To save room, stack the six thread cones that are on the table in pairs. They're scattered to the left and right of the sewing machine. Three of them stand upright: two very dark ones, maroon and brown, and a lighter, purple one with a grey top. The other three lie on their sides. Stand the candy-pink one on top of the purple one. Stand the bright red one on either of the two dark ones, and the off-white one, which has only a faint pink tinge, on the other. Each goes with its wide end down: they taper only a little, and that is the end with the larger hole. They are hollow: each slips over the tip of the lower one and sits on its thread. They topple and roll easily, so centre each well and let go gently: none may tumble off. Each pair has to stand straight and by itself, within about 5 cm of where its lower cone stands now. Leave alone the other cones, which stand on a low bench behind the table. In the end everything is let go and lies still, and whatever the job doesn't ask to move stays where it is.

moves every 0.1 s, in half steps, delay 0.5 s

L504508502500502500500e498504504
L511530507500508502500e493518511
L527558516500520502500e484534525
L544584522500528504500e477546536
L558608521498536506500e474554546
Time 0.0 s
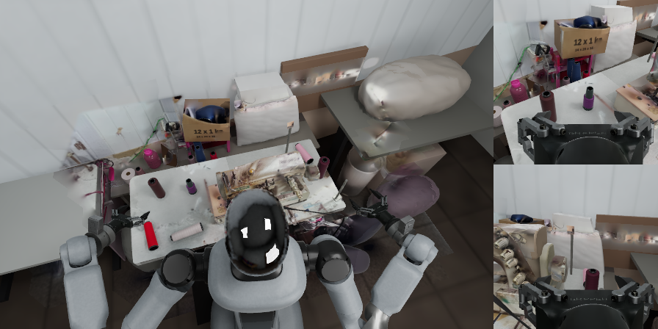C556 R612751382460526588591496542103e590766252 L380753368526557578595497470102e395724228

L575626514493544507500e471558556
L582636507491550511500e469556564
L585636493489554515500e468550568
L576632480487556517500e470542568
L562620473486554519500e473534564
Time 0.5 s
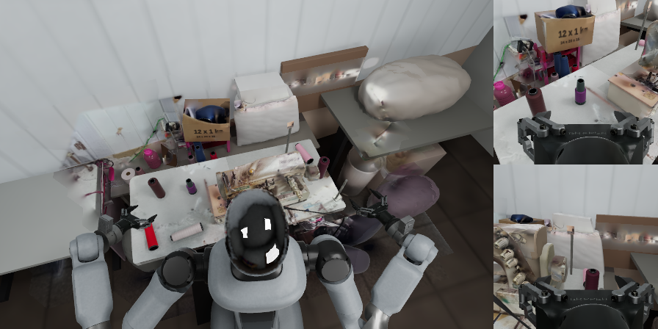C556 R612751382460526588591496542103e590766252 L389770372538560570587502451102e391731235

L543600469487546517500e477526556
L528574472489536513500e484518543
L513544483493522509500e492510525
L505516492498508504500e497504510
hold
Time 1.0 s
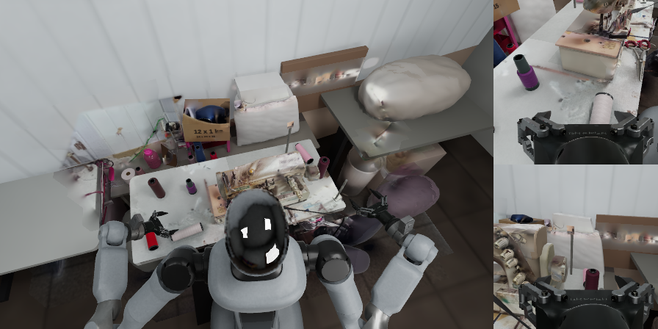C556 R612751382460526588591496542103e590766252 L408805369555574539553506416102e384743249

hold
hold
hold
L504512500500500500489
L508522501500500500489
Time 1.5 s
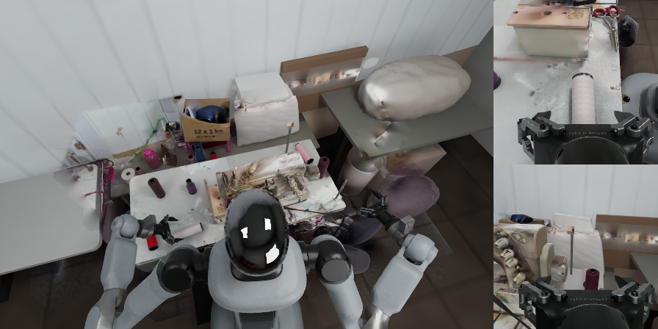C556 R612751382460526588591496542103e590766252 L411815365555579526537504407102e382746257

L510528501500500498481e479474506
L510526503500500500487e473468510
L506530497498502502492
L510530499
L508528505
L508526505e491494511
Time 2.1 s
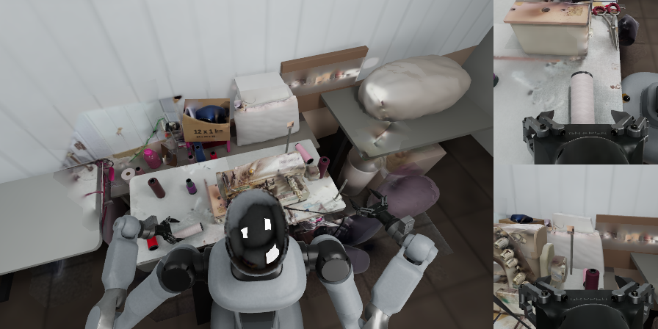C556 R612751382460526588591496542103e590766252 L413818366556579527538505408088e381746257

L508526505500500500490e491494511
L508528501498500500490
L506518501498500500492
L502506502500500500460
L500500502500500500460
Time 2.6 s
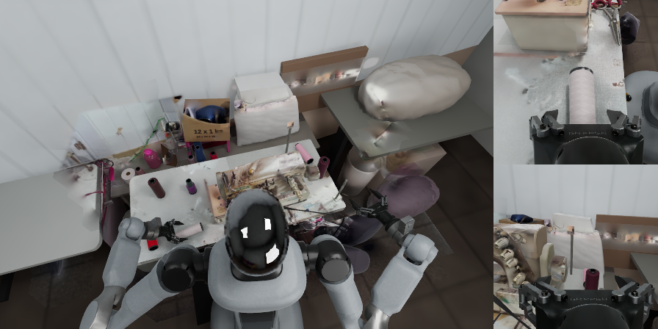C556 R612751382460526588591496542103e590766252 L415825366555579526537505407080e378743259

L500500502500500500460
L500500502500500500460
L500500500500500500460
L500500500500500500460
L500490500
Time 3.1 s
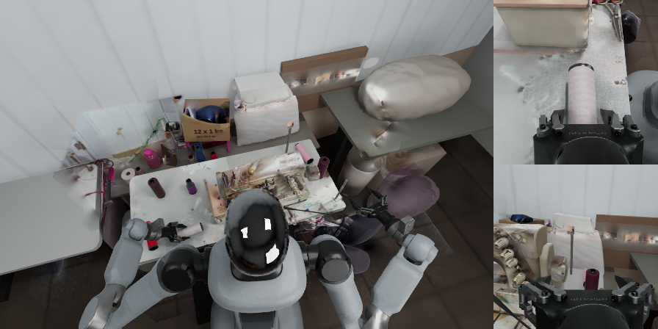C556 R612751382460526588591496542103e590766252 L416829366555579525537504407042e378743260

L500480500
L500474502
L500474502
L500474500
L502474500
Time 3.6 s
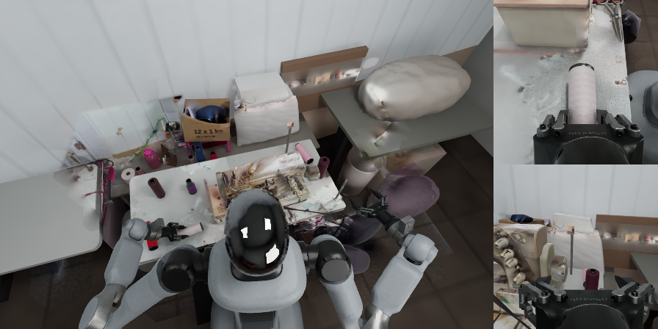C556 R612751382460526588591496542103e590766252 L416829366555579525537504407042e377743260

L502474500
L502472500
L500472500e488478497
L500474500e488474499
L500486500
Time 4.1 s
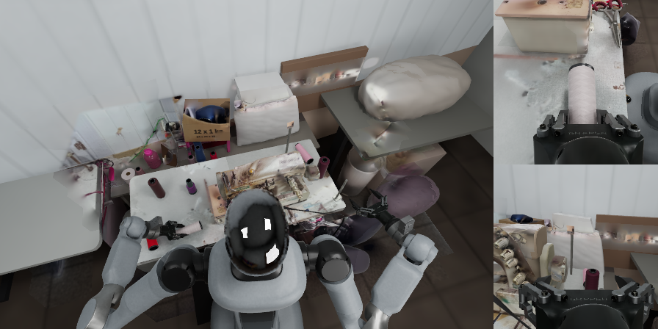C556 R612751382460526588591496542103e590766252 L416823366555579525537504407042e377741260

L502494500
hold
hold
hold
L494500503502502504490e496496506
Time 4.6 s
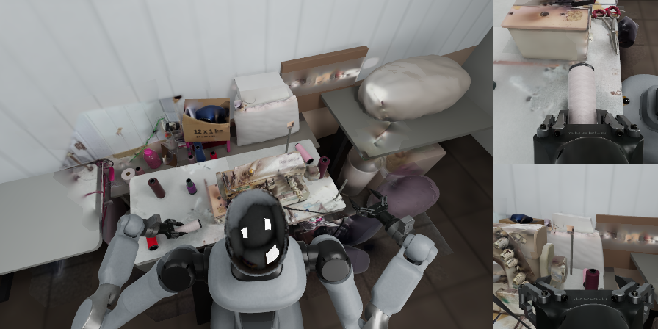C556 R612751382460526588591496542103e590766252 L416817366555579525537504407042e375737259

L477502510501512516490e482484523
L454502520501524534490e464466547
L431492534504534550490e452448566
L410478549507540563490e447430582
L392456571510546573490e450412594
L382430592513548579490e457398605
L382398611515550584490e469386606
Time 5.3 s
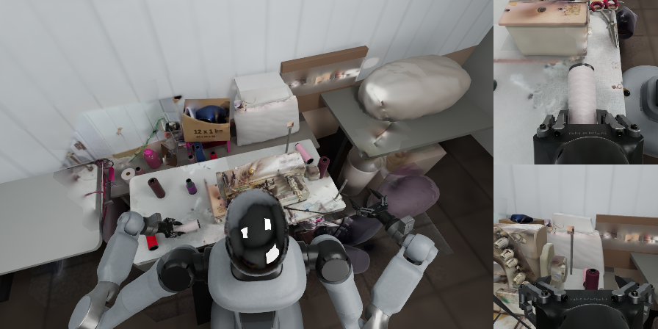C556 R612751382460526588591496542103e590766252 L410818368546586521528508404042e371732265

L393368623517548586490e483378605
L415344629521546582490e498376594
L449336628522544574490e511382583
L467336612520538568490e521392566
L490354594517532558490e526410554
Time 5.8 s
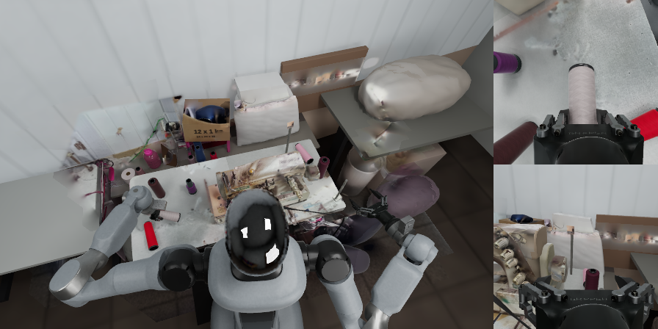C556 R612751382460526588591496542103e590766252 L381804388489597523476520405042e361710287

L504390567513524541490e523432538
L505436539508514523490e514460519
L501476514503506508490e505486506
L500496502
hold
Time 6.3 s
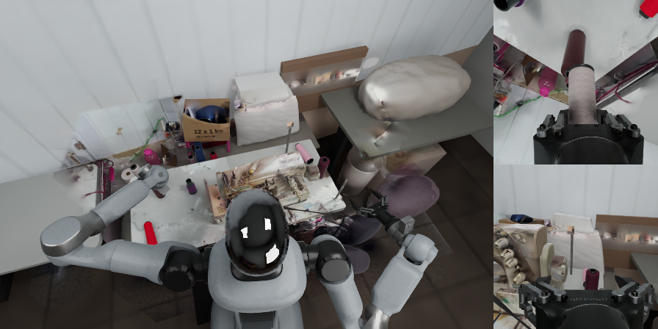C556 R612751382460526588591496542103e590766252 L367762419445566552434505425042e362684307

hold
hold
hold
hold
L500508500
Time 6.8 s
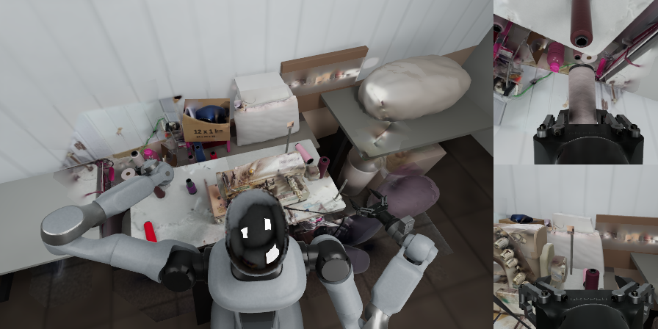C556 R612751382460526588591496542103e590766252 L368754424443559557430501429042e365676312

L500520498
L500528496
L500528496
L500528498e507490517
L498530498e508490519
L496528498
L496526496
L498516498
L498516500
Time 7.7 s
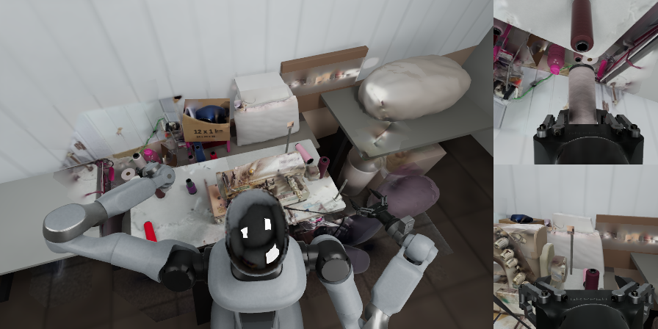C556 R612751382460526588591496542103e590766252 L368760424443558558429501429042e365676314

L498518500
L498516500
L498514502
L498512502
L498514500
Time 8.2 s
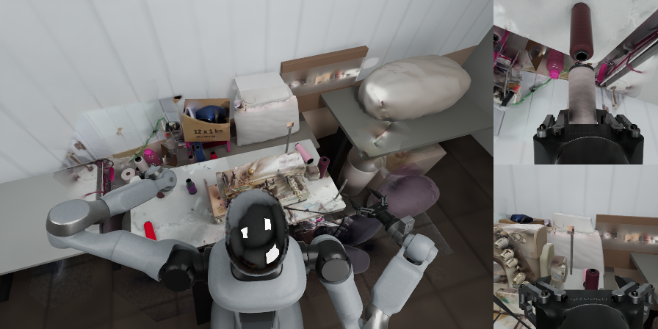C556 R612751382460526588591496542103e590766252 L368765423443558558429501429042e366675317

L500510502
L500510502
L500508502
L498510500e494516499
L498508502e494518499
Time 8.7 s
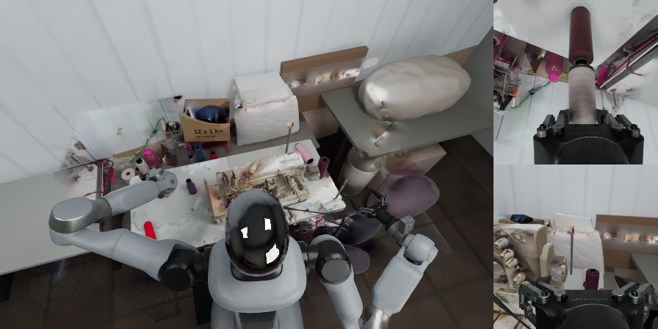C556 R612751382460526588591496542103e590766252 L368769423443559558429501429042e366676319

L496512498
L498508500
L498508500
L498508502
L498508502
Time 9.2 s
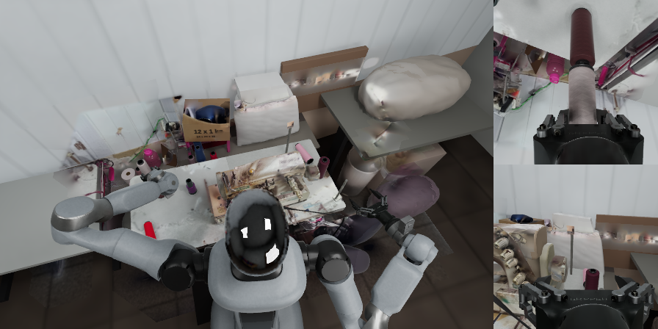C556 R612751382460526588591496542103e590766252 L368772424443558558429501429042e366677320

L498508502e496516500
L500508502e494518498
L498510498
L498504500
hold
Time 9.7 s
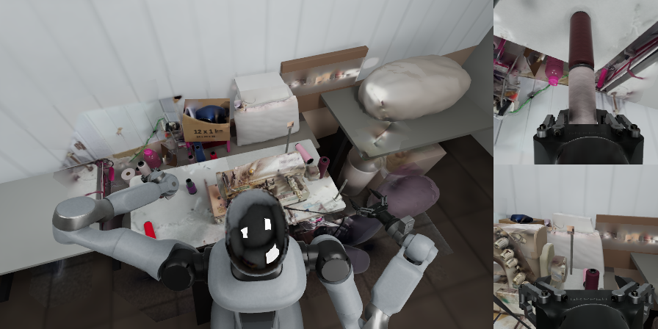C556 R612751382460526588591496542103e590766252 L368774423443559557429500429042e366679321

hold
hold
L498500500498498500518
L498500498498498500518
L500500500500500500516
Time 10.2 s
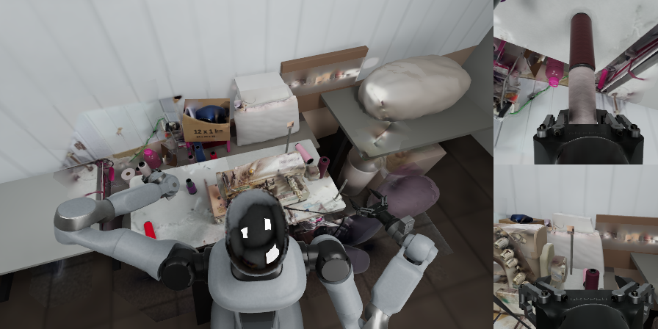C556 R612751382460526588591496542103e590766252 L368775424443558558429501429042e366681321

L500502498500500500506
L500504496
hold
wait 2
L507494493
L513488485
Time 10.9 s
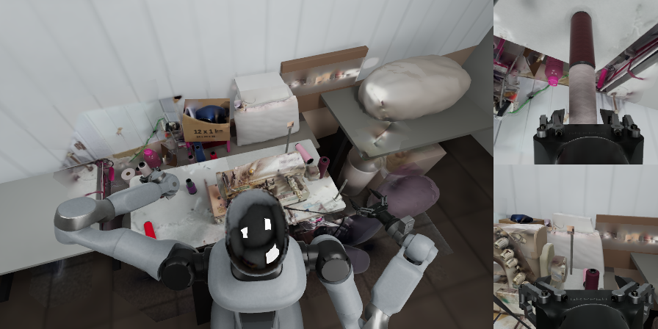C556 R612751382460526588591496542103e590766252 L368775424443558557430501429060e366681321

L517482485500502500507
L519484486500502500507
L519484484500500500508
L519484484500500500505
L517482485500500500506
L517482485
L517482485500502500506
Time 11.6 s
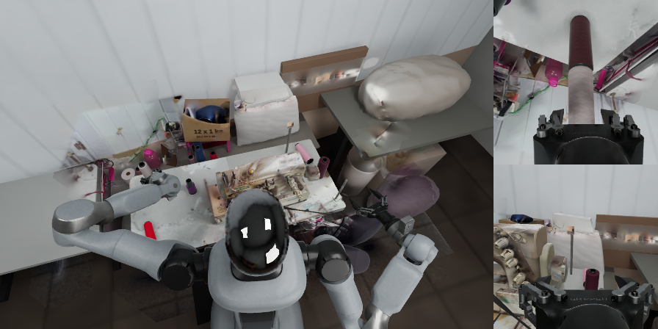C556 R612751382460526588591496542103e590766252 L371773420443559557430500429065e365680319

L519484484
L519484484500500500506
L519484486
L513488493
L506492501
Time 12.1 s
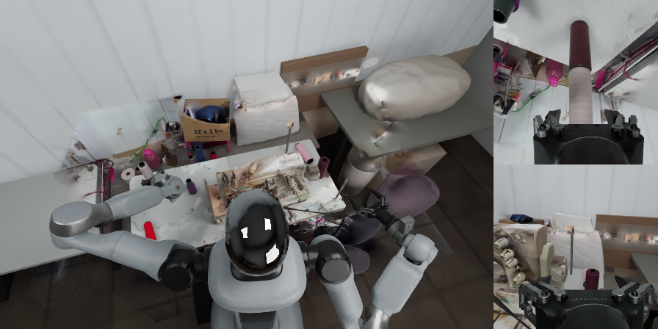C556 R612751382460526588591496542103e590766252 L375769416443559557430500429074e365680317

L500494502
L500496502
hold
hold
hold
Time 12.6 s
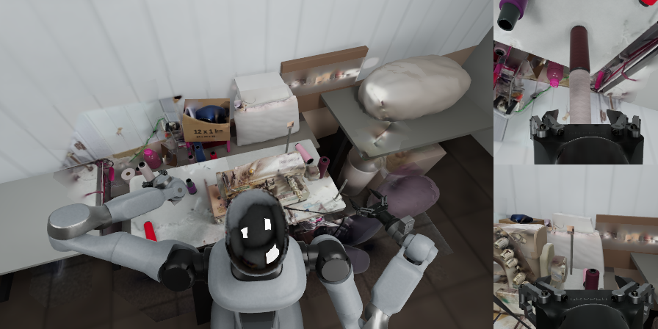C556 R612751382460526588591496542103e590766252 L378767413443559556430500429079e364679315

R502500502e504498500
R508500505e514492499
R515498511496498500500e532482499
R523500518494498499500e550470502
R530498527492498499500e562460503
R535500533490498499500e572450506
R541500542488498497500e581440513
R542504548486498497500e587430519
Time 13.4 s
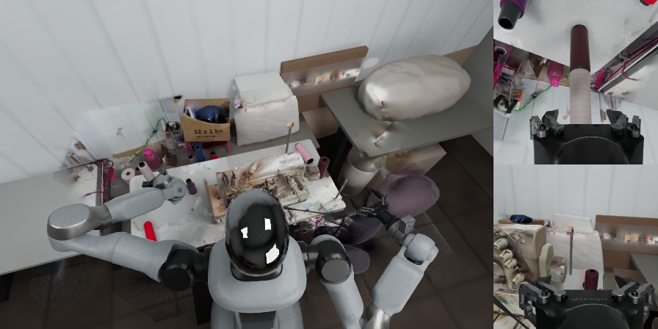C556 R613751383460527588590497543103e594764252 L378766413443559557430500429079e364679315

R541506556484498497500e592420530
R541510566480500496500e593410542
R538514575478500496500e594402556
R533518585478500496500e588398572
R530526593476500494500e581396587
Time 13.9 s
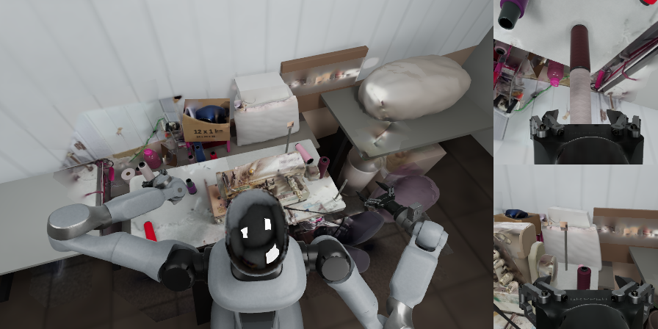C556 R622750393459534585590499544103e611751256 L378766413443559557430500429079e364679315

R522534598475500492500e570396602
R513542605475502490500e557398615
R505550609475502488500e543404628
R493560610475502488500e526412641
R483566611475502486500e512424647
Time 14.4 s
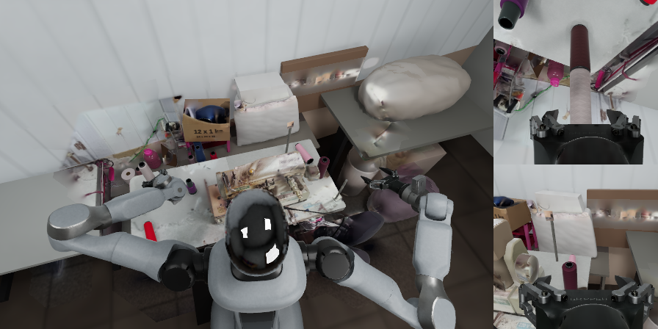C556 R631752413460549577590504544103e633727271 L378766413443559557430500429079e364679315

R471574608475502484500e495436654
R457576609479502484500e479448657
R449580600479500484500e463460653
R440584593481500484500e449476648
R433588585483500483500e440488639
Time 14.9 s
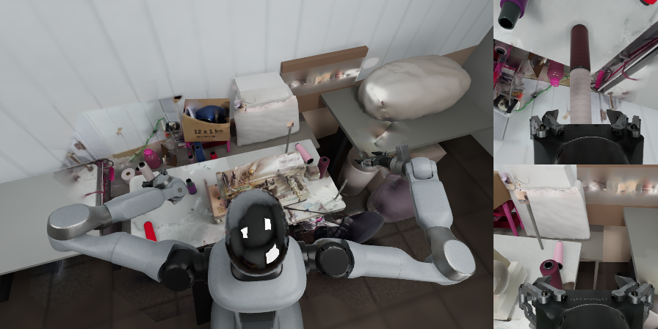C556 R630764441468568566591504541103e642705303 L378766413443559557430500429079e364679315

R423588576483498483500e431498629
R416586567485498485500e426508618
R415582557489498485500e423514604
R416578545491498485500e424518588
R419570537493498487500e428522574
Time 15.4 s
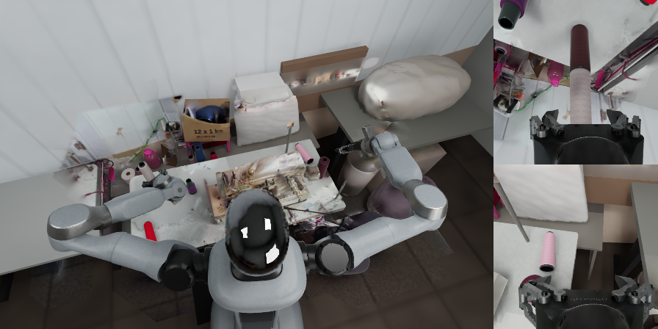C556 R615784467478581554592498540103e633695340 L378766413443559557430500429079e364679315

R423560530493496491500e433524563
R434552523495496494500e440522549
R448540518497498494500e453518536
R463530511499500494500e466514525
R477518506e479508514
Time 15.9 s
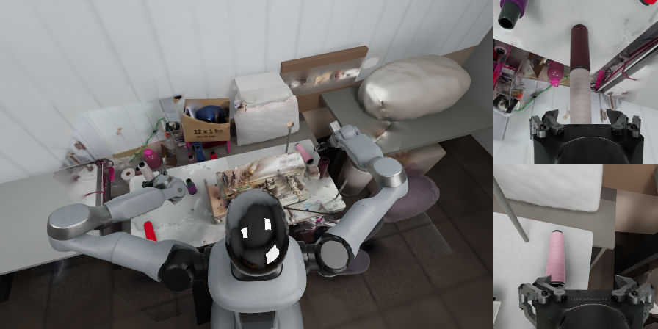C556 R593803481488588546590491542103e616698365 L378766413443559557430500429079e364679315

R492508501e492504505
hold
hold
hold
hold
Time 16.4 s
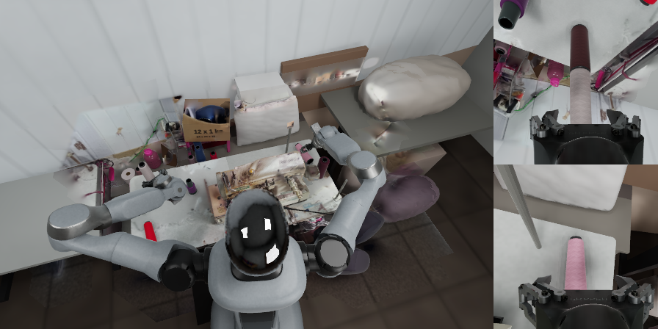C556 R580812485491590543589488543103e605702374 L378766413443559557430500429079e364679315

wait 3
R500518504498500500486
R499536506498500500486
R498546506500498500481
R499546508500500500489e462512521
R501546508500500500493e456512524
R505542510
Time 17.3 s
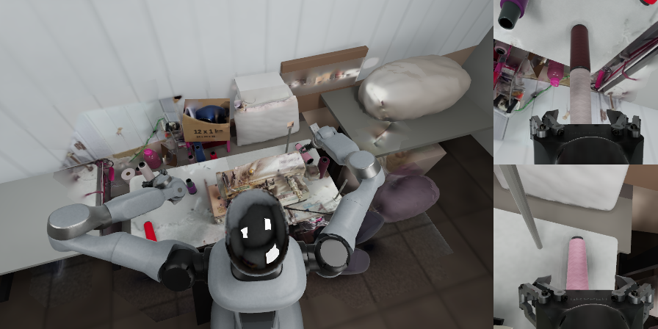C556 R581813486491590543589488543100e603703376 L378766413443559557430500429079e364679315

R505544508500500498489
R499546508500500498490
R498528504498500500460
R500508502500500500460e483502507
R504496504500502500460e492492505
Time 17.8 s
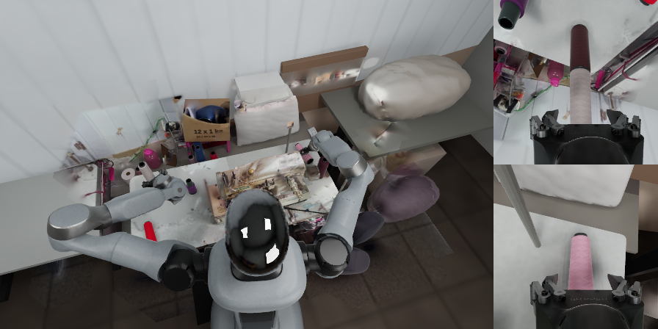C556 R580824488490590543589489544081e595708379 L378766413443559557430500429079e364679315

R502498500500500498460
R498500500500500500460
R498500500500498500460
R500500500500500500460
R502484500
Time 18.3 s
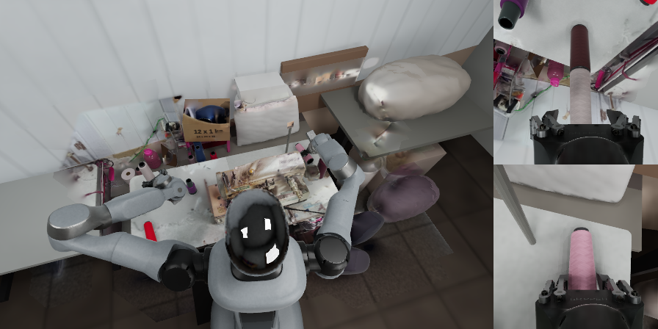C556 R580830489491590543589488543042e591713381 L378766413443559557430500429079e364679315

R500470500
R500460502
R502460502
R500462500e498456504
R502460500e494454503
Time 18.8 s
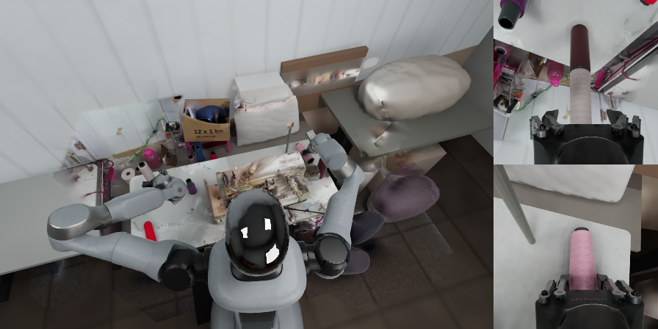C556 R580830489491590542589488544042e591711381 L378766413443559557430500429079e364679315

R502474500
R498492500
R498502498
hold
hold
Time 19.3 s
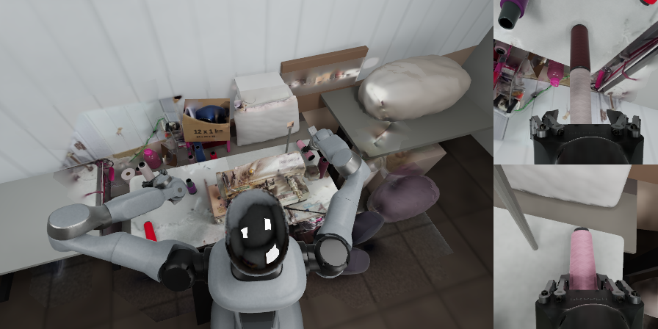C556 R580820489491590543590488543042e592704381 L378766413443559557430500429079e364679315

hold
R500492504502498500490e502494498
R505466512508494499490e515478493
R512428521516488497490e530456482
R518392528524482498490e547434472
R510364525530478501490e556422459
R495340516534472503490e565414443
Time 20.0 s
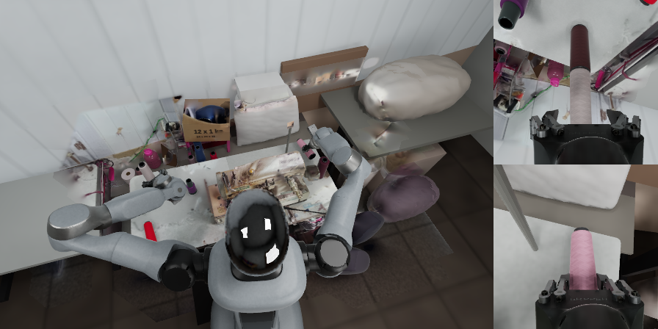C556 R580819489491590543589488544042e594699380 L378766413443559557430500429079e364679315

R476322502538466503490e570412430
R453306484542464506490e573416414
R429298460546460508490e574426402
R405292436549454512490e571440392
R387294410549452514490e568456389
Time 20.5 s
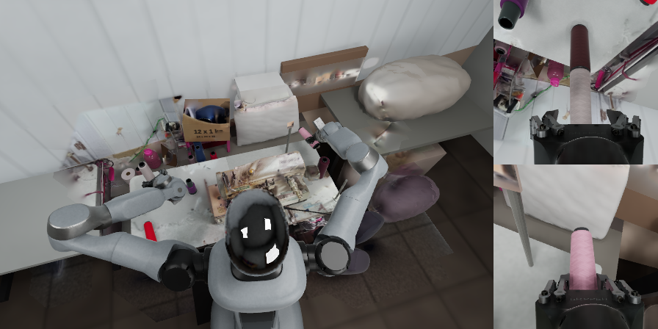C556 R581790495482578560580475555042e604686372 L378766413443559557430500429079e364679315

R377302385547452514490e561474391
R371314369547452514490e555490396
R375332359545454512490e548502408
R390358358541458511490e539510421
R409384370535464511490e529514436
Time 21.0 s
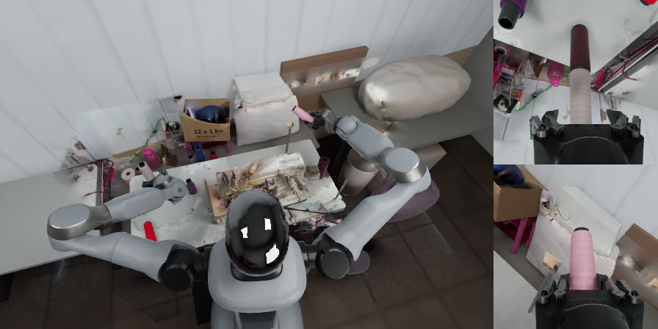C556 R563739484451546574558453567042e621670349 L378766413443559557430500429079e364679315

R434420396526474506490e522514454
R461452437514484503490e512512473
R484478475506494502490e505506488
R497492494
R500496498
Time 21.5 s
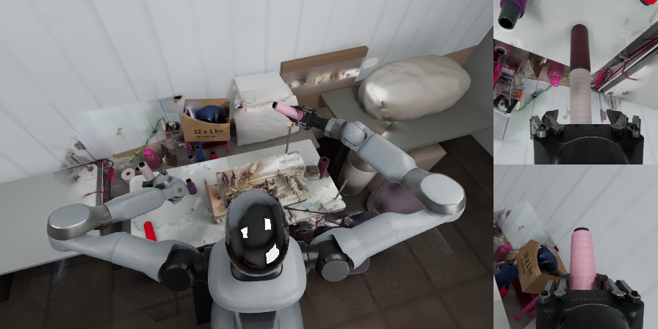C556 R534699450421513560537432564042e632668328 L378766413443559557430500429079e364679315

hold
hold
hold
L515492513504504496500e500498500
L556468547511512489500e507486513
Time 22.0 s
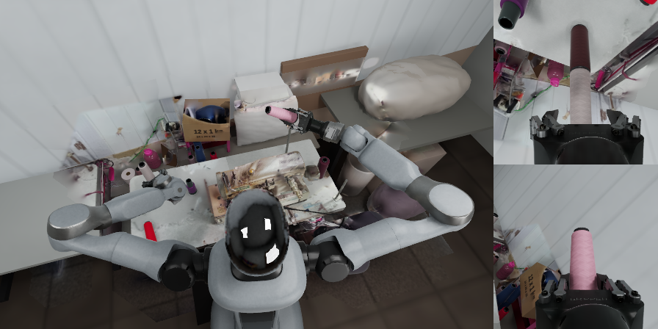C556 R529693442417509555534429562042e634670323 L378766413443559557430500429079e365679316

L617432588520524480500e518466530
L681394616529536470500e530452545
L737366616533546465500e540444554
L787340598538554459500e549438558
L679400549522534476500e531464535
L691394522520536476500e535464535
L777356503523552462500e554450551
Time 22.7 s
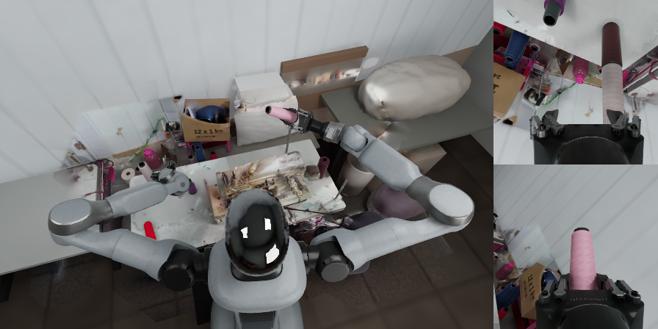C556 R529693442417508555534429561042e634670323 L401754429462558572421519442079e368674320

L701382499522538476500e541464536
L681398469516534475500e540470531
L732378437515546465500e553464539
L746356412519550465500e559460537
L671400418510536475500e544472528
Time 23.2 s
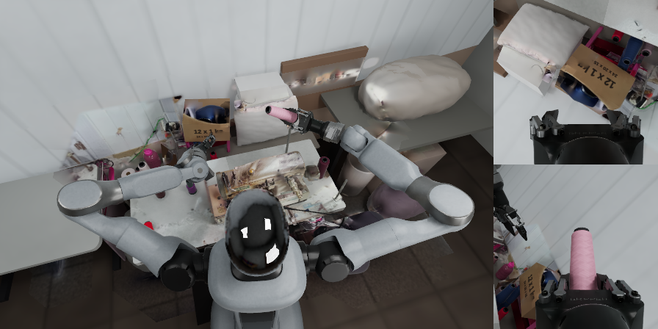C556 R529693442417508555534429561042e634670323 L465720442513542590418555487079e378662332

L599440444507522485500e527484516
L536478479502508494500e509496507
L506498497
hold
hold
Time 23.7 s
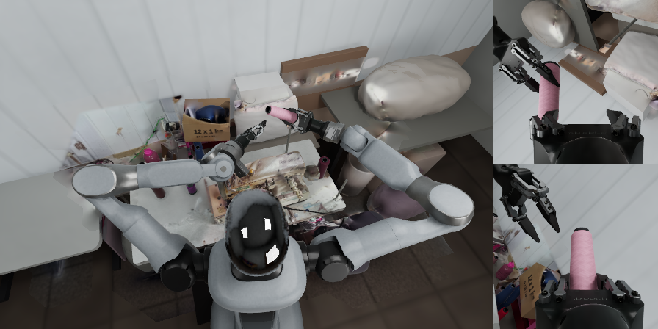C556 R529693442417508555534429561042e634670323 L516692426552523582436574521079e390653340

hold
L503498510
L506498521
L508498525
L506496527
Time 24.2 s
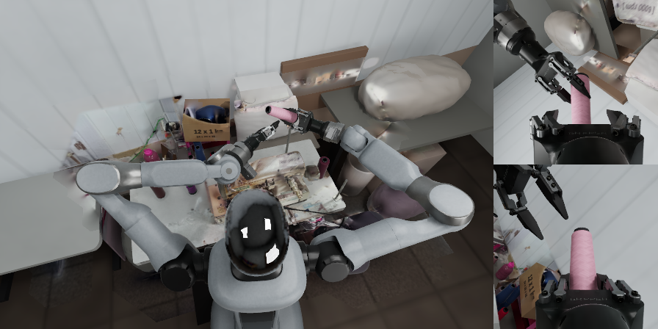C556 R529693442417508555534429561042e634670323 L520689423556520580438575524079e393651342

L506498527
L506498527
L503500516
L503498514
L505500516
L505500516e503510512
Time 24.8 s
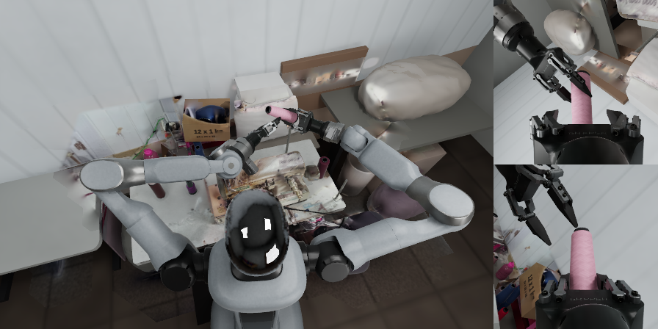C556 R529693442417508555534429561042e634670323 L522688429556520580438575524079e395651345

L503500516e501512512
L503498514
L503496514
L503498512
L503498510
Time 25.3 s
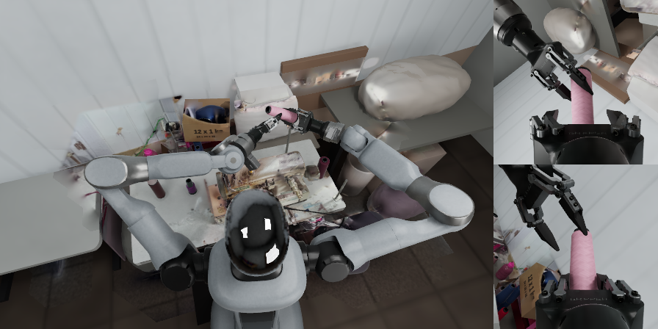C556 R529693442417508555534429561042e634670323 L523688433556520580438575524079e396652347

L503498510
L503498510
L503498510
L503500510
L503500506
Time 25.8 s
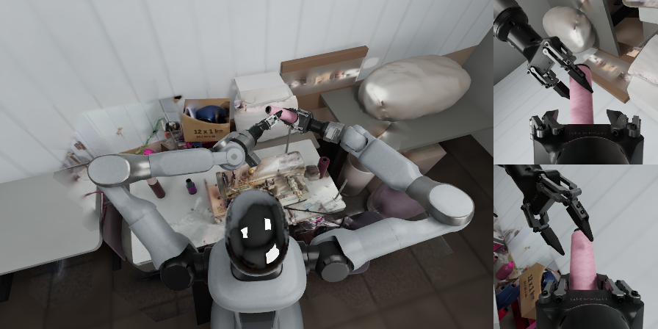C556 R529693442417508555534429561042e634670323 L524688436556520581438575524079e397653349

L503500506500500500490
L503500508500500500490e499512510
L503498510500500500493e499514510
L501498510
L501496512
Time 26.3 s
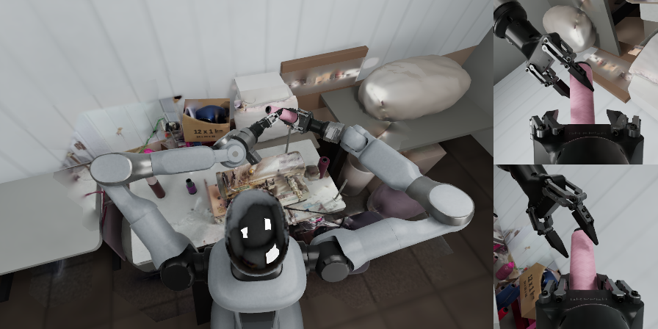C556 R529693442417508555534429561042e634670323 L525688438556520581438575524079e398654350

L501500508
L502498502500500500460
L500498500500500500460
L500498500500500500460
L500498500500500500460
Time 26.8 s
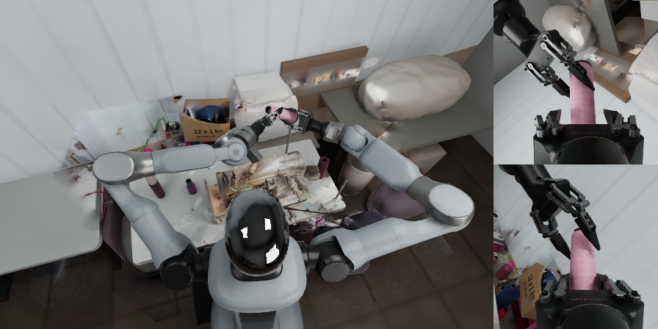C556 R529693442417508555534429561042e634670323 L525688440556521581438575524070e399655351

L500498500500500500462
L500498500500500500462
L500498500500500500462
hold
hold
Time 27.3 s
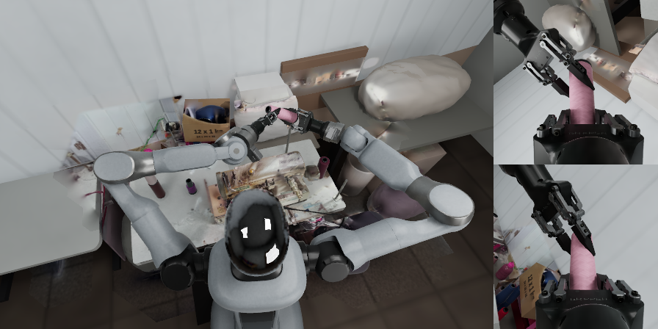C556 R529693442417508555534429561042e634670323 L526688440556521581438575523038e399655352

hold
hold
R500500500500500500540
R500500500500500500540
R500500500500500500540
R500502500500500500533
R500502500500500500518
R500502500500500500510
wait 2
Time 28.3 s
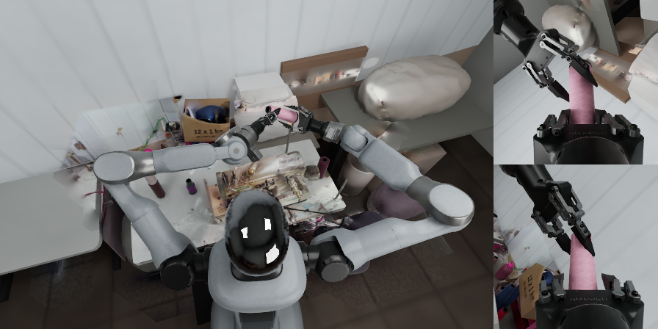C556 R529693442417508555534429561077e634670323 L526688440556521580438575523038e399655352

hold
hold
hold
hold
hold
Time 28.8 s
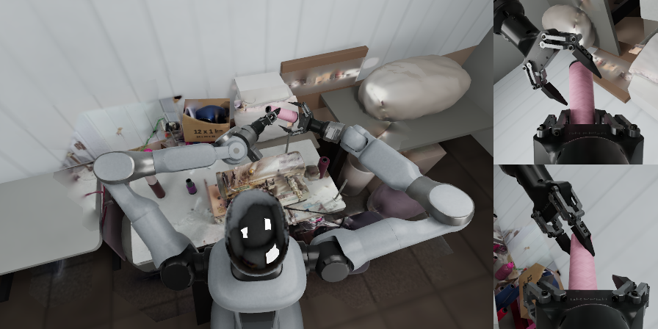C556 R529693442417508555534429561095e634670323 L526688440556521580438575523038e397656351

hold
L479524512498496504490e492506499
L417584537489484517490e479514492
L328672560475468536490e459526485
L250736555464456549490e446536477
L335656524475472532490e465524485
L311664498471470536490e463528481
L228708469461460553490e450536470
L290666468467468535490e462530477
L319638437469474534490e468528477
L277640409464470543490e462532471
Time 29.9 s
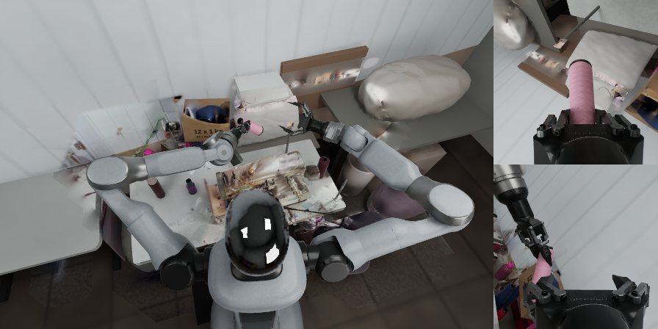C556 R529693442417508555534429561095e634670323 L487723451526548584418557493038e390661347

L336616422470476528490e472526480
L395570437478486520490e483518487
L414548449484490519490e487514489
L443540459489490511490e491510493
L491510487
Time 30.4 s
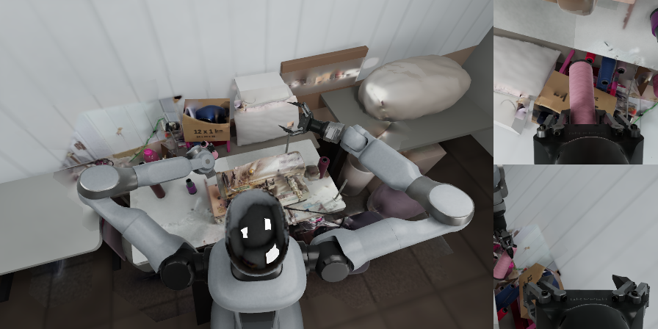C556 R529693442417508555534429561095e634670323 L429763439479571567411515457038e382667342

L500504496
L500504496
L500504496
L498504496
hold
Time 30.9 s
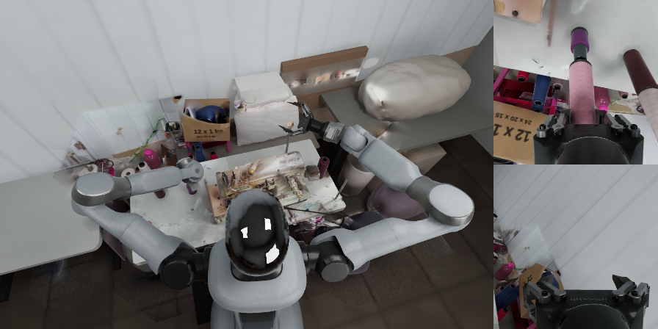C556 R529693442417508555534429561095e634670323 L413773430466575557414500449038e377671339

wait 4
L500512500498500500490
L500522502
L500526504
L500524504
L500516502
L502514502
L502516504
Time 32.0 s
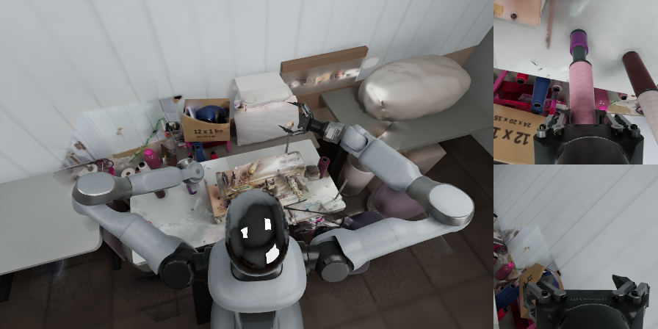C556 R529693442417508555534429561095e634670323 L412776429466575556414499449038e378672340

L500516502
L500514502
L502514502
L502514502
L500510502
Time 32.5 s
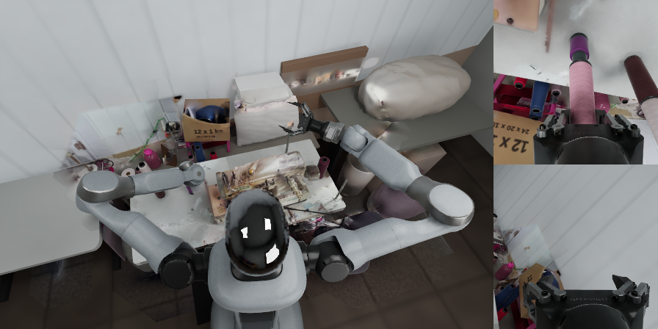C556 R529693442417508555534429561095e634670323 L413781430466575556414499449038e378673342

L500510504
L500510504
L500510502
L502508502
L502508502
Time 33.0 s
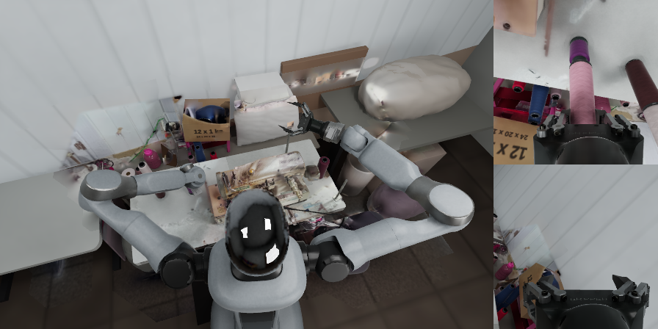C556 R529693442417508555534429561095e634670323 L412785429466575556414499449038e379675344

L502506504
L500506504
L500508502
L500510502
L502510502
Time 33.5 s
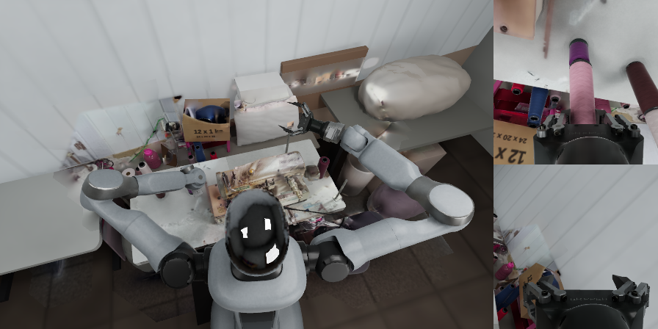C556 R529693442417508555534429561095e634670323 L412787429466575556414499449038e380676345

L502508504
L502506504
L500502502e494508498
L502500502e494508496
hold
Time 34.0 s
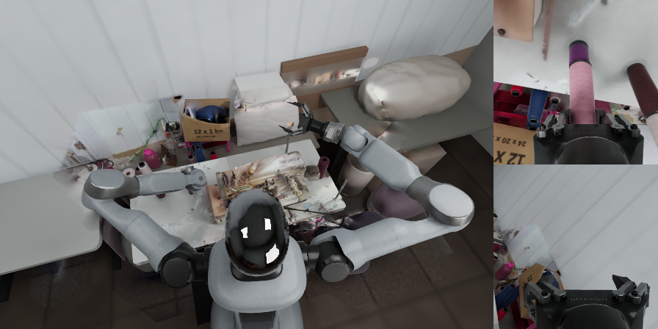C556 R529693442417508555534429561095e634670323 L412790429466575556414499449038e380677346

hold
hold
hold
L500500500500500498522
L500500500500500498522
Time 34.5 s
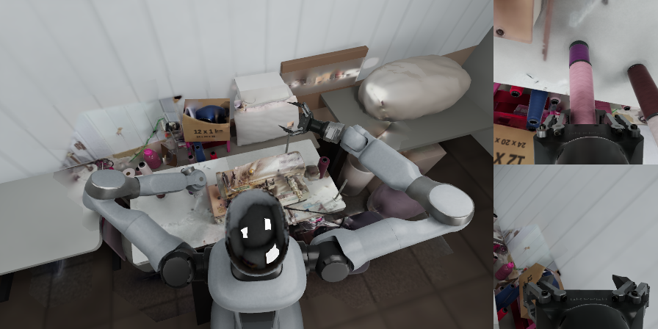C556 R529693442417508555534429561095e634670323 L412790430466575556414499449038e380678346

L500500500500500500520
L500500502500500500507
L500500502
hold
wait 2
L505494490
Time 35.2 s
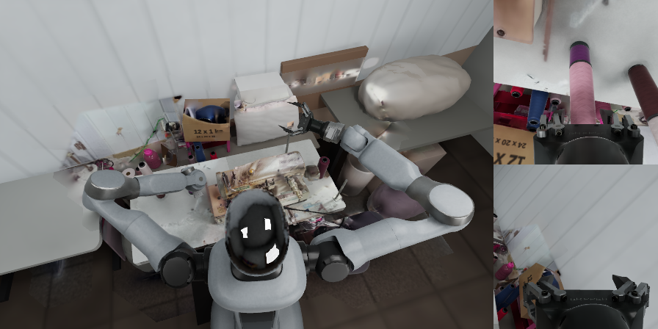C556 R529693442417508555534429561095e634670323 L413790430466575556414499449059e379679346

L509488483
L514482479500500500507
L514482479500500500507
L514482479500500500508
L514484479500500500505
L514484479500500500506
L514482479e491504487
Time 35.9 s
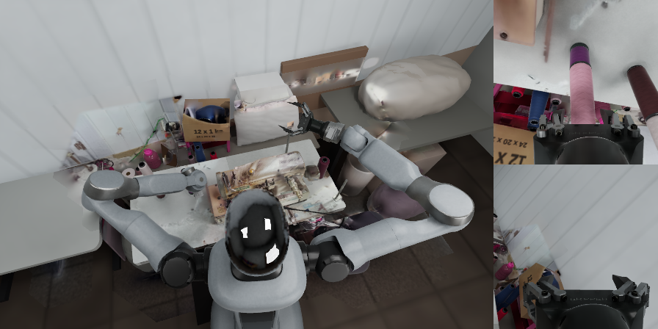C556 R529693442417508555534429561095e634670323 L414789427466576556414499449062e379678345

L514482479500500500506e489504487
L514486479
L514484479500502498506
L514482479
L507490487
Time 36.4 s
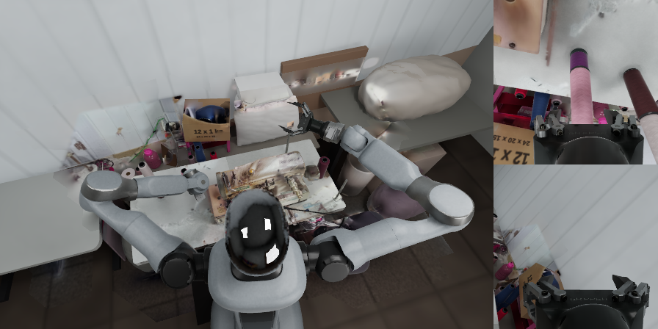C556 R529693442417508555534429561095e634670323 L417784422466575556414499449072e378676344

L504496496
hold
hold
L498502498500498498500e500500500
L497510490499494492500e493506491
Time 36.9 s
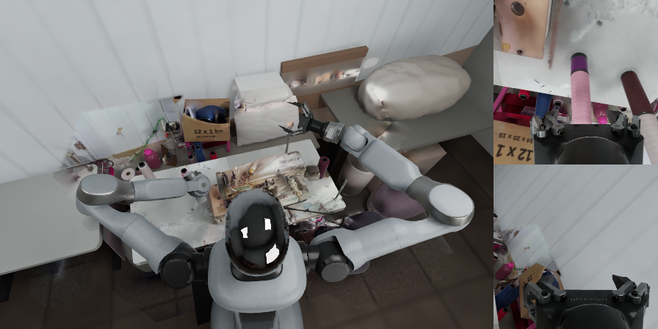C556 R529693442417508555534429561095e634670323 L420781417467576556414499450079e377676341

L496524478496488482500e480516476
L497538466494482471500e469526461
L501544460493476463500e462536449
L504546454492470455500e457544436
L510544457494464449500e456550422
L511536463499458444500e458556408
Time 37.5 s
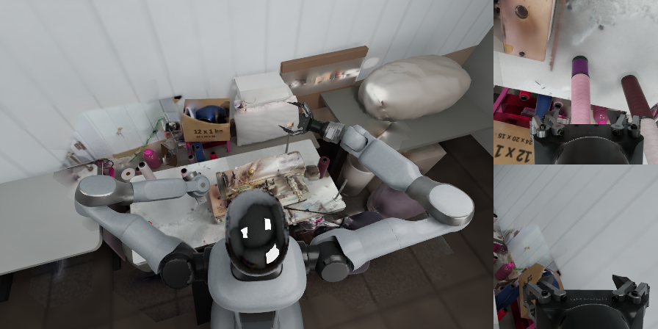C556 R529693442417508555534429561095e634670323 L420784415470579553416505446079e374678337

L513528467501452440500e463560396
L506520474503446438500e470564385
L497510484507440436500e480568376
L481500492511432437500e491570367
L460494495511428441500e505570364
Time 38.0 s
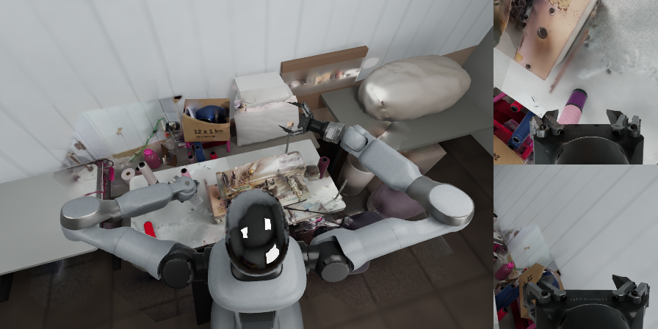C556 R529693442417508555534429561095e634670323 L422794405494590543444533424079e364689319

L438494493511424445500e520570363
L425496490513420445500e534568364
L404504476510418451500e547562368
L389514459508418456500e559556374
L386522444505418460500e570552381
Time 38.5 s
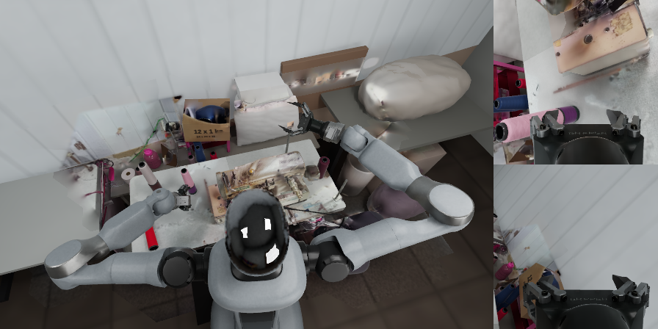C556 R529693442417508555534429561095e634670323 L419796401518582554519551416079e361706287

L390534424501420462500e577546392
L401542413499426466500e580540404
L412548402497432470500e581532417
L428548400494438473500e580526428
L444548401494446477500e575522440
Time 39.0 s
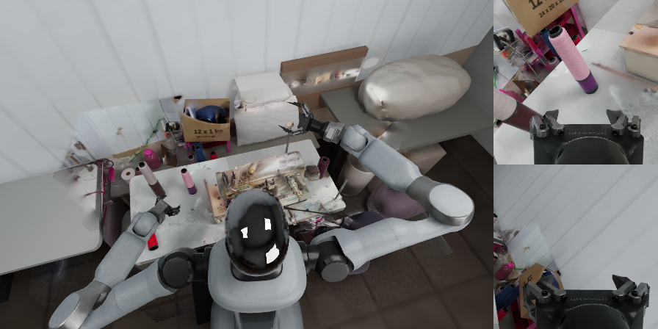C556 R529693442417508555534429561095e634670323 L394798393503570571588532465079e373722254

L461542412494454481500e566516451
L474536426493464483500e553512464
L489526445497476488500e540508475
L493516467499486494500e523502484
L497508486498494498500e508500495
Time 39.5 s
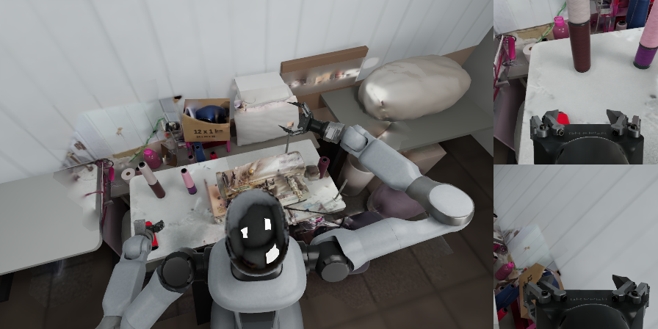C556 R529693442417508555534429561095e634670323 L373809369481574564597505523079e392730233

hold
hold
hold
hold
L502510502
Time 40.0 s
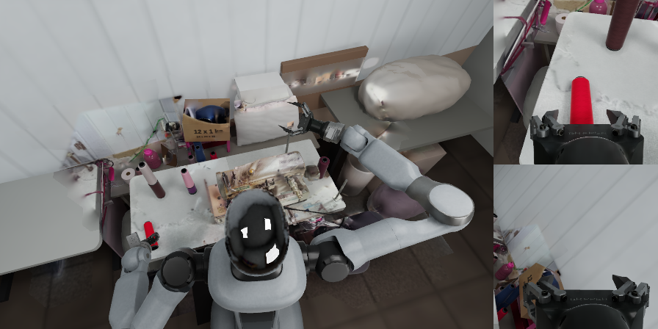C556 R529693442417508555534429561095e634670323 L369815357475578557591498542079e402733227

L499518508
L495524510e458474519
L495524510e446462522
L496528502
L496526504
L493524507e464480523
L495522510e458474527
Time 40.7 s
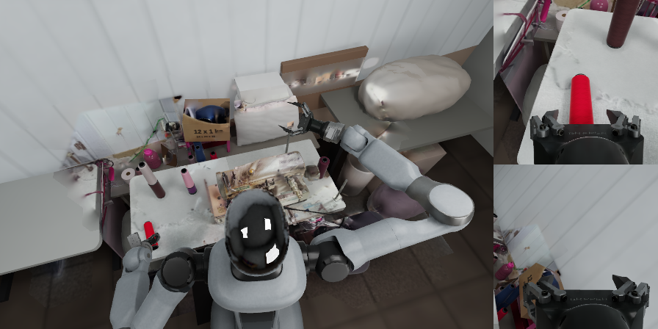C556 R529693442417508555534429561095e634670323 L369818358475578558590497543079e400733228

L496526504
L496526504
L493524507500500500491
L493524507500500500491e478496520
L496514506500500500493e479490516
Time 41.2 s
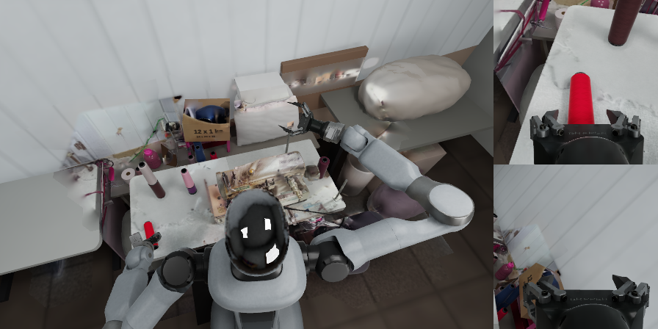C556 R529693442417508555534429561095e634670323 L368824360475578557591498542079e391728233

L496506500500502502460
L498502498500500502460
L500500500500500500460
L502500502500500500460
L500500502500500500460
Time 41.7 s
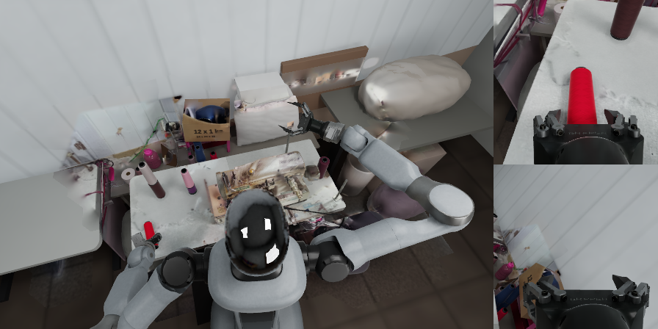C556 R529693442417508555534429561095e634670323 L367829361476578557591497542071e387728237

L500500500500500500460
L500488500
L500476500
L500468502
L500470502
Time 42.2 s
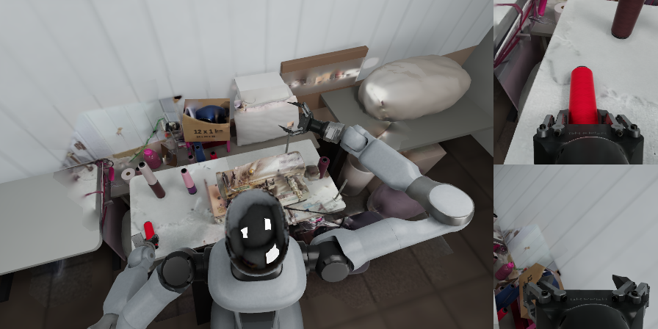C556 R529693442417508555534429561095e634670323 L367829361475578557591498542043e386727237

L500470502e492472499
L498470500e488468501
L498468504
L500468502
L500480502
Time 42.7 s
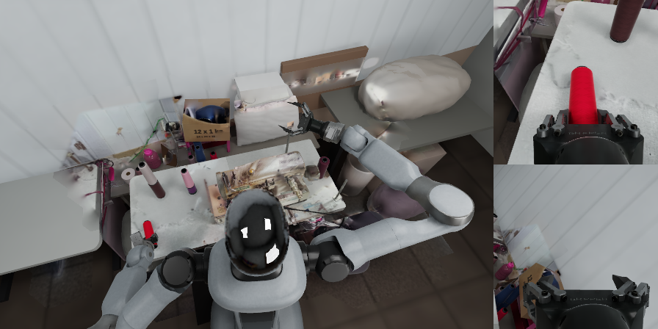C556 R529693442417508555534429561095e634670323 L367825361476579557591498542043e386725236

L500492500e496488502
Le494490503
L498496502
L498496504
L498496504
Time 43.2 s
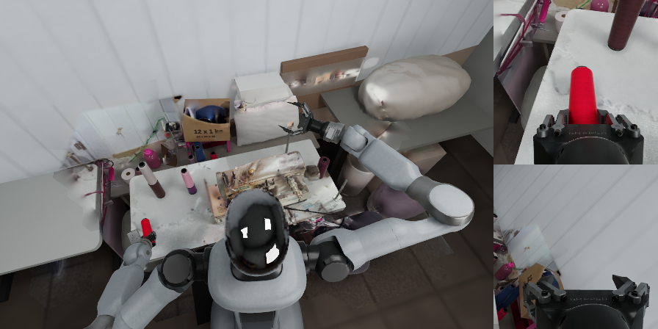C556 R529693442417508555534429561095e634670323 L367818361476578557591498542043e385720236

hold
hold
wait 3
L510490519504504500490e498506504
L536460573518514502490e493522513
L574414641538526503490e488546529
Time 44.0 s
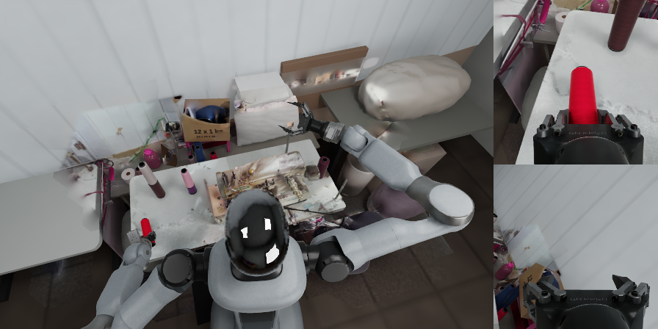C556 R529693442417508555534429561095e634670323 L367818361475578557591498542043e384721237

L613364686552538506490e482562545
L646314701563546509490e479570560
L671268689571552512490e478570572
L610356602542532508490e486540545
L614344576543532510490e486536551
L654290575559542519490e482542569
L684246558568548522490e479542583
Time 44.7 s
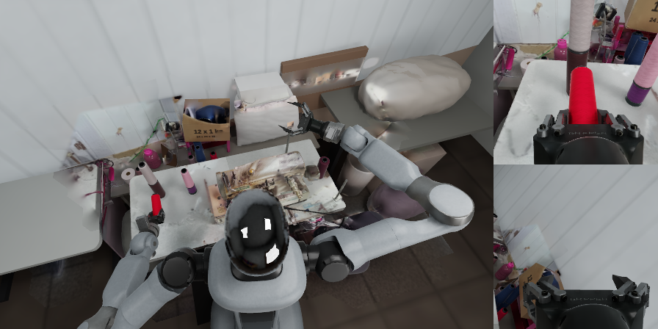C556 R529693442417508555534429561095e634670323 L387791397490551585599493516043e381730245

L659294515556542521490e484530571
L621348492543532518490e487518553
L573412488525518510490e491508533
L531468495510508505490e497504514
L506496499
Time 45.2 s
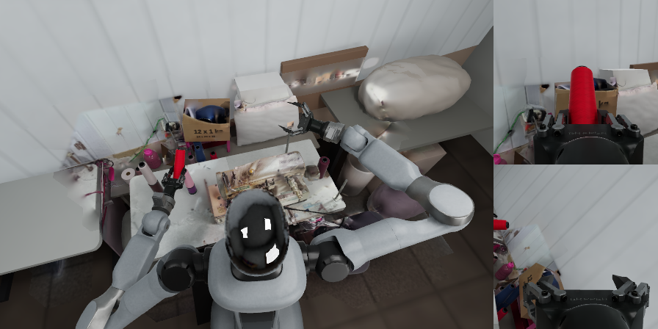C556 R529693442417508555534429561095e634670323 L425738421521503598597510478043e377741260

hold
hold
L500506502
L500504502
L500502500
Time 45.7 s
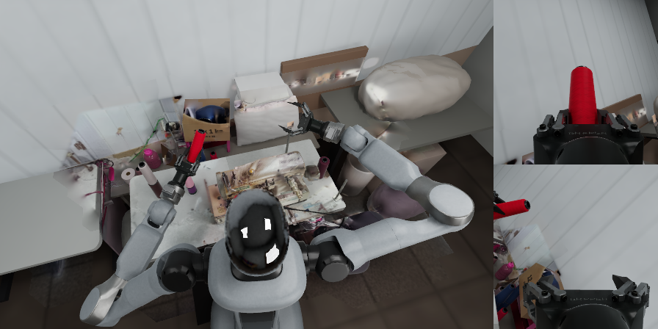C556 R529693442417508555534429561095e634670323 L442716420537486592591525467043e375744269

hold
hold
hold
hold
R488500497502496494500e496492506
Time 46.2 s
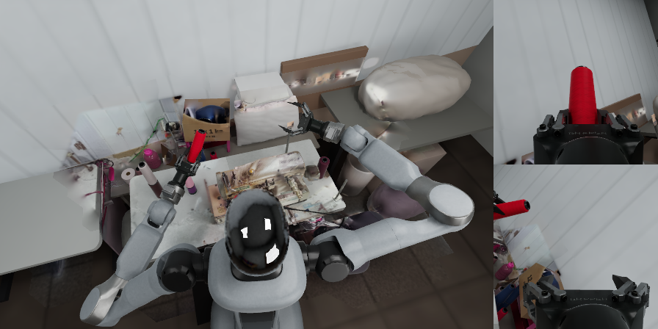C556 R529693442417508555534429561095e634669324 L442717420537486592591525467043e375744269

R453498486510486477500e482474521
R410498472520472456500e462450543
R373502461529460438500e440432563
R351514453536452427500e419424579
R336522446543448423500e398424588
R330526444547446424500e382432592
R330526442548446428500e372444592
R336518444547450440500e366460585
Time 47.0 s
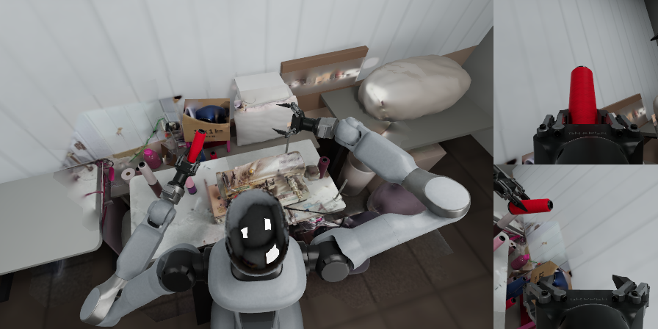C556 R513695436413527542500416554095e626661332 L442717420537486592591525467043e375744269

R346510445544456452500e373476574
R364502448537462465500e387488559
R391496455528472478500e410496543
R434496472515484487500e446500526
R471498488504494496500e475500512
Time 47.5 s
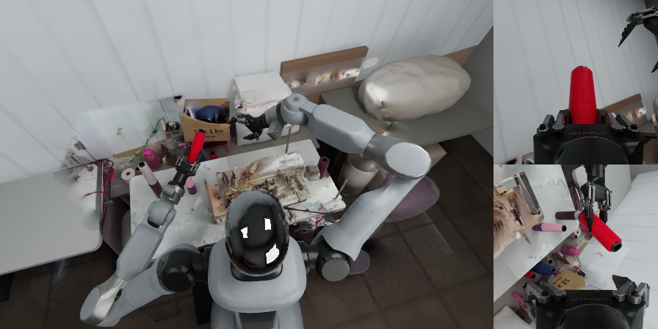C556 R473703422432569526429429502095e600647352 L442717420537486592591525467043e375744269

R492496501
hold
hold
hold
hold
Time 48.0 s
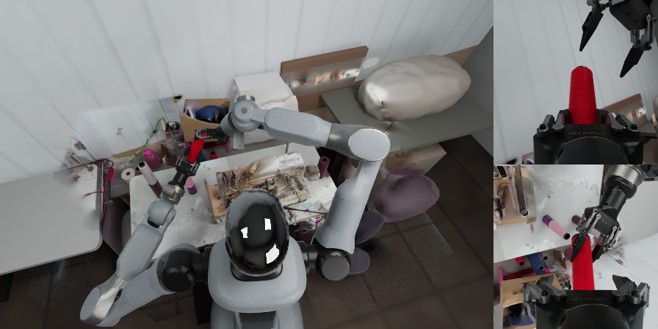C556 R451703413441576528420447472095e580644362 L442717420537486592591525467043e375744269

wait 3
R489512511502500498488
R476522522504500498488
R483520515500500498490
R487516513500500500494
R484514519
R485520517
R491510509
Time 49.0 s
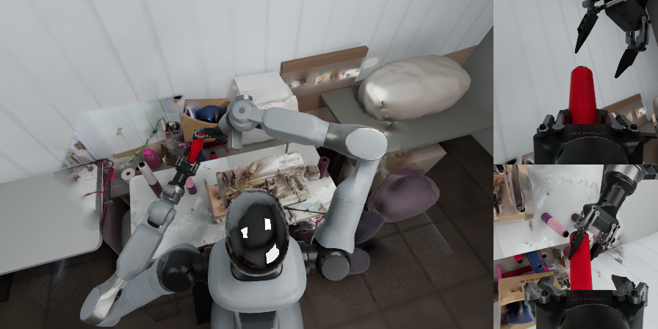C556 R449705416441575529419448472087e578644363 L442717420537486592591525467043e375744269

R493506507500500498489e495518518
R491508509500500498489e492522519
R488508505498500502492
R492504505
R492504505
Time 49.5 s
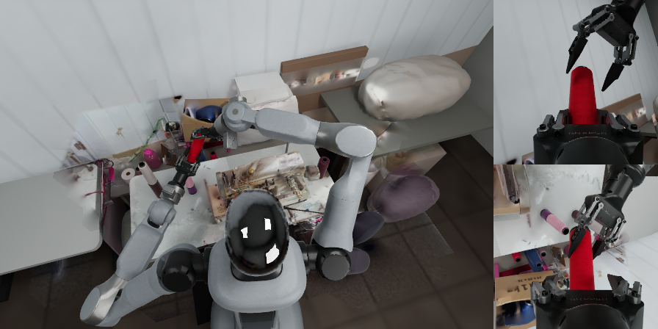C556 R446708419441575529419448472081e574646366 L442717420537486592591525467043e375744269

R492504505
R494506505
R496504506
R498504504500500500460e499514512
R498502500500500500460e501514510
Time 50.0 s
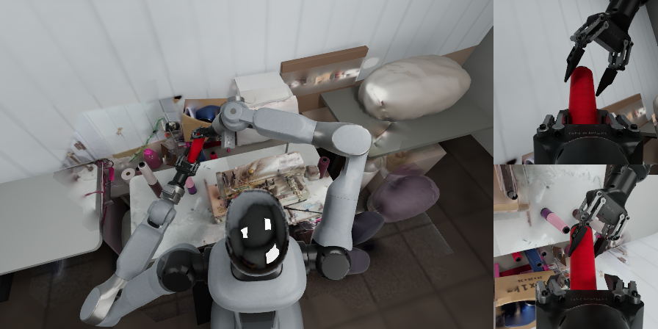C556 R444710421442576529419448472071e572649369 L442717420537486592591525467043e375744269

R498500498500500500460
R500496500500500500460
R500496500500500500460
R500496500500500500460
R500496500500500500460
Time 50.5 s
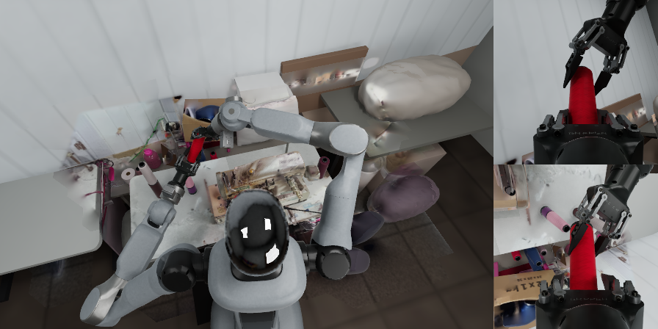C556 R443712422442576529419449472043e571650370 L442717420537486592591525467043e375744269

hold
hold
hold
hold
hold
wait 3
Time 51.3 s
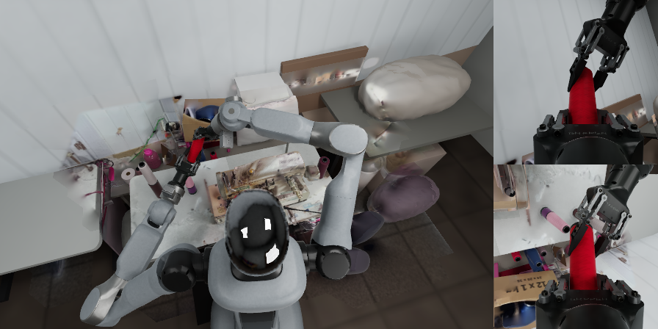C556 R443711422442576529419449472041e571651371 L442716420537485592591525467043e375744269

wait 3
L498502502498500500540
L498502502498500500540
L500500500500500500540
R500506498 L504496498502500498528
R500506498 L502496498502500498514
R500506498 L502496498500500500507
R500506498
R500506498
hold
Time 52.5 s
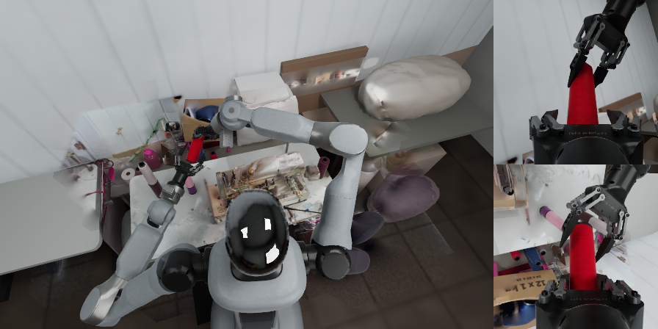C556 R443710422442576530419448472041e571651371 L441717420537486592591524467088e375744269

hold
hold
hold
hold
hold
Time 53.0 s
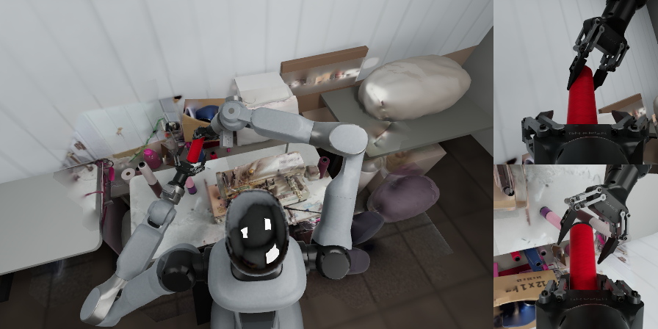C556 R443711422442576529419449472041e572651371 L442717420537486592591524467095e375744269

R515504515502502498490e508500499
R560516553508512495490e527498492
R628534603515524487490e556498483
R695548639520534480490e579498472
R752558650522542476490e596500462
R799566640524546472490e609504451
R688544574511526483490e567504468
R698550551507526483490e567510464
R771564551514534475490e591516445
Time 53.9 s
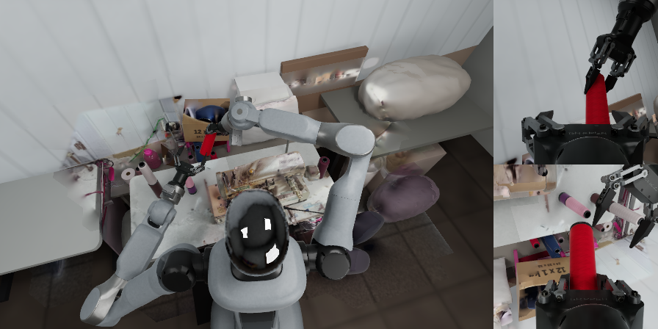C556 R465717441454576545411459479041e580651368 L442717420537486592591524467095e375744269

R714558532507528483490e572516458
R693566498503524484490e566520455
R730574485508526479490e579528440
R770610459500532480490e592542429
R710608435495522486490e576542434
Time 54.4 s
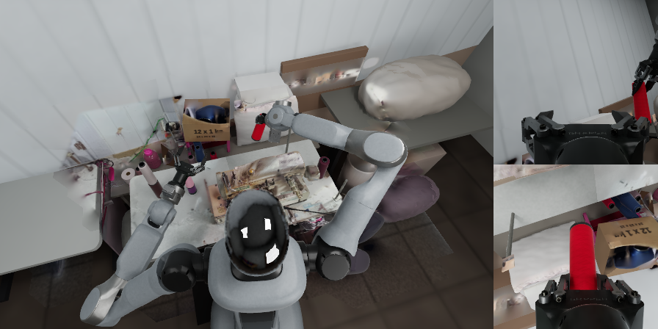C556 R530731466488573567402480504041e600653358 L442717420537486592591524467095e375744269

R654590435497516490490e559538443
R605572443497512494490e542530457
R555544463498506498490e524520474
R521514486e511508489
R504500496
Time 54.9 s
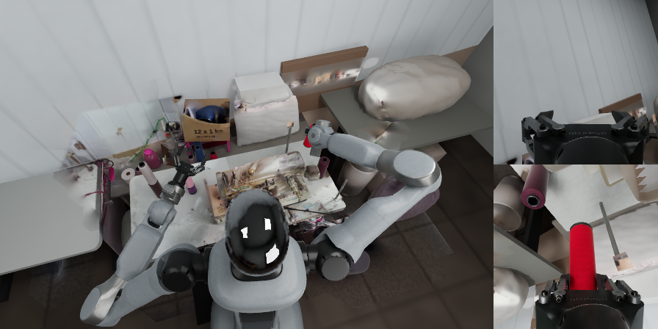C556 R584752460515571569403496524041e619660345 L442717420537486592591524467095e375744269

hold
hold
hold
R500510502498500500490
R496518502496500500490
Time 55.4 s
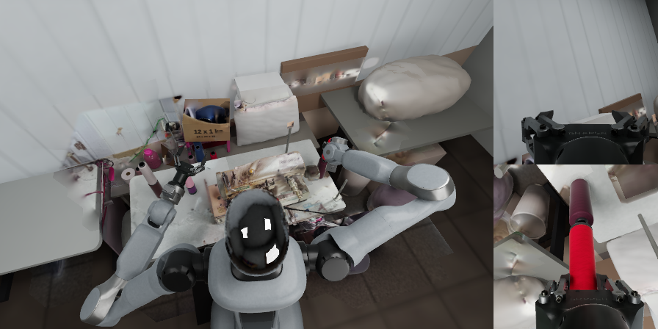C556 R598762452520571567404500529041e627665337 L442717420537486592591524467095e375744269

R496520504
R496508504
R500508502
R500508504
R500510502
R500508502
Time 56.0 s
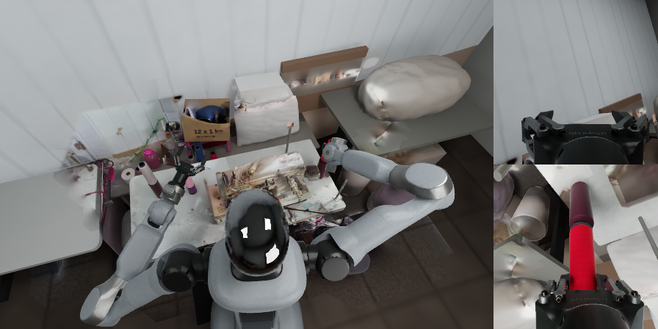C556 R598765452520572566404500529041e626665339 L442717420537486592591524467095e375744269

R500510502
R500510502
R500506502
hold
hold
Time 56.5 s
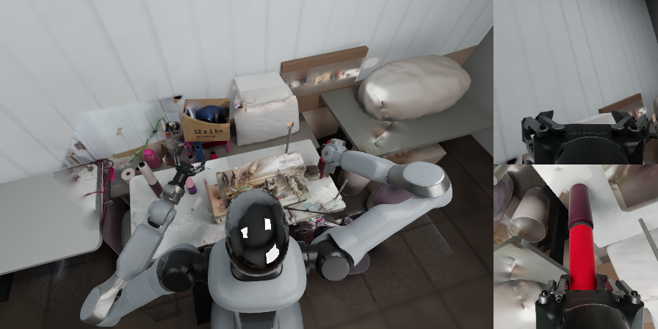C556 R598768452520572566404500529041e626666340 L442717420537486592591524467095e375744269

hold
hold
hold
hold
R500500502498500500520
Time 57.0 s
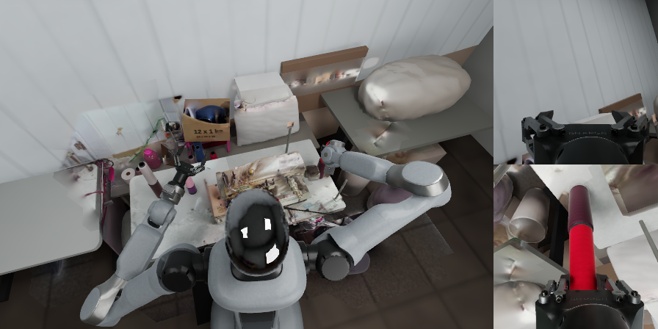C556 R598769453520572566404500529041e625666341 L442717420537486592591524467095e375744269

R500500502498500500520
R500500500500500500518
R500502496500500500507
R500504496
R500504498
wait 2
R497492488
R494484477
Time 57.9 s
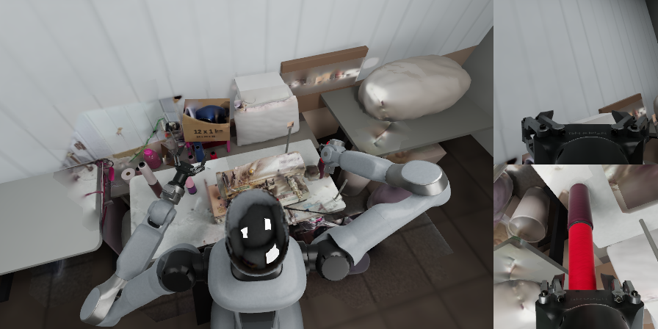C556 R598769453520572566404500529060e625666341 L442717420537486592591524467095e375744269

R487474461500500500512
R482468448500500500512
R477464444500498500517
R476462446500498502511
R485476467500500502507
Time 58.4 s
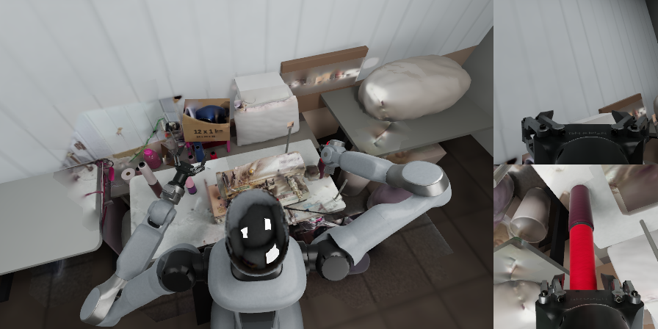C556 R597767451521572566404500529060e626666339 L442717420537486592591524467095e375744269

R493492489
hold
hold
hold
hold
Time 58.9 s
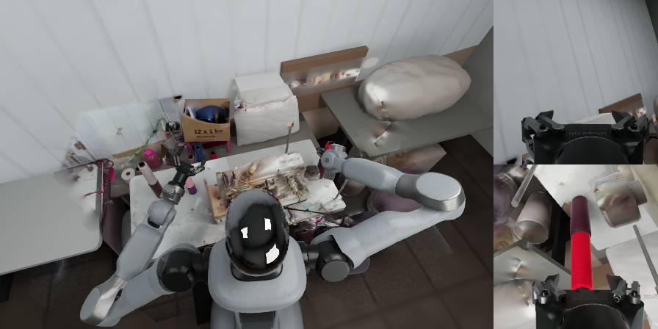C556 R593759439520572566404500529079e630665330 L442717420537486592591524467095e375744269

hold
hold
hold
hold
hold
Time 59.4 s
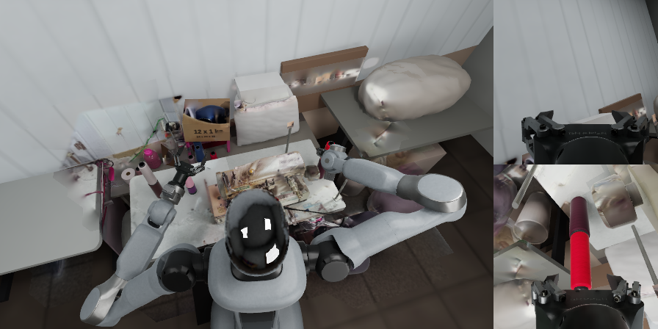C556 R593759439520572566404500529080e630665329 L442717420537486592591524467095e375744269

hold
hold
hold
hold
hold
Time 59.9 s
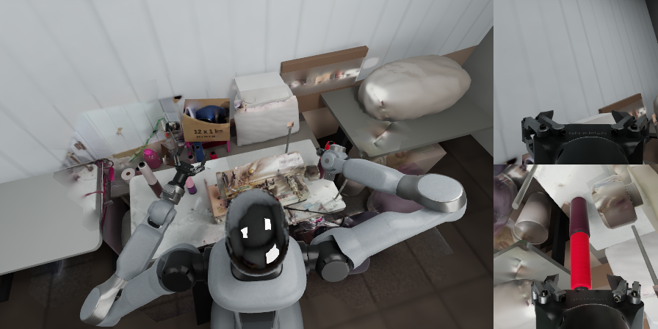C556 R593759439521572566404500529080e630665329 L442717420537486592591524467095e375744269

done
